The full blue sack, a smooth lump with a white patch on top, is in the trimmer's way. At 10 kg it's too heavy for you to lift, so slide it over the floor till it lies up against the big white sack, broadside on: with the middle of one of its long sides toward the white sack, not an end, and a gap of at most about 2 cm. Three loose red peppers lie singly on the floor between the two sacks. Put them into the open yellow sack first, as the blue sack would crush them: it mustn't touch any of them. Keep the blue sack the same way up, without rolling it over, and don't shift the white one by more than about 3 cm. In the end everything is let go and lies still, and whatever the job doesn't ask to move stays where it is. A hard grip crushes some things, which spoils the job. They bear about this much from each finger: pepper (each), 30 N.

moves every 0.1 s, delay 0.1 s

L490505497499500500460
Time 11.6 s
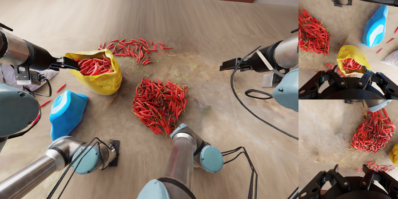C566 R592585324501587549400500501088 L412588324499589546400500497087

L480511494498501500460
L460521489496501500460
L444530485494502500490
L428539480492503500466
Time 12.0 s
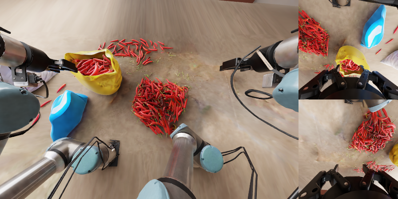C566 R592585324501587549400500501088 L408590323499590544400500498066

L417545477491503500481
L410549474490503500493
L406551472490503500492
L403552471490503500500
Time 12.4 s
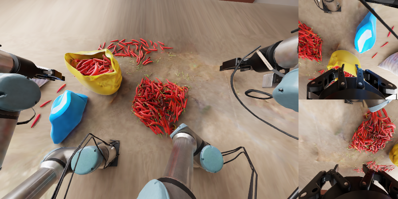C566 R592585324501587549400500501088 L389600318500593538400500500041

L402552471490503500500
L402552471490504500500
L402552471490504500500
L401551471490504500500
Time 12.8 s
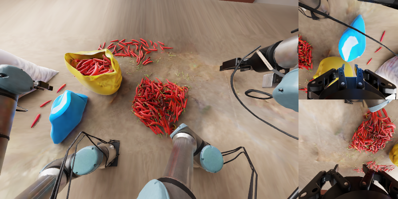C566 R592585324501587549400500501088 L366613311500596529400499503040

L401552471490503500500
L401552471489503501500
L401552471489503501500
L401552471489503501500
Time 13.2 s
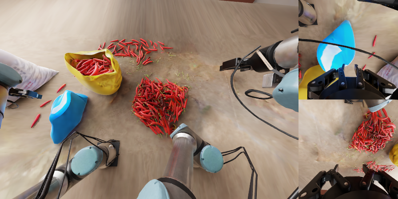C566 R592585324501587549400500501088 L342625305501598521400499506040

L400552471489504500500
L400553471490504500500
L400553470490504500500
L402554471490503500500
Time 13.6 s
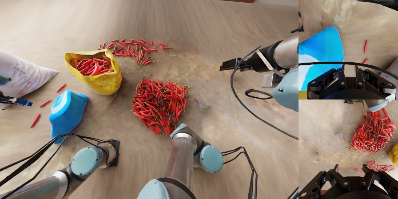C566 R592585324501587549400500501088 L318637299501599512400500509040

L403556471490503501500
L420562476491503501500
L436569481492502501500
L458565487495502500500
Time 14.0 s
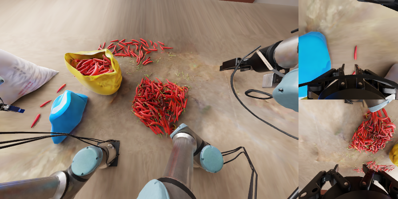C566 R592585324501587549400500501088 L298649293500600504401500511040

L475559492497501500500
L487541495
L494527497
L497515498
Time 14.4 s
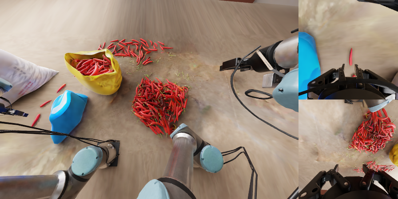C566 R592585324501587549400500501088 L288665290500600500401500512040

L499508499
L499504499
L499503500
L500502500
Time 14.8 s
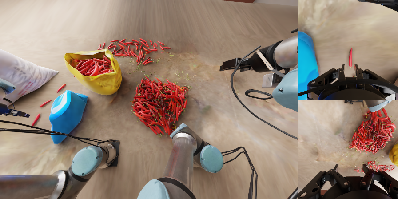C566 R592585324501587549400500501088 L288667290500600500401500512040

L500501500
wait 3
L499511500
L497522500
L496537500500501500500
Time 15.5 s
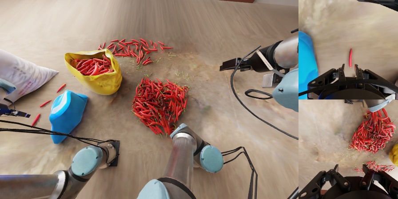C566 R592585324501587549400500501088 L288668290500600500401500512040

L495548500
L496550499
L497550499
L498541499
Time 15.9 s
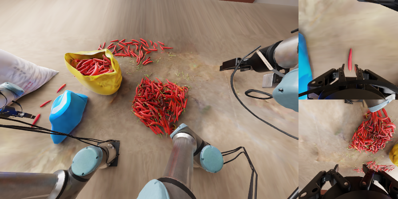C566 R592585324501587549400500501088 L287678290500600500401500513040

L499533500
L500521500
L500513500
L500507500500500500477
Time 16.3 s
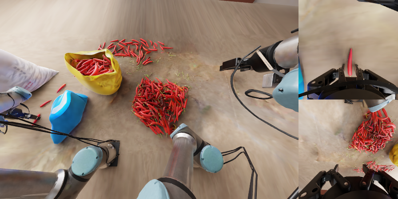C566 R592585324501587549400500501088 L286687290500600500401500513040

L500503500500500500477
L500501500500500500477
hold
L500500500500500500490
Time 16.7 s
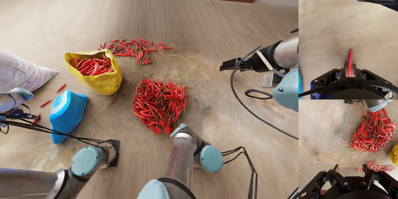C566 R592585324501587549400500501088 L286688290500600500401500513022

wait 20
L500492500
L500483500
L501468501
L501454503
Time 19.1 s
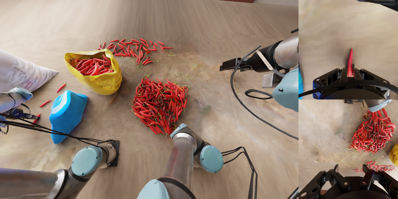C566 R592585324501587549400500501088 L287687289501600500401501513017

L503446504
L505441505
L506447505
L505454505
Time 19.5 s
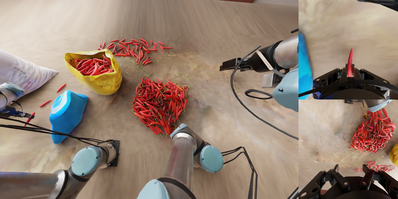C566 R592585324501587549400500501088 L287675290501600500401501513017

L504468504
L502479503
L501488502
L500493501
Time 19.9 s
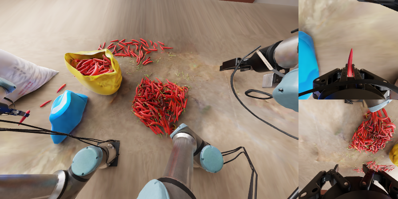C566 R592585324501587549400500501088 L288667291501600500401501513017

L500495501
L500497501
L500498501
hold
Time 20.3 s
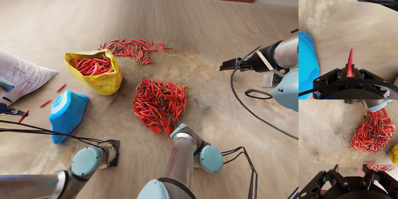C566 R592585324501587549400500501088 L288666291501600500401501513017

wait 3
L500489500500498500500
L500478500500496500500
L500456500500491500500
L500439500500487500500
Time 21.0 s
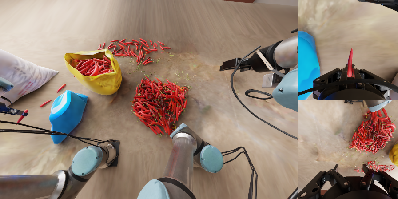C566 R592585324501587549400500501088 L288663291500600500401500512017

L500422500500484500500
L501411500500481500500
L505404503500480500500
L509400505500479500500
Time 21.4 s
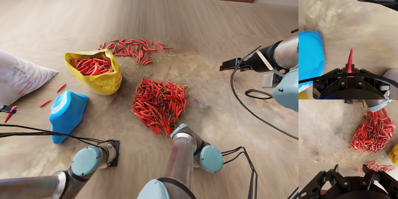C566 R592585324501587549400500501088 L288646291500600500400500499017

L519401513500479500500
L528403520500478500500
L542415531500478500500
L554426541499478500500
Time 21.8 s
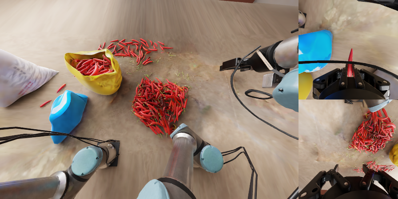C566 R592585324501587549400500501088 L292623294500600500402500482017

L566444550499478499500
L574460557500477499500
L580477562500477500500
L584490565500477500500
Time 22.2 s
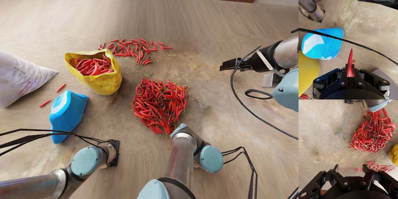C566 R592585324501587549400500501088 L306608306500600500407500464017

L586501566500477500500
L587507567500477500500
L587510567500477500500
L587511567500477500500
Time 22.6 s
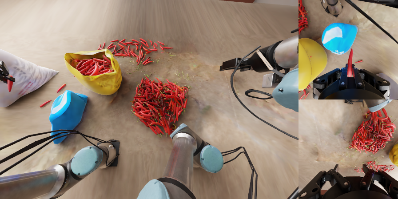C566 R592585324501587549400500501088 L327606322500600500416500446017

L587511567500477499500
L588512567499477499500
L588512568499477499500
L588512568499477500500
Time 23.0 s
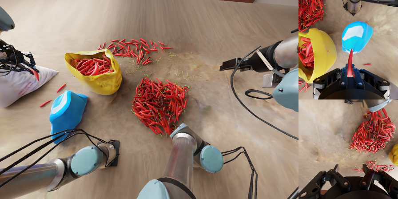C566 R592585324501587549400500501088 L347608338500600500427500431017

L588513568499477500500
L588513569500476500500
L587512569500476500500
L587513569500477500500
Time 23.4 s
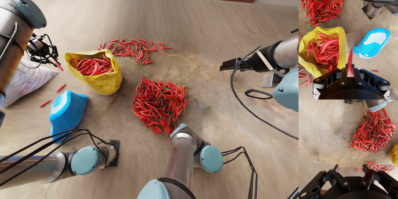C566 R592585324501587549400500501088 L369611355500600500442500418017

L583518566500478500500
L580523563500478500500
L570532555500483500500
L562539549500488500500
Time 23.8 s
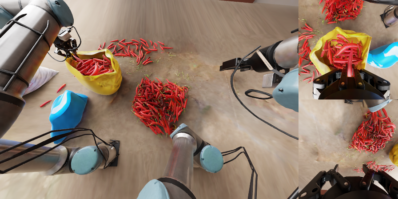C566 R592585324501587549400500501088 L386614369500600500457500410017

L551545540499492500500
L542549533499496500500
L533548525
L525546519
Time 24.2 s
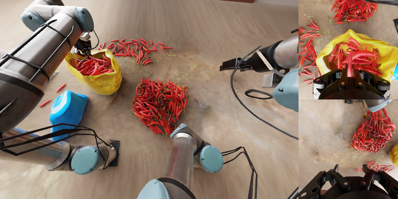C566 R592585324501587549400500501088 L402624381500600500466500406017

L517534512
L510523507
L505514503
L503508501
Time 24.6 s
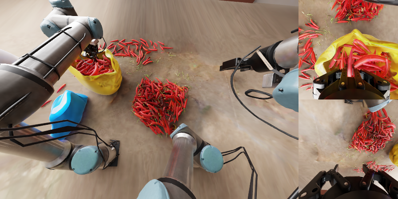C566 R592585324501587549400500501088 L407632385500600500467500406017

L501505500
L500502500
hold
hold
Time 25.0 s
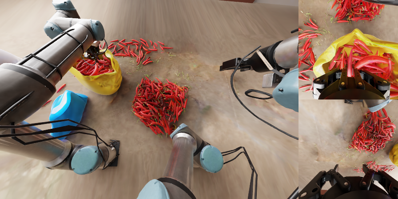C566 R592585324501587549400500501088 L408634385500600500467500406017

L499498499
L499498499
L499498500
L499498500
L499498500
L500498500
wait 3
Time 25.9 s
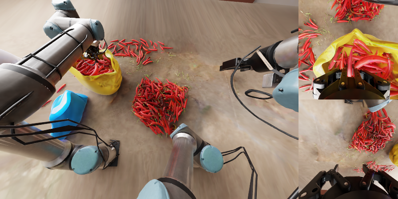C566 R592585324501587549400500501088 L407634385500600499467500406017

hold
hold
L500501500500500500523
L500501500500500500523
L500501500500500500523
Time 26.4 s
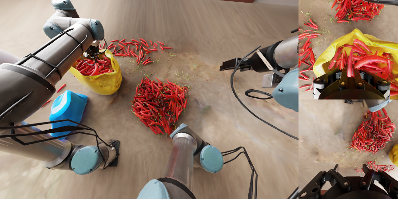C566 R592585324501587549400500501088 L407634385500600500467500406017

L500501500500500500523
L500501500500500500510
hold
hold
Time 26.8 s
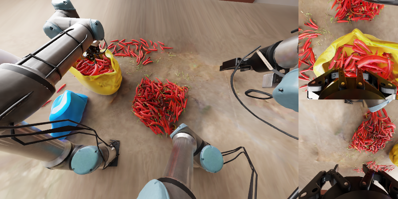C566 R592585324501587549400500501088 L407634385500600500467500406040

hold
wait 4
L498489499
L495478497
L488459493
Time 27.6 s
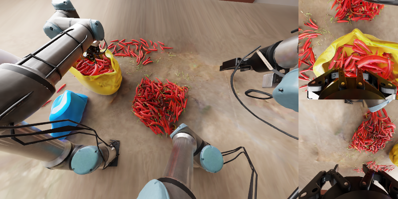C566 R592585324501587549400500501088 L407634385500600500467500406040

L481442490
L466432482501498500500
L453427475501496500500
L437437465500490500500
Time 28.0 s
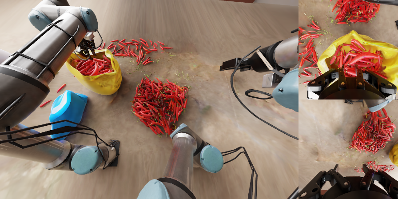C566 R592585324501587549400500501088 L404624383500600499467499406040

L425448458500485500500
L416466453500481500500
L411479449500478500500
L407489448500477500500
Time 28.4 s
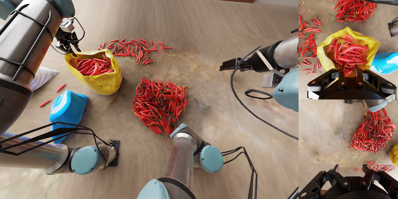C566 R592585324501587549400500501088 L386609374500600500477500403040

L406496446500476500500
L405500445500475500500
L405501445500475500500
L405501445500475500500
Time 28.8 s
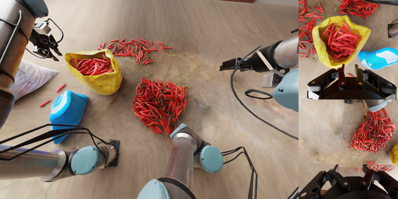C566 R592585324501587549400500501088 L363608362500600500497500400040

L404502446500475500500
L404504446500475500500
L404506447500475500500
L406514448500475500500
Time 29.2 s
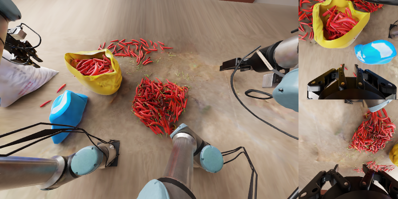C566 R592585324501587549400500501088 L340608349500600500517499402040

L408521448500475500500
L414535451500476500500
L419546454500476500500
L428559459500476500500
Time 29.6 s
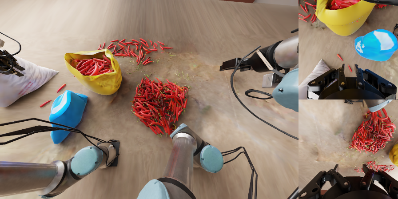C566 R592585324501587549400500501088 L318613337500600500537500407040

L435570463500476500500
L444578467500477500500
L450584471500477500500
L454587473500477500500
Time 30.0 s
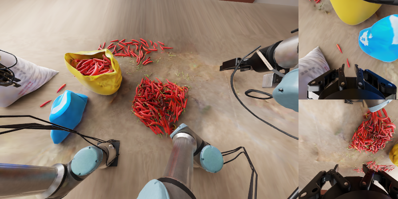C566 R592585324501587549400500501088 L302629328500600500555500416040

L457590475500477500500
L465588479500480500500
L472585483500484500500
L481573488500489500500
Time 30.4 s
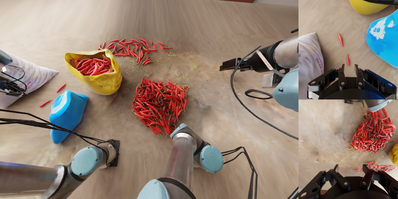C566 R592585324501587549400500501088 L293647323500600500568500426040

L488561492500493500500
L494542495500496500500
L497527497
L499515498
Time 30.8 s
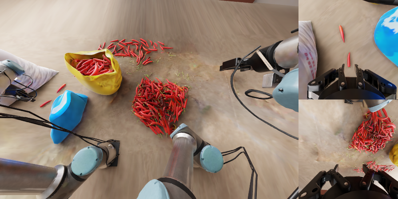C566 R592585324501587549400500501088 L288665320500600500574500433040

L499508499
L499504499
L499502499
hold
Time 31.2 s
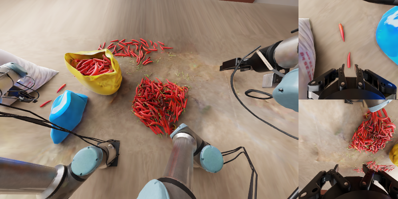C566 R592585324501587549400500501088 L288667320500600500575500433040

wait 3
L499508500
L497516499500498500500
L495528498
L494538497500496500500
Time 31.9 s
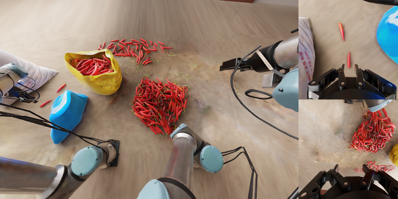C566 R592585324501587549400500501088 L288669320500600500575500434040

L495542498500497500500
L496544498
L498540499
L499536499
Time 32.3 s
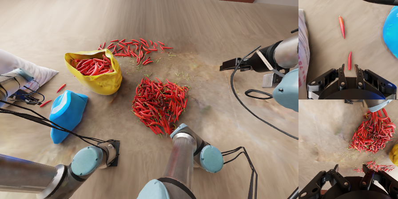C566 R592585324501587549400500501088 L286679319500600500577500436040

L500529500
L500523500
L500516500
L500510500
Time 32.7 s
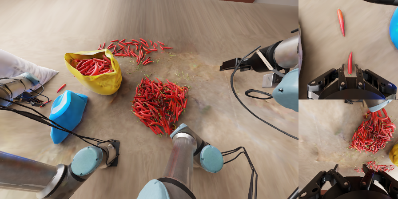C566 R592585324501587549400500501088 L286686319500600500577500436040

L500506500500499500476
L500503500500499500476
L500501500500500500476
hold
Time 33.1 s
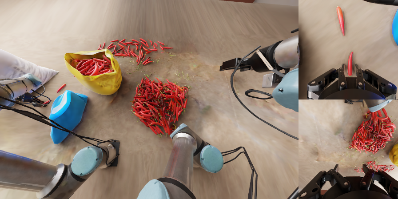C566 R592585324501587549400500501088 L286688319500600500577500436034

L500499500500500500489
hold
hold
hold
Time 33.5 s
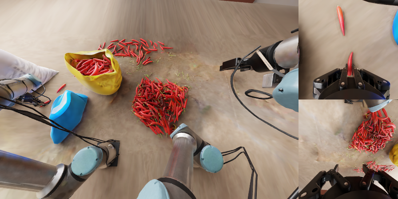C566 R592585324501587549400500501088 L286688319500600500577500436016

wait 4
L500491500
L500482500
L501467501
L502454502
L504446503
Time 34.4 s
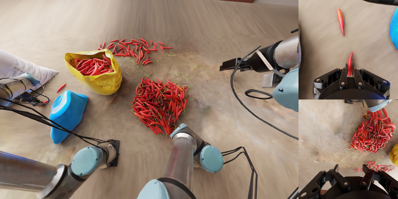C566 R592585324501587549400500501088 L286685319501600500577499436016

L506442504
L506447505
L506454504
L504468503
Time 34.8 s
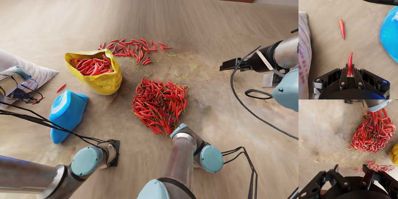C566 R592585324501587549400500501088 L288672319501600500577499436016

L502479503
L501488502
L500493502
L500496502
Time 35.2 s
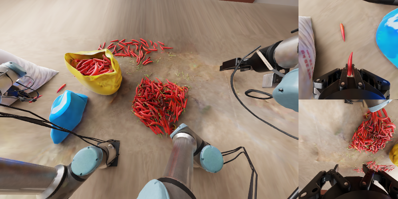C566 R592585324501587549400500501088 L288666320501600500577499436016

L500497502
L500498501
hold
hold
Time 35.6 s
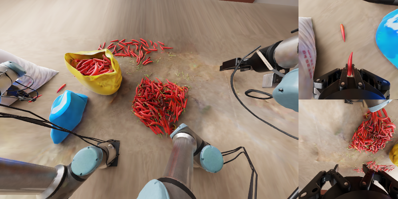C566 R592585324501587549400500501088 L288666320501600500577499436016

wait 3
L500489500500503500500
L500477500500505500500
L500455500500510500500
L500436500500514500500
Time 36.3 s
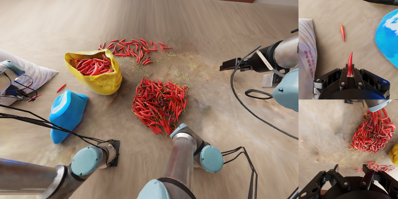C566 R592585324501587549400500501088 L288663320500600500576500435016

L500419500500517500500
L501407500500519500500
L506400503500521500500
L512396505500522500500
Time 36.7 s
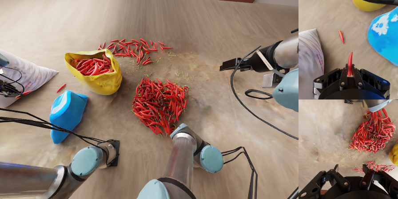C566 R592585324501587549400500501088 L288646320500600500567500426016

L525399512500522500500
L536402517500523500500
L553416526500523500500
L567428533500523500500
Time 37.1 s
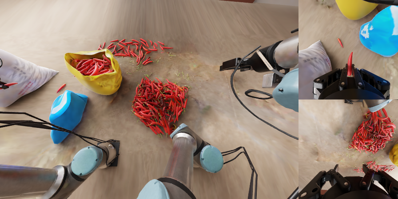C566 R592585324501587549400500501088 L293621323500600500552500415016

L580448541500523500500
L589465545500524500500
L595482549500524500500
L599495550499524500500
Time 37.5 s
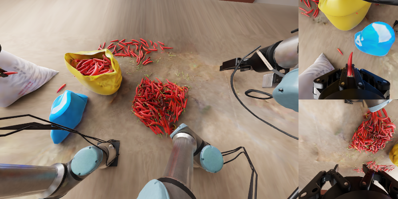C566 R592585324501587549400500501087 L311607333500600500535500406016

L601503551499524500500
L601507551500524500500
L601510551500524500500
L602511551500524500500
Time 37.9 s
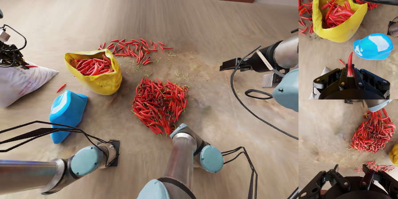C566 R592585324501587549400500501087 L332606343500600500518500402016

L602511551500524500500
L602512552500524500500
L602512552500524500500
L602512552500524500500
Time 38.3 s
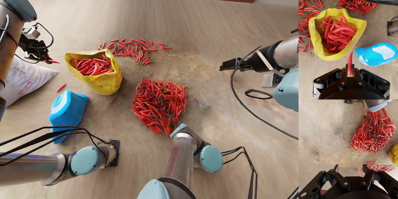C566 R592585324501587549400500501087 L359609357500600500496500400016

L598516550499524500500
L595522548499523500500
L584532543499519500500
L575539538499514500500
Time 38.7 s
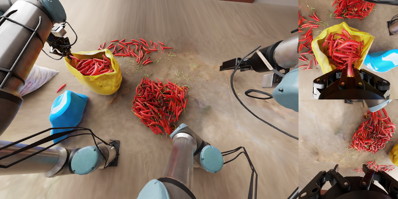C566 R592585324501587549400500501087 L383612370500600500476500403016

L561546531499509500500
L551550525500505500500
L539549519
L530546515
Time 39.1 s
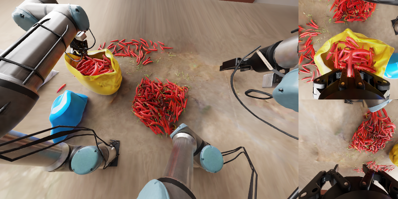C566 R592585324501587549400500501087 L399622378500600500467500405016

L520534510
L512523506
L507514503
L503508501
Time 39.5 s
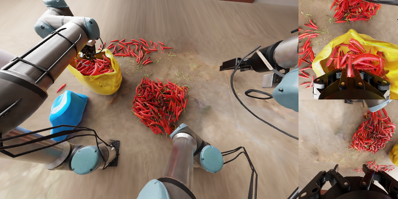C566 R592585324501587549400500501087 L404630380500600501467501406016

L501505500
hold
hold
L499498499
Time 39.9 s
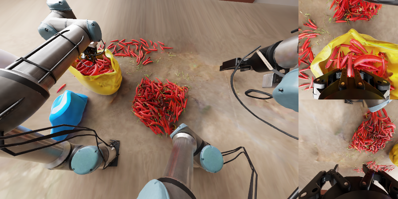C566 R592585324501587549400500501087 L405633381500600500467500406016

L499498500
L499498499
L499498500
L499497500
L499498500
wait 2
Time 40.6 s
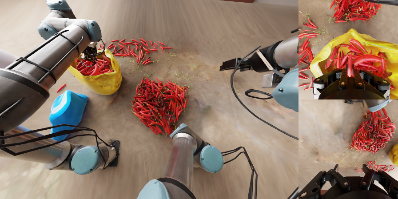C566 R592585324501587549400500501087 L405632381500600500467500406016

hold
hold
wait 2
L501501500499500500524
L501501500499500500524
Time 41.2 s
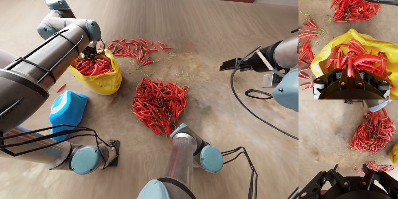C566 R592585324501587549400500501087 L405632381500600500467500406016

L501501500499500500524
L501501500500500500524
L500501501500500500511
hold
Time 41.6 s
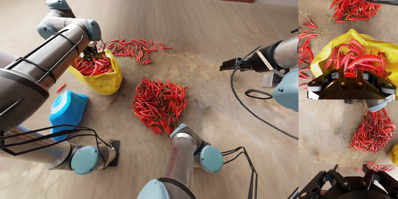C566 R592585324501587549400500501087 L405632381500600500467500406040

hold
hold
hold
hold
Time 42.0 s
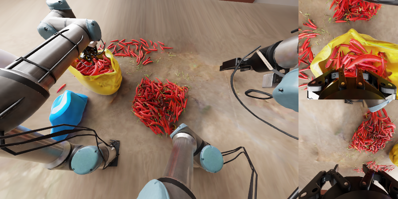C566 R592585324501587549400500501087 L405632381500600500467500406040

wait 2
L497488499
L494477498
L485456496
L476438494
L457430490500496500500
L440428486500491500500
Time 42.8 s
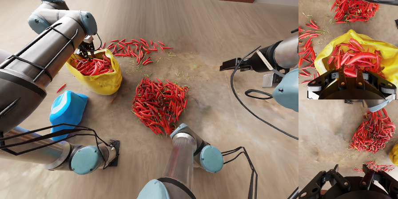C566 R592585324501587549400500501087 L402624380500600500467500406040

L421444481500482500500
L407460478500474500500
L398480476500468500500
L393495475500465500500
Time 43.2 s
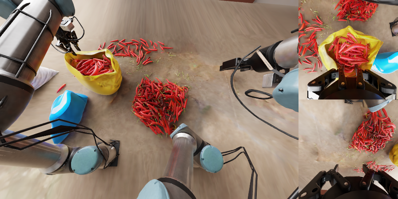C566 R592585324501587549400500501087 L385609377500600500479500402040

L391504475500463500500
L389509475500462500500
L388511474500461500500
L388512475500461500500
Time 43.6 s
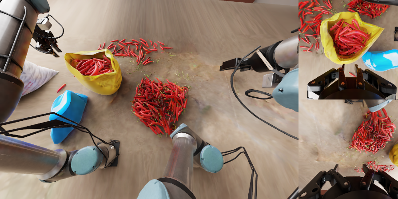C566 R592585324501587549400500501087 L359609371500600500509500400040

L389518475500461500500
L391524475500461500500
L401541477500462500500
L411555479500462500500
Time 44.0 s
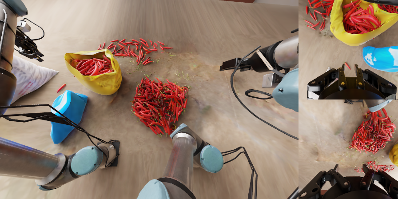C566 R592585324501587549400500501087 L332613366500600500541500409040

L431573484500462500500
L448586488500463500500
L464597491500463499500
L475602493500464499500
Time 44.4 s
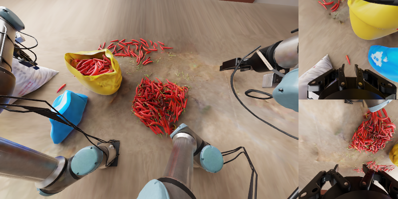C566 R592585324501587549400500501087 L314629362500600500567500426040

L484601495500469499500
L489598496500474500500
L494583497499482500500
L497569497499489500500
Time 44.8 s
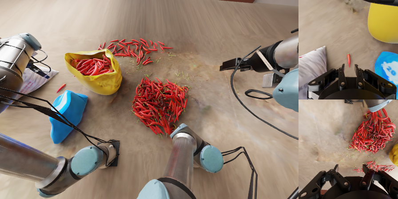C566 R592585324501587549400500501087 L308653361500600501584500446040

L499547498499494500500
L500530498500497500500
L500517498
L500509499
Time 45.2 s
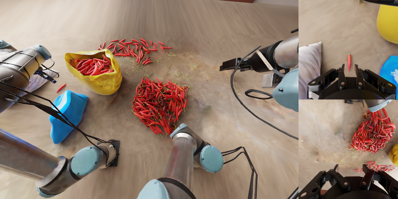C566 R592585324501587549400500501087 L308666361500600500588500453040

L500505499
L500503499
hold
hold
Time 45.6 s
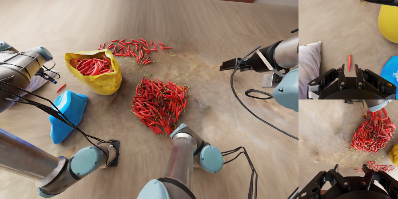C566 R592585324501587549400500501087 L308667361500600500588500453040

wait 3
L500508500
L500516501
L500529501500499500500
L500538501
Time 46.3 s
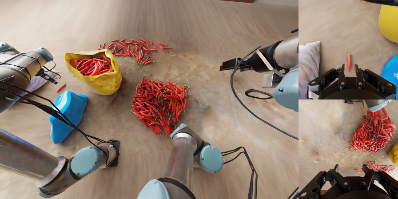C566 R592585324501587549400500501087 L308669360500600500588500453040

L500544501500498500500
L500546501
L500541501
L500536500
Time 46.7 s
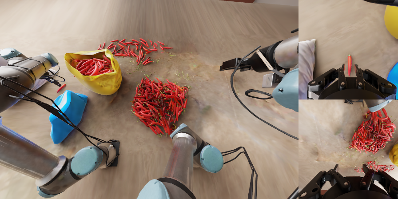C566 R592585324501587549400500501087 L308679361500600500589500454040

L500529500
L500523500
L500515500
L500509500
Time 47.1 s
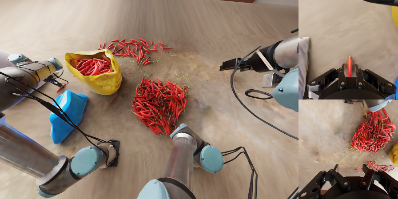C566 R592585324501587549400500501087 L308686360500600500589500455040

L500505500500500500477
L500502501500500500477
L500501501500500500477
hold
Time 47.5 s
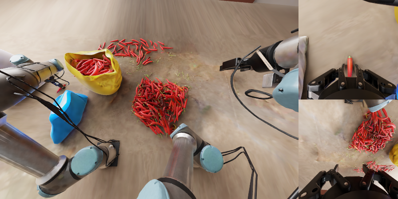C566 R592585324501587549400500501087 L308688361500600500589500455034

L501500500499500500490
L501498499
L501498499
L501498499
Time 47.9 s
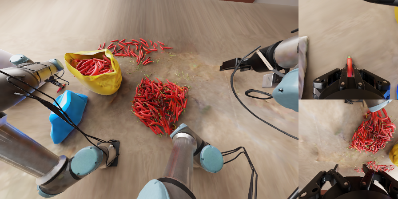C566 R592585324501587549400500501087 L308688361500600500589500455017

L501498500
L501498500
L501498500
L501498500
L501489500
L501481500
L502465500
L502451502
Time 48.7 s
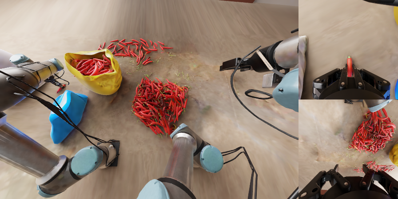C566 R592585324501587549400500501087 L308688360500600499589499455017

L504443502
L506439503
L507445502
L506451502
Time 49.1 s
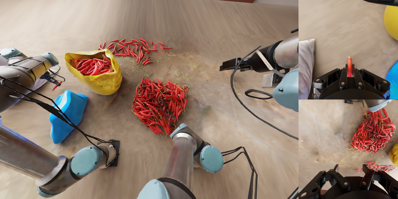C566 R592585324501587549400500501087 L309676360500600499589499455017

L505465502
L503476502
L502485501
L501490501
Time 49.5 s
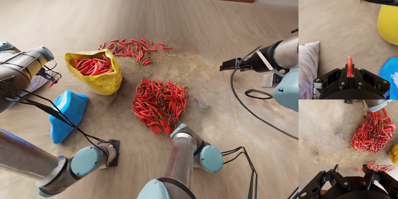C566 R592585324501587549400500501087 L310667361500600499589499455017

L500493501
L500494501
L500495501
L500497501
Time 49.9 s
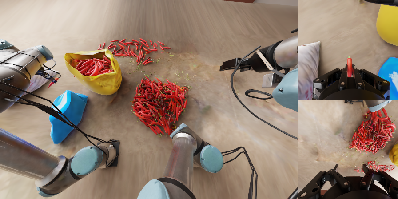C566 R592585324501587549400500501087 L310666361500600499589500455017

hold
hold
hold
hold
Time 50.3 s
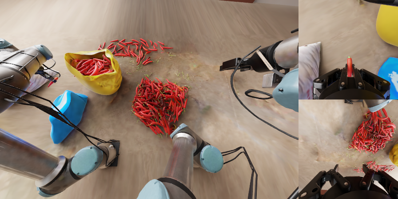C566 R592585324501587549400500501087 L310665361500600500589500455017

hold
L500490500500503500500
L500479500500507500500
L500458500500513500500
L500440500500519500500
L500423500500524500500
L501412499500528500500
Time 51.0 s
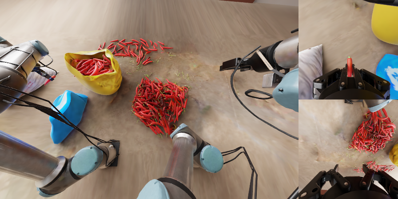C566 R592585324501587549400500501087 L310656361500600500585500447017

L505404500500530500500
L509401500500531500500
L521402503500532500500
L532404505500533499500
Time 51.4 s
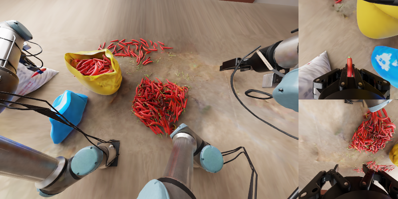C566 R592585324501587549400500501087 L311635361500600500569500428017

L550415508500533499500
L565425510500533499500
L580443513500534500500
L591459515500534500500
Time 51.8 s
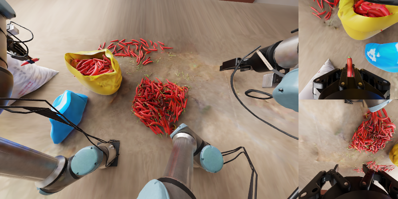C566 R592585324501587549400500501087 L321614363500600500547500412017

L599477517500534500500
L603491517500534500500
L606501518500534500500
L606507518500535500500
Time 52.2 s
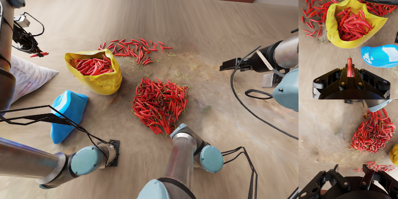C566 R592585324501587549400500501087 L344606367500600500521500402017

L607511518500535500500
L607513518500535500500
L602519517500533500500
L596525516500532500500
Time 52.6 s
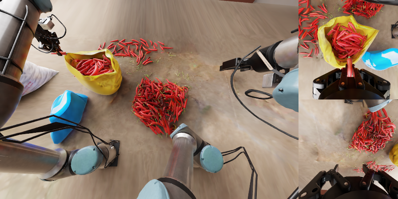C566 R592585324501587549400500501087 L370608372500600500492500400017

L585533514500525500500
L575540512500518500500
L561545510500511500500
L551548508500506500500
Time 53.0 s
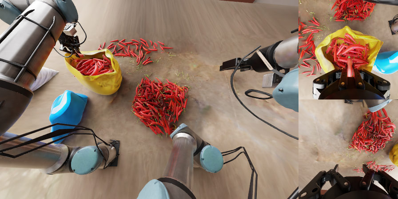C566 R592585324501587549400500501087 L391615376500600500470500405017

L539546506
L531542504
L520531503
L513522502
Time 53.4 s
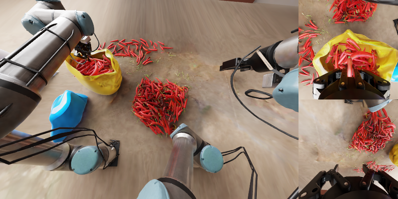C566 R592585324501587549400500501087 L401624377500600500467500406017

L507513501
L503508500
L501505500
L500504499
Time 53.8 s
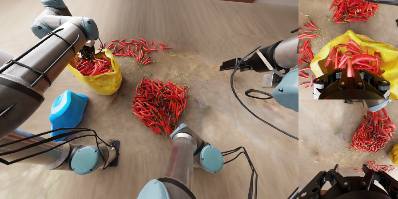C566 R592585324501587549400500501087 L404629378500600500467500406017

L500503500
hold
hold
hold
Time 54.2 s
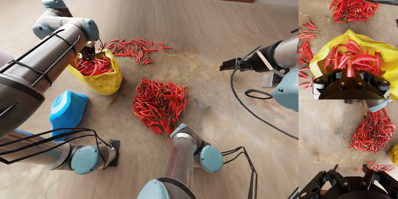C566 R592585324501587549400500501087 L404630378500600500466500406017

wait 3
L500503500
L500507500
L500507500500500500523
L500506499500500500523
L500504499500500500523
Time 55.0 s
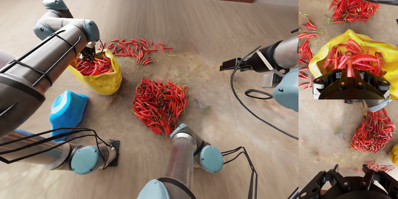C566 R592585324501587549400500501087 L404631378500600500467500406017

L500502500500500500523
L500501500500500500510
hold
hold
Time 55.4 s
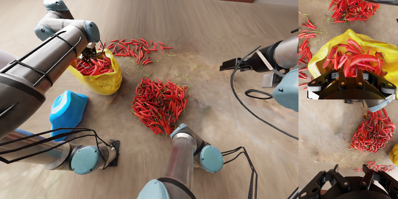C566 R592585324501587549400500501087 L404632378500600500467500406040

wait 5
L499490496
L498479493
L494460482
L490442473
L485439458500491500500
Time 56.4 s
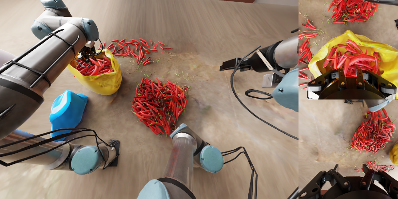C566 R592585324501587549400500501087 L404628376500600500467500406040

L481440447500483500500
L477453436500469500500
L475465429500459500500
L473479424500452500500
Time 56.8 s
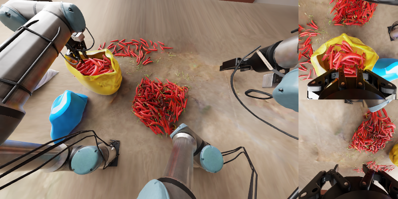C566 R592585324501587549400500501087 L400615367500600500475500403040

L473489422500448500500
L472495420501445500500
L472499420501444500500
L471502420500444500500
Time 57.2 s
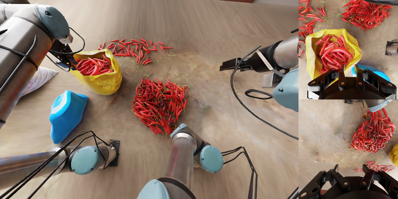C566 R592585324501587549400500501087 L394611349500600500515500401040

L470503420500444500500
L469505420500444500500
L468505421500444500500
L467507420502444497463
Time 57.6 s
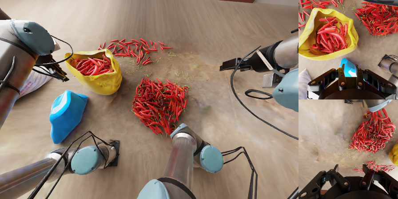C566 R592585324501587549400500501087 L386611330500600500558500418040

L466508420504445495463
L464509420507445491463
L463510420509446489490
L461511421510446488476
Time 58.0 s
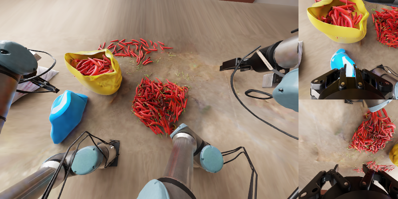C566 R592585324501587549400500501087 L377613308503600503591498458019

L460511421511446488492
L458512422512446487500
L457513422512446487500
L457513422512446487500
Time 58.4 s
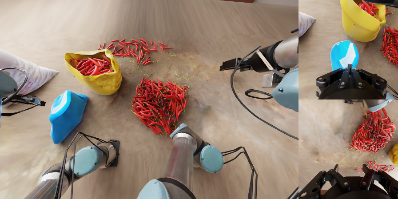C566 R592585324501587549400500501087 L367616289510598515599490502003

L456513422512447487497
L458517423512447487497
L459521423513447488497
L466532425513449488497
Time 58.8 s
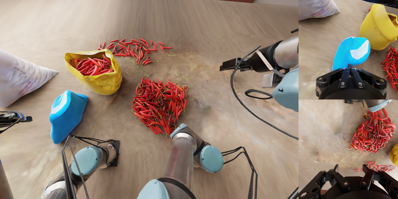C566 R592585324501587549400500501087 L356620271511595529587477543002

L471542428513451488500
L484556436514463490500
L494568444515473492500
L507578456516482494500
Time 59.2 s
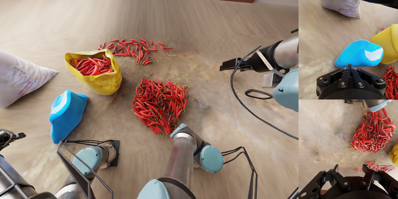C566 R592585324501587549400500501087 L348629254506590542562464570000

L517584467517487496500
L524586476517490497500
L529587482518492497500
L528585490516493497500
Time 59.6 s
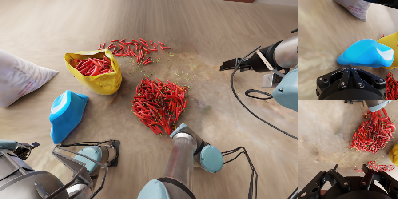C566 R592585324501587549400500501087 L351649245503584555551451571000

L526582497515494498500
L519575506511496499500
L512568514507497499500
L506556518504498500500
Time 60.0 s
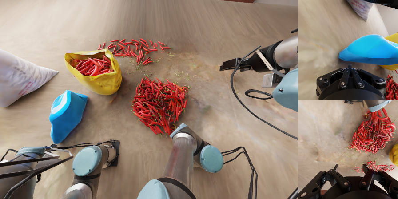C566 R592585324501587549400500501087 L356669244502576565546442567000

L502547521
L501532516
L500520511
L500511506
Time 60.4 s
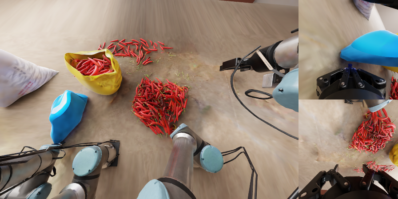C566 R592585324501587549400500501087 L357681248501575567545440566000

L500505503
L500502502
hold
hold
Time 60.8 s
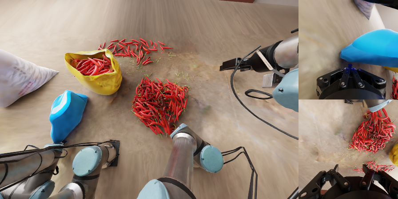C566 R592585324501587549400500501087 L357683249501575567545440566000

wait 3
L499501500
L497502501501501500500
L495502502
L493501503503501501500
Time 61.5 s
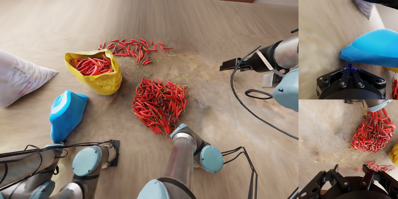C566 R592585324501587549400500501087 L358684249501574567545440566000

L491499504503501501500
L489498505504502502500
L487496506504502503500
L485496505504502504500
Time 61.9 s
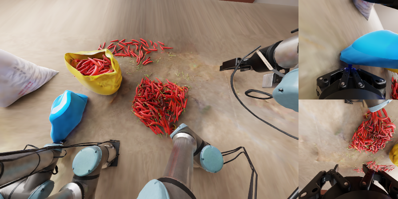C566 R592585324501587549400500501087 L356684250502573569546438564000

L484495505504501505500
L482493505504501506500
L480492506503502506500
L480491506502503506500
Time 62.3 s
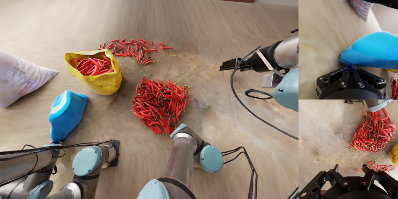C566 R592585324501587549400500501087 L353683251501571571548438562000

L480491506501504505500
L480492507500505505500
L481492507499505505500
L481492507499505505500
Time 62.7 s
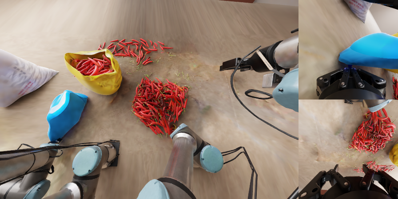C566 R592585324501587549400500501087 L350682252500570571552439560000

L481492507499505505500
L481491507500505505500
L481491508500505505500
L481490508500505505500
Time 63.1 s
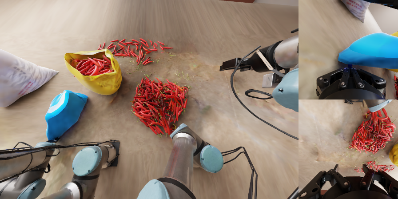C566 R592585324501587549400500501087 L345681254501571570556442559000

L481489508500505505500
L481489508500505505500
L481488508500505505500
L481487508500505505500
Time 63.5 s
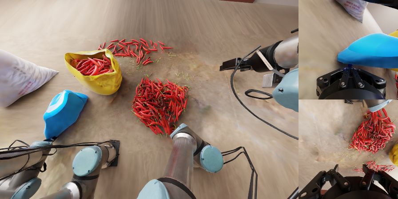C566 R592585324501587549400500501087 L342679255501572570560444557000

L480487509500505505500
L480487509500505505500
L479487509500505505500
L479487509500505505500
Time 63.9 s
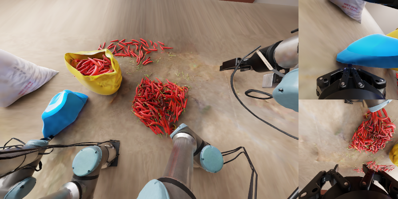C566 R592585324501587549400500501087 L338677257502572569564446554000

L479487510500505505500
L479487510500505505500
L479487510500505505500
L479487510500505505500
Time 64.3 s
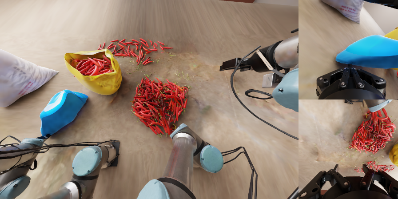C566 R592585324501587549400500501087 L333675259503572569568448552000

L480487510500505505500
L481487511500505505500
L482488510500505505500
L483489510500505505500
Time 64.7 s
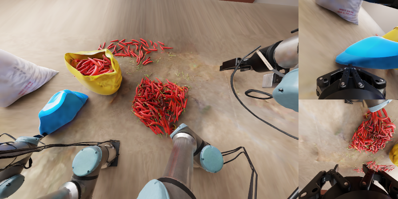C566 R592585324501587549400500501087 L329672261503573569571451550000

L487491508500504504500
L491494506500503503500
L494496504
L496497503
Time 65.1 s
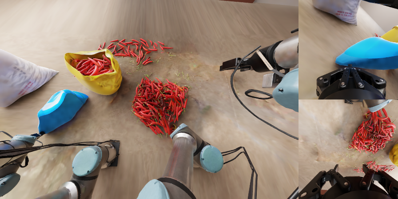C566 R592585324501587549400500501087 L326671262503573568574453547000

L497497502
L497497502
L497497502
L497497502
L497497502
L497497501
L497497501
L498497501
L498497501
L498497501
L498497501
L501489496497499500500
L505481490494497500500
L519472488488495499500
L532466486483493498500
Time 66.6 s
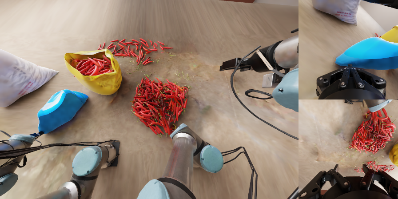C566 R592585324501587549400500501087 L326669262503574567574454548000

L551471495478492497500
L565478505474490496500
L575486515472489496500
L580491521471489496500
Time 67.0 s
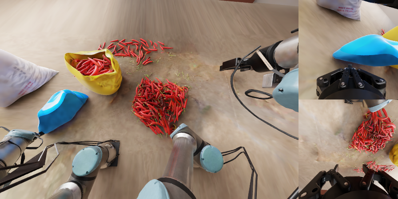C566 R592585324501587549400500501087 L335662261501583556571460558000

L583495524470488496500
L584496525470488497500
L584497526470488497500
L583498527470489497500
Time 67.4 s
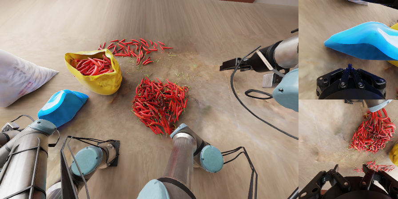C566 R592585324501587549400500501087 L357660267501595531562475574000

L579501533470489497500
L574504539470489497500
L559508552483487507500
L547514562496486516500
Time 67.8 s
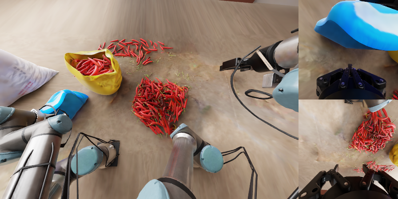C566 R592585324501587549400500501087 L377660275503600506554493584000

L529520570507485525500
L515525575516485530500
L504528576520485532500
L496530576522485533500
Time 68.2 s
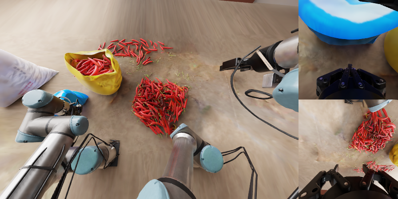C566 R592585324501587549400500501087 L385665291484599506544502590000

L489533567522486531500
L485536559521487530500
L481537545519489527500
L478538533517490524500
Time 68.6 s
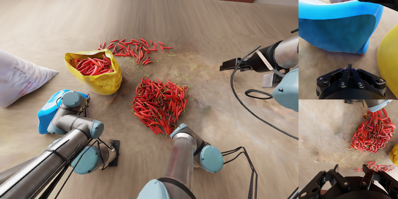C566 R592585324501587549400500501087 L383673308458589519533496594000

L478535522515491521500
L478533515513492519500
L484523509509494513500
L489515505506496509500
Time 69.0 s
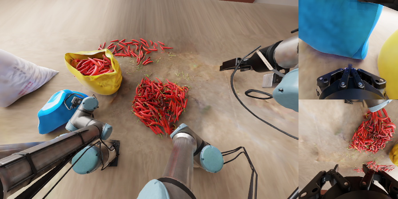C566 R592585324501587549400500501087 L378682315441576526527489596000

L494508502503498505500
L497504501502499502500
L498502500
hold
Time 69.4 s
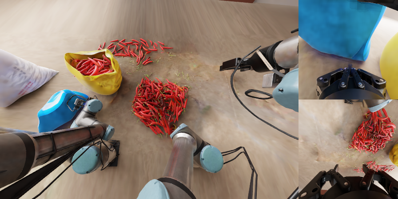C566 R592585324501587549400500501087 L376685316436572527525487596000

hold
hold
hold
hold
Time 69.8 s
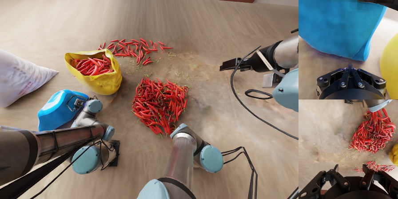C566 R592585324501587549400500501087 L376685316436572527525486596000

L499499501
L498499502
L497499504499498500500
L496499506
L494500508501497500500
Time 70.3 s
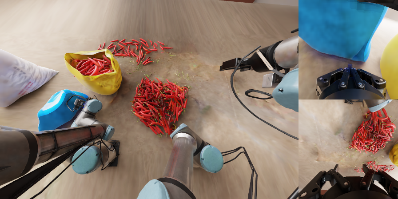C566 R592585324501587549400500501087 L375685316436572527525486596000

L493500508502496500500
L492499510505496500500
L491497512508495499500
L490496513511495499500
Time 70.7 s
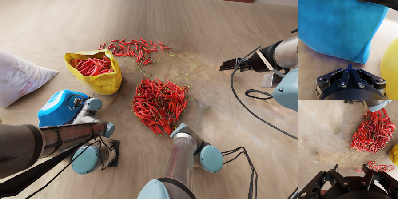C566 R592585324501587549400500501087 L374685317435572526523486596000

L489496514512495498500
L489495514513495498500
L489495514513494498500
L488494514514494499500
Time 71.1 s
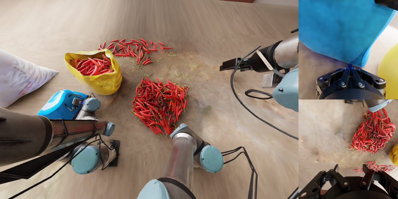C566 R592585324501587549400500501087 L371684321435570530518476595000

L487493514514494499500
L485492515515493500500
L485492515514493500500
L485492515514493500500
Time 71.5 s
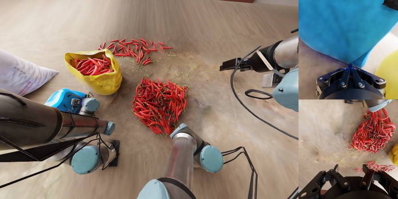C566 R592585324501587549400500501087 L369684323435568533514467593000

L485492514514493499500
L485491514514493499500
L485490514514493499500
L485489514514493499500
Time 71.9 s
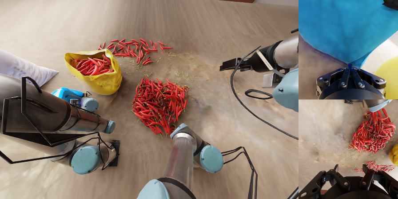C566 R592585324501587549400500501087 L366682327434565537507456589000

L485488514515493499500
L485487513515493499500
L485487513515493499500
L484487512514494499500
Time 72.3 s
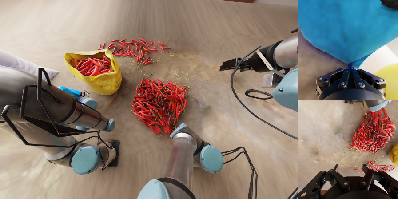C566 R592585324501587549400500501087 L363681329433562540503447585000

L484487512514494499500
L484487512514494499500
L484487512514493499500
L484487512514493499500
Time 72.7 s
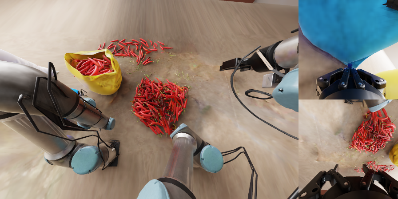C566 R592585324501587549400500501087 L360678332432558544497437578000

L484486511514493499500
L483486511514494499500
L483486510514494499500
L484487509513494499500
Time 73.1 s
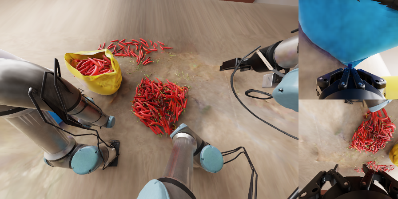C566 R592585324501587549400500501087 L356676335430554547493429570000

L485488508512495499500
L488491506509496500500
L491493504506497500500
L494495502504498500500
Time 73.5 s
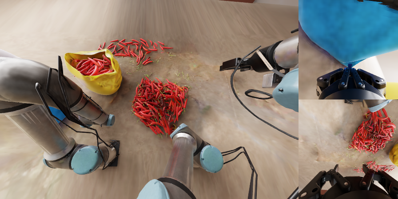C566 R592585324501587549400500501087 L353673337429551549489423563000

L496496501
L497497501
L498497501
L498497501
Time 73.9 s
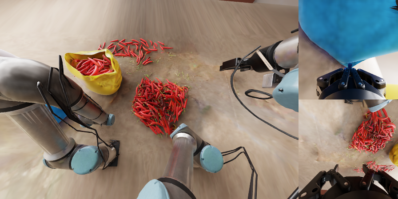C566 R592585324501587549400500501087 L353673337429550550489422562000

L498497501
L498497501
L499497501
L499497501
L499497501
L499497501
L499497501
L499497500
L502500500498501502500
L506503500496503502500
L508510500488510504500
L509518500480515506500
L509525501474520507500
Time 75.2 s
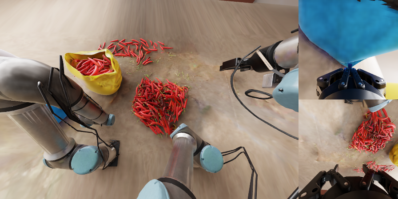C566 R592585324501587549400500501087 L353673337429550550492424565000

L507529501470523507500
L504527500473521507500
L502524501476519506500
L500517501483513504500
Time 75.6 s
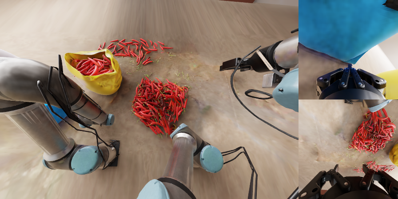C566 R592585324501587549400500501087 L355680337435557549508441580000

L498511502489507502500
L496506503494503501500
L494503504498500500500
L492499505501497500500
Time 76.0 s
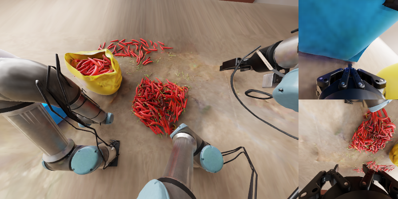C566 R592585324501587549400500501087 L355683337437561548516450585000

L490498506503495499500
L488497506505494499500
L486496507506492499500
L485496507507492499500
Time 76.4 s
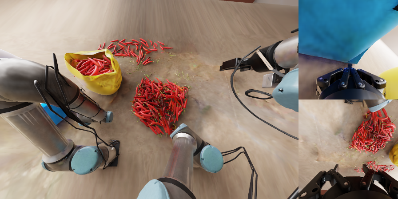C566 R592585324501587549400500501087 L352683339436561547513449585000

L485496507507491499500
L483494506508491500500
L481493506508490500500
L480493505508490500500
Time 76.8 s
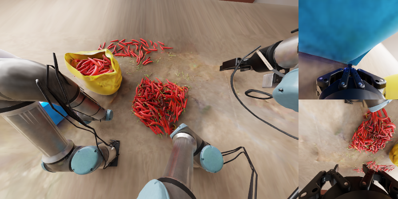C566 R592585324501587549400500501087 L349682340434559546507444583000

L480493505508490500500
L480493504508490500500
L480493504508490500500
L480492504508490500500
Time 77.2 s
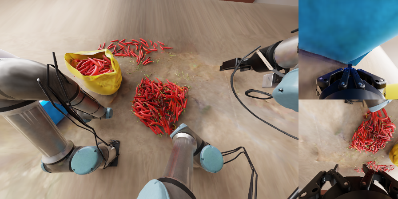C566 R592585324501587549400500501087 L346681342431557544501439579000

L480492503508491500500
L480491503508491500500
L480490503508491500500
L500500500500500500500
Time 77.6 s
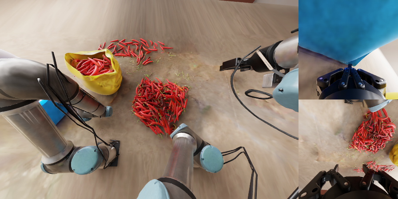C566 R592585324501587549400500501087 L343680343429555543496436576000

hold
L503501499
L508503498
L508503498
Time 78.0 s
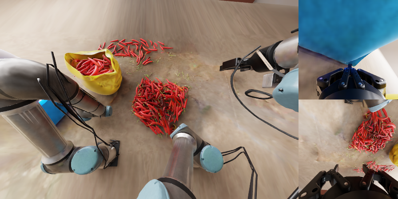C566 R592585324501587549400500501087 L342680343428555543496435576000

L507502499
L505502500
L503501500
hold
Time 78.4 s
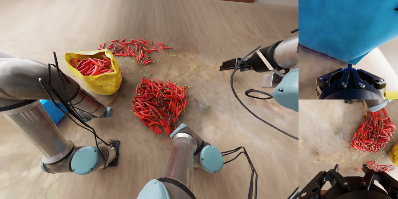C566 R592585324501587549400500501087 L344680342428555543496436576000

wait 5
L504501497
L508502493
L511505492499502501500
L511508491499504501500
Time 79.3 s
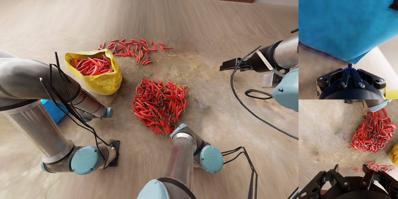C566 R592585324501587549400500501087 L345681342429555543496436576000

L509510493498505501500
L507511495498506502500
L504510497498506501500
L502509499498505501500
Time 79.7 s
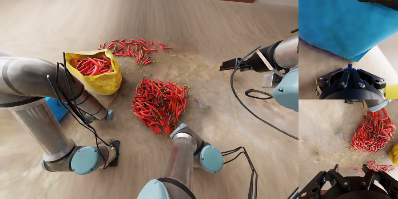C566 R592585324501587549400500501087 L347683340429555545499436577000

L499506500499503501500
L497504501
L494502502500499500500
L492500503
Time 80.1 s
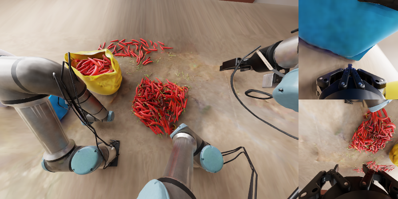C566 R592585324501587549400500501087 L348685340431555547503437578000

L490498504501496500500
L489496504502495500500
L487493505504494500500
L486491505505494500500
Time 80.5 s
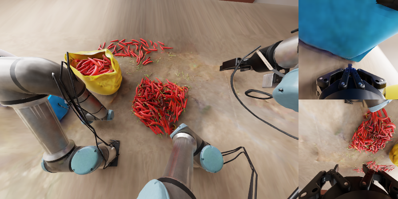C566 R592585324501587549400500501087 L346685341429555545501437578000

L486490505505493500500
L485490505505493500500
L485490505505493500500
L485490504505493500500
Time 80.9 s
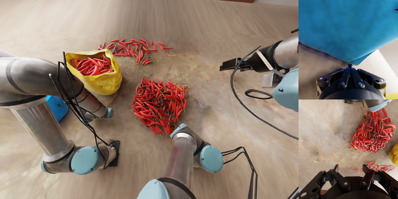C566 R592585324501587549400500501087 L343683342427553544497434575000

L485490504506493499500
L483488504506493500500
L482486503507492500500
L481486503506492501500
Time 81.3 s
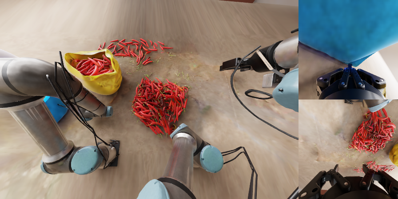C566 R592585324501587549400500501087 L340682343426552542492432572000

L481485503506492501500
L481486503506492501500
L481486502506492501500
L481486502507492501500
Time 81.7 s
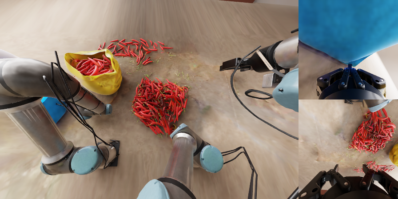C566 R592585324501587549400500501087 L336680344424551540488428569000

L482486502507492501500
L481486501507493501500
L481486501506493501500
L481486501506493501500
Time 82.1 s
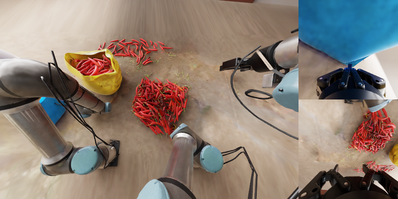C566 R592585324501587549400500501087 L333677345421549538485425565000

L481486501506493501500
L482486500506493501500
L485488499505494501500
L489491499503495501500
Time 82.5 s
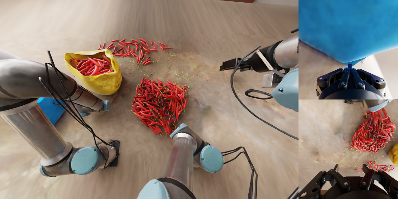C566 R592585324501587549400500501087 L329675346420547536482423561000

L492492498502497501500
L494494498
L495494498
L495494498
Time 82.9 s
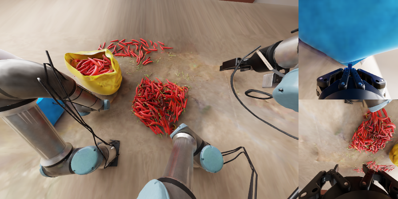C566 R592585324501587549400500501087 L328675346419547535480422559000

L496494498
L496495498
L496495498
L496495498
L496495498
L496495498
L496495498
L496495498
L496495498
L505496492498501497500
L515497486494504493500
L527497476489507488500
L537499468485511484500
L547499460481514479500
L553497453478516476500
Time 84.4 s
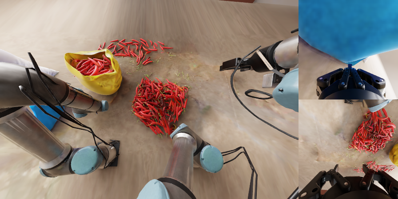C566 R592585324501587549400500501087 L332674342423554535478427564000

L557494445476518473500
L559491438474519471500
L558490432473520470500
L556489428473521469500
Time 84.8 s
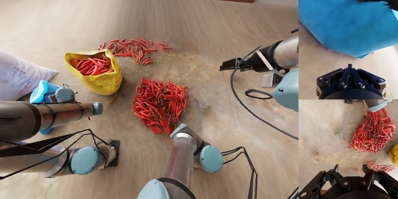C566 R592585324501587549400500501087 L346672330444577532475448582000

L546491422474521472500
L535493419476521475500
L515497419485520487500
L498501421493520498500
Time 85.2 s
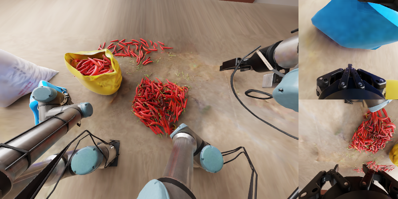C566 R592585324501587549400500501087 L357671312468593520481473595000

L480507426499519507500
L467512430504519513500
L458514435506519516500
L453515438507519518500
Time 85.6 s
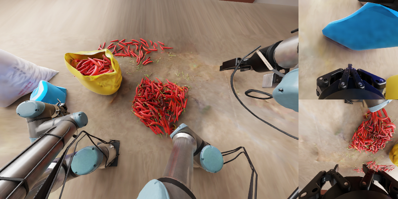C566 R592585324501587549400500501087 L354672294470593522497476597000

L452518442507519518500
L453519446507518518500
L457522453506517517500
L461523458506516516500
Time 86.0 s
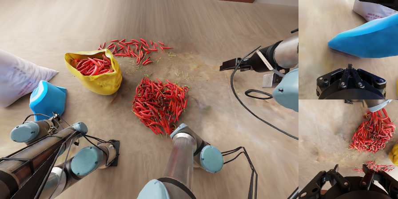C566 R592585324501587549400500501087 L342677280462586533516471594000

L467524465505514515500
L472523471505513513500
L480517480504509510500
L487512487502506506500
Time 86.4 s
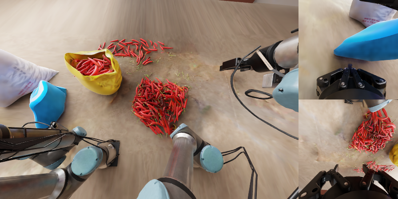C566 R592585324501587549400500501087 L333682272456580542531470590000

L493506493501503504500
L496503497
L498501498
hold
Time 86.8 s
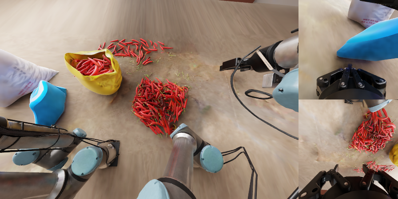C566 R592585324501587549400500501087 L331685269455577544536470588000

hold
hold
hold
hold
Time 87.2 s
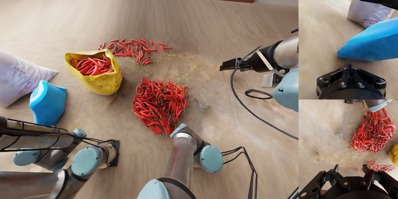C566 R592585324501587549400500501087 L331685269454577545536470588000

L498501500
L497503500500501500500
L494502499500502500500
L492502498500503500500
L489501498499504501500
L488500497499504501500
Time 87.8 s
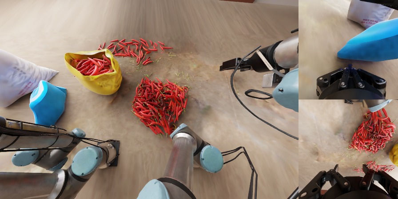C566 R592585324501587549400500501087 L329685269455577545537470588000

L486499497498505502500
L484497497498505503500
L483495498498505503500
L483494499498506503500
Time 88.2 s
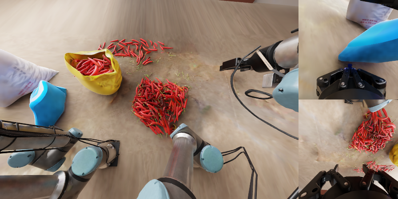C566 R592585324501587549400500501087 L326685268455577546541472587000

L483494500498506503500
L483494500498506503500
L481493500498505503500
L480491501499505504500
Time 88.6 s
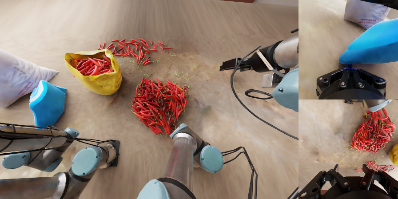C566 R592585324501587549400500501087 L323684268457577547546474585000

L480490502499505503500
L480490503499505503500
L480489503500505503500
L480489504500506503500
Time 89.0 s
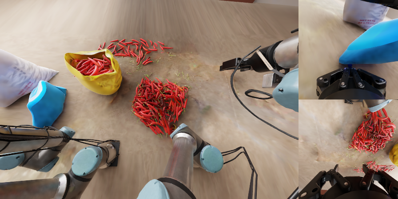C566 R592585324501587549400500501087 L319683268457577547549476584000

L481489504500506504500
L481488504500506504500
L481488505500506504500
L481487505500506503500
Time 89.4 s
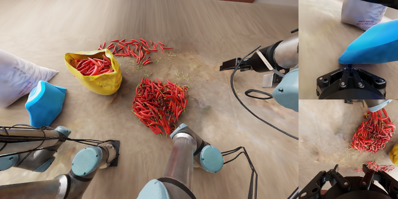C566 R592585324501587549400500501087 L315682268458577549554478581000

L480487505500506503500
L480487505500506503500
L479487505500505504500
L479487505500505504500
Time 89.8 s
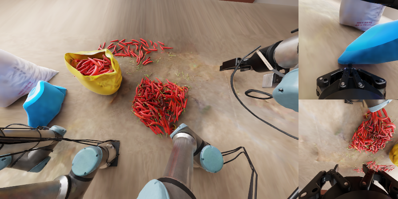C566 R592585324501587549400500501087 L311680269459576550558479579000

L478487505500505504500
L478487505499506503500
L478487505499506503500
L478487505499506503500
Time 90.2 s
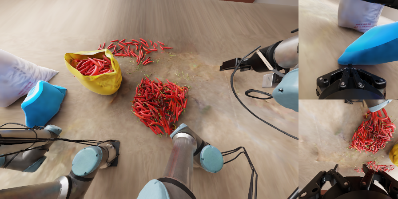C566 R592585324501587549400500501087 L306678269460576551562481576000

L478487506500506503500
L478487506500506504500
L478487507500506504500
L479487507500506503500
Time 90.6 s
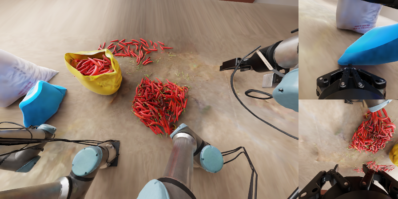C566 R592585324501587549400500501087 L302675270461575553566483573000

L480488507500506503500
L480488507500506503500
L483490507500505503500
L485491506500504502500
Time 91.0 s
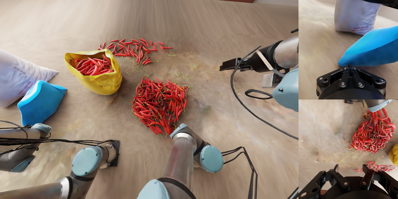C566 R592585324501587549400500501087 L297673272462575554570485570000

L490493505500503502500
L493495504
L495496503
L497496503
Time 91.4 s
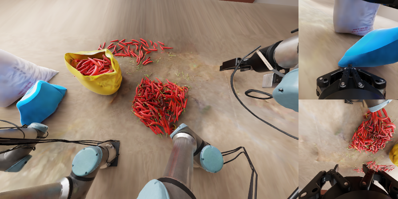C566 R592585324501587549400500501087 L295672272463575555572486568000

L497497502
L498497502
L498497502
L498497502
L498497502
L498497502
L498497502
L498497502
L498497502
L498497502
L498497502
L503501500
L507504499501499500500
L510514498501498500500
L512525497502497499500
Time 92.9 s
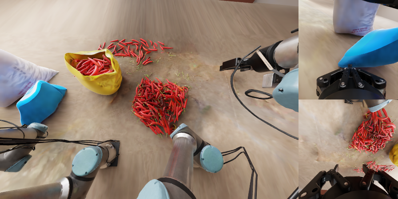C566 R592585324501587549400500501087 L295672272462574555572486568000

L511534497502496498500
L508539498502496498500
L505536499502496498500
L502531500501497498500
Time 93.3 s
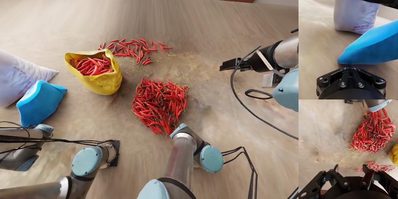C566 R592585324501587549400500501087 L297679272461574555570484570000

L500522500
L498514501
L495508502500501499500
L493504503
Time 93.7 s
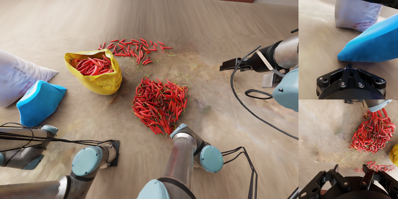C566 R592585324501587549400500501087 L297685272461574555568483571000

L491501504501503499500
L490499504501504498500
L488497504502505497500
L487496505502505497500
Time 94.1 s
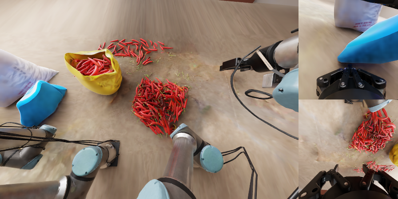C566 R592585324501587549400500501087 L295685273463574556570482570000

L486495505502506496500
L485494506502506496500
L483492507502506497500
L500500500500500500500
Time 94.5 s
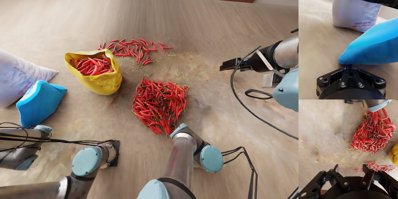C566 R592585324501587549400500501087 L293685273467574558571479567000

hold
L506502498
L511503496
L511504496
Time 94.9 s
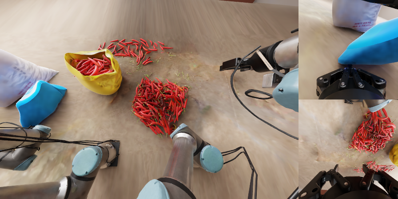C566 R592585324501587549400500501087 L293685273468574559572479566000

L509504497
L505502498
L503501499
hold
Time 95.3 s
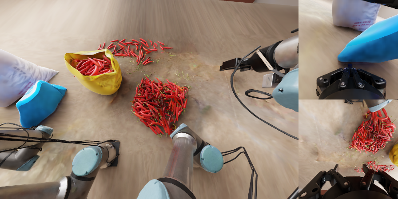C566 R592585324501587549400500501087 L295685272467574559571479567000

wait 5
L499499501
L498498501
L497497501
L496496502500501500500
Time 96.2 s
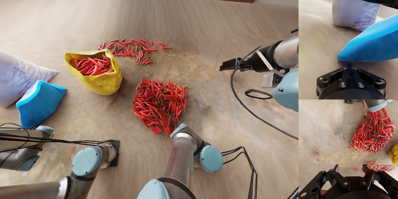C566 R592585324501587549400500501087 L295685272467574558571479567000

L496495502501502499500
L495494503
L494494503
L492493503501502499500
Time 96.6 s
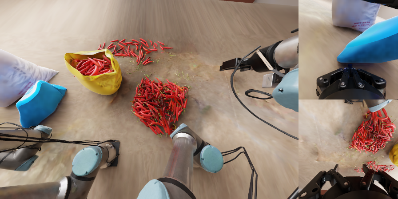C566 R592585324501587549400500501087 L294684273468574559572478566000

L491493504501503499500
L490493505501503499500
L488492506501504499500
L486490507502504499500
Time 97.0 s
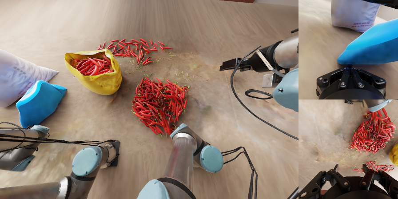C566 R592585324501587549400500501087 L293683274471574560573477565000

L485489508502504500500
L484488509502505500500
L485488509502505499500
L485488510502505499500
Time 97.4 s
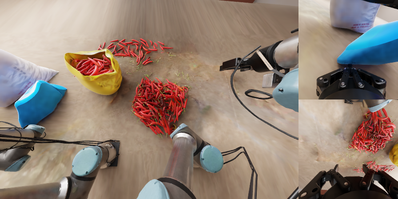C566 R592585324501587549400500501087 L290682275473574561574475562000

L485488510502505498500
L484488510502506498500
L483488511503506498500
L483489511502506498500
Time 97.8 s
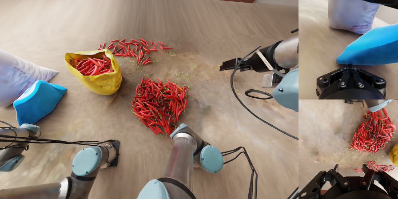C566 R592585324501587549400500501087 L287680277477574563576473559000

L483489511502506497500
L483489511502506497500
L483489511502506497500
L483489511502506497500
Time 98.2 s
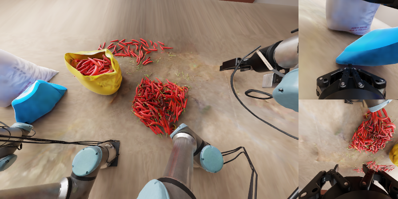C566 R592585324501587549400500501087 L283678279482574565578470555000

L483489511502506497500
L483490511502506497500
L484490512502506497500
L485490512502506497500
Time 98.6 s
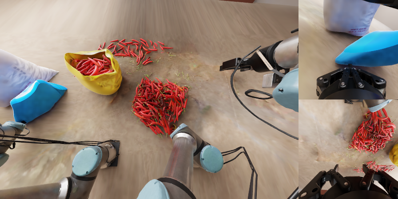C566 R592585324501587549400500501087 L279676281488574566579467551000

L485490512502506497500
L486489512502506497500
L486489512502506497500
L486489513502506497500
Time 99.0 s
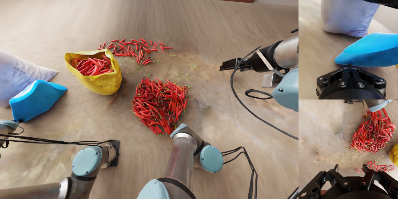C566 R592585324501587549400500501087 L277674283492574567581465548000

L486489513502507497500
L487490513501507497500
L488490512501506497500
L489491512501506497500
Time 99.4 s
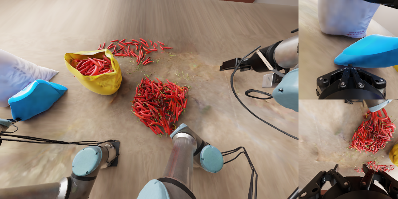C566 R592585324501587549400500501087 L273672285499573568582462543000

L492493510501504498500
L494495508501503499500
L496496506
L498497505
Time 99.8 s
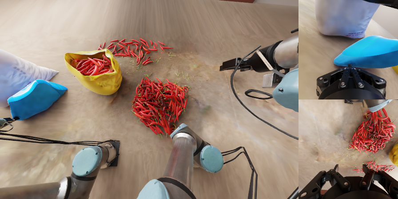C566 R592585324501587549400500501087 L271671287502573568582460540000

L498497504
L499498504
L499498504
L499498504
L499498504
L499498504
L499498504
L499498503
L499498503
L499498503
L499498503
L503503496
L508508489501500502500
L509520486501498504500
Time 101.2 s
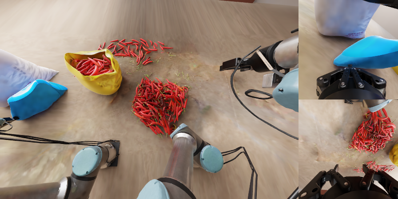C566 R592585324501587549400500501087 L271670287503573568583460540000

L510533484500496505500
L507541487500495506500
L504548492499495507500
L501542497500495506500
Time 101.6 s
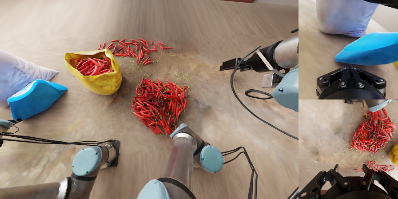C566 R592585324501587549400500501087 L273676284498573569583463541000

L499535501500496505500
L498523503500498503500
L498514504
L497506504500501500500
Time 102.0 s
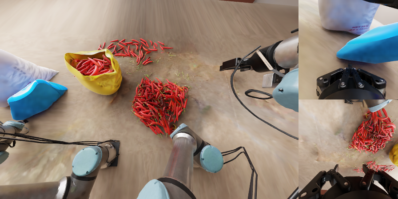C566 R592585324501587549400500501087 L273684284493573568583467544000

L496502504
L495498505500503500500
L494497506500504499500
L493496507500504499500
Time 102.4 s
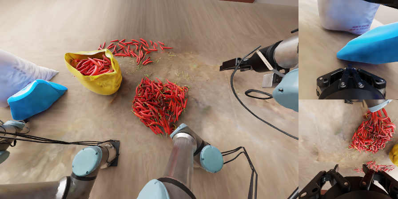C566 R592585324501587549400500501087 L272685285493573568584467544000

L492495508500505499500
L491495509500505499500
L491494510500505499500
L490494510500506499500
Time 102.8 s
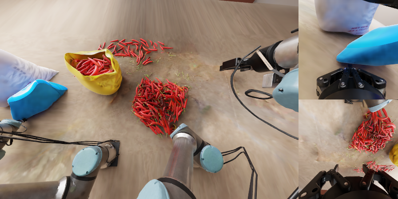C566 R592585324501587549400500501087 L270684287496573569585467541000

L490494511500506499500
L489492513500506500500
L489490514500506500500
L489489515500506500500
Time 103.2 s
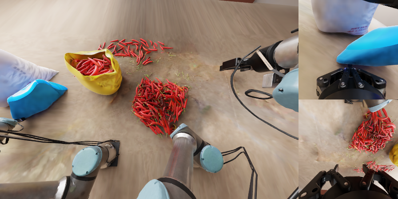C566 R592585324501587549400500501087 L268683288500573568586466537000

L489489515501506500500
L489489515501506500500
L489488516501506500500
L489488516501507500500
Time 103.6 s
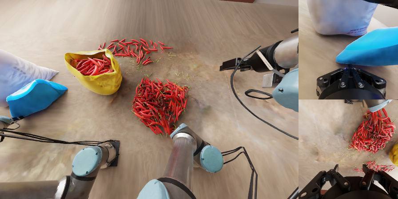C566 R592585324501587549400500501087 L265681291503574567588465533000

L488488517501507500500
L488488517501507500500
L488489518501506500500
L488489518501506500500
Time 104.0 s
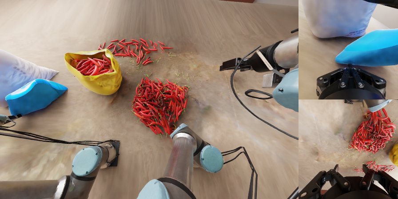C566 R592585324501587549400500501087 L263679294507574567589465529000

L488489518501506500500
L488489518501506500500
L488489518501506499500
L489489518501506499500
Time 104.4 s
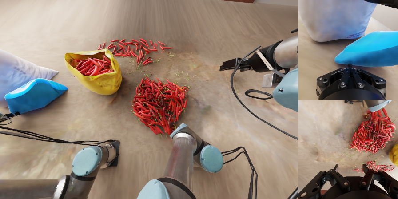C566 R592585324501587549400500501087 L260677297510574567590465525000

L489489518501507499500
L490489518501507500500
L490489519501507500500
L491489519501506500500
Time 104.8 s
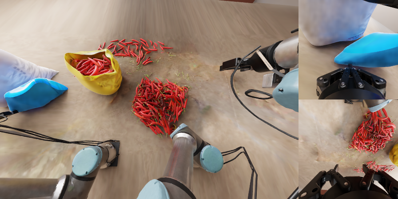C566 R592585324501587549400500501087 L257675300514574566591464521000

L491490519501506500500
L492490519501506499500
L492490518501506499500
L492490518501506499500
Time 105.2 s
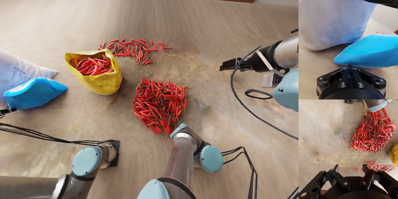C566 R592585324501587549400500501087 L255673304518574565592464516000

L493490518501506499500
L495492515501505500500
L497494512501504500500
L498496509
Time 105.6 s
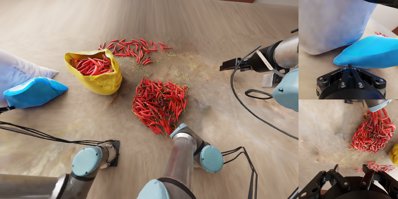C566 R592585324501587549400500501087 L253671306521574564592463513000

L499497507
L500498506
L500498506
L500499505
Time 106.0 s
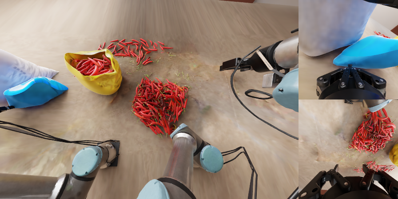C566 R592585324501587549400500501087 L253670307522574564592463511000

L500499505
L501499505
L501499505
L501499505
L500499505
L500499505
L500499505
L501499505
L501499505
L502497493
L503496481
L504489465501500500540
L505483449500500500540
L501467442500500500540
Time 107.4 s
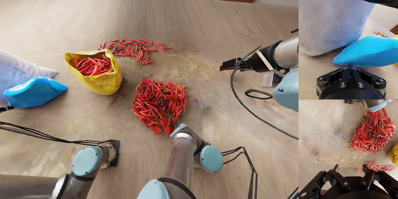C566 R592585324501587549400500501087 L253669304522573564592463510000

L497453440500500500540
L494441443500500500540
L490432446500500500540
L491438455500500500540
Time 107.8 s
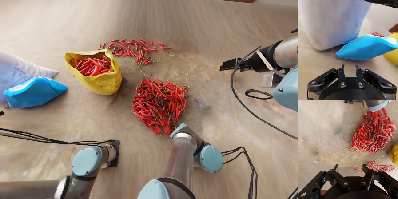C566 R592585324501587549400500501087 L253661292522573564592463511040

L491445463500500500540
L494462474500500500537
L496476484500500500522
L498487490500500500510
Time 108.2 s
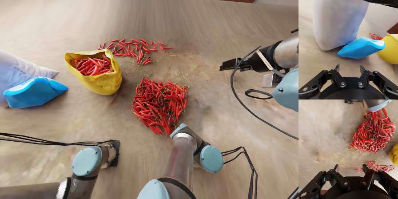C566 R592585324501587549400500501087 L251646281522573564592463511078

L499493495500500500508
L499497497
L499498498
hold
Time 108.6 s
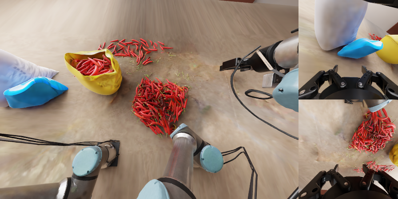C566 R592585324501587549400500501087 L250644280523573564592462511087

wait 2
L500502501
L501502501
L500502501
L501502501
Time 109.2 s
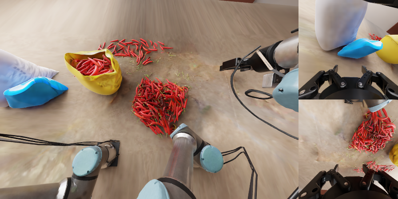C566 R592585324501587549400500501087 L250643279522573564592463511087

hold
hold
hold
hold
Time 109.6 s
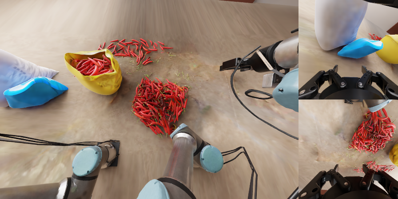C566 R592585324501587549400500501087 L250644279522573564592463511087

hold
hold
hold
hold
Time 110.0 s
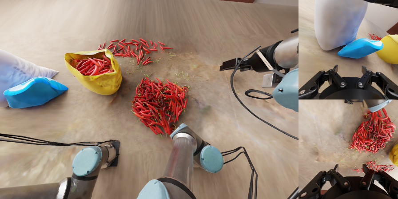C566 R592585324501587549400500501087 L250644279523573564592463511087

hold
hold
hold
hold
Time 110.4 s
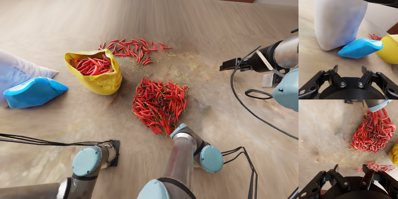C566 R592585324501587549400500501087 L250644279523573564592462511087

hold
hold
hold
hold
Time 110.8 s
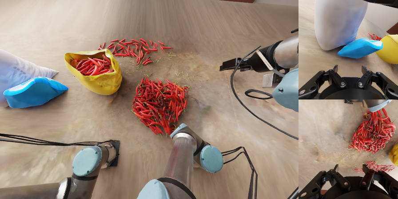C566 R592585324501587549400500501087 L250644279523573564592462511087

done
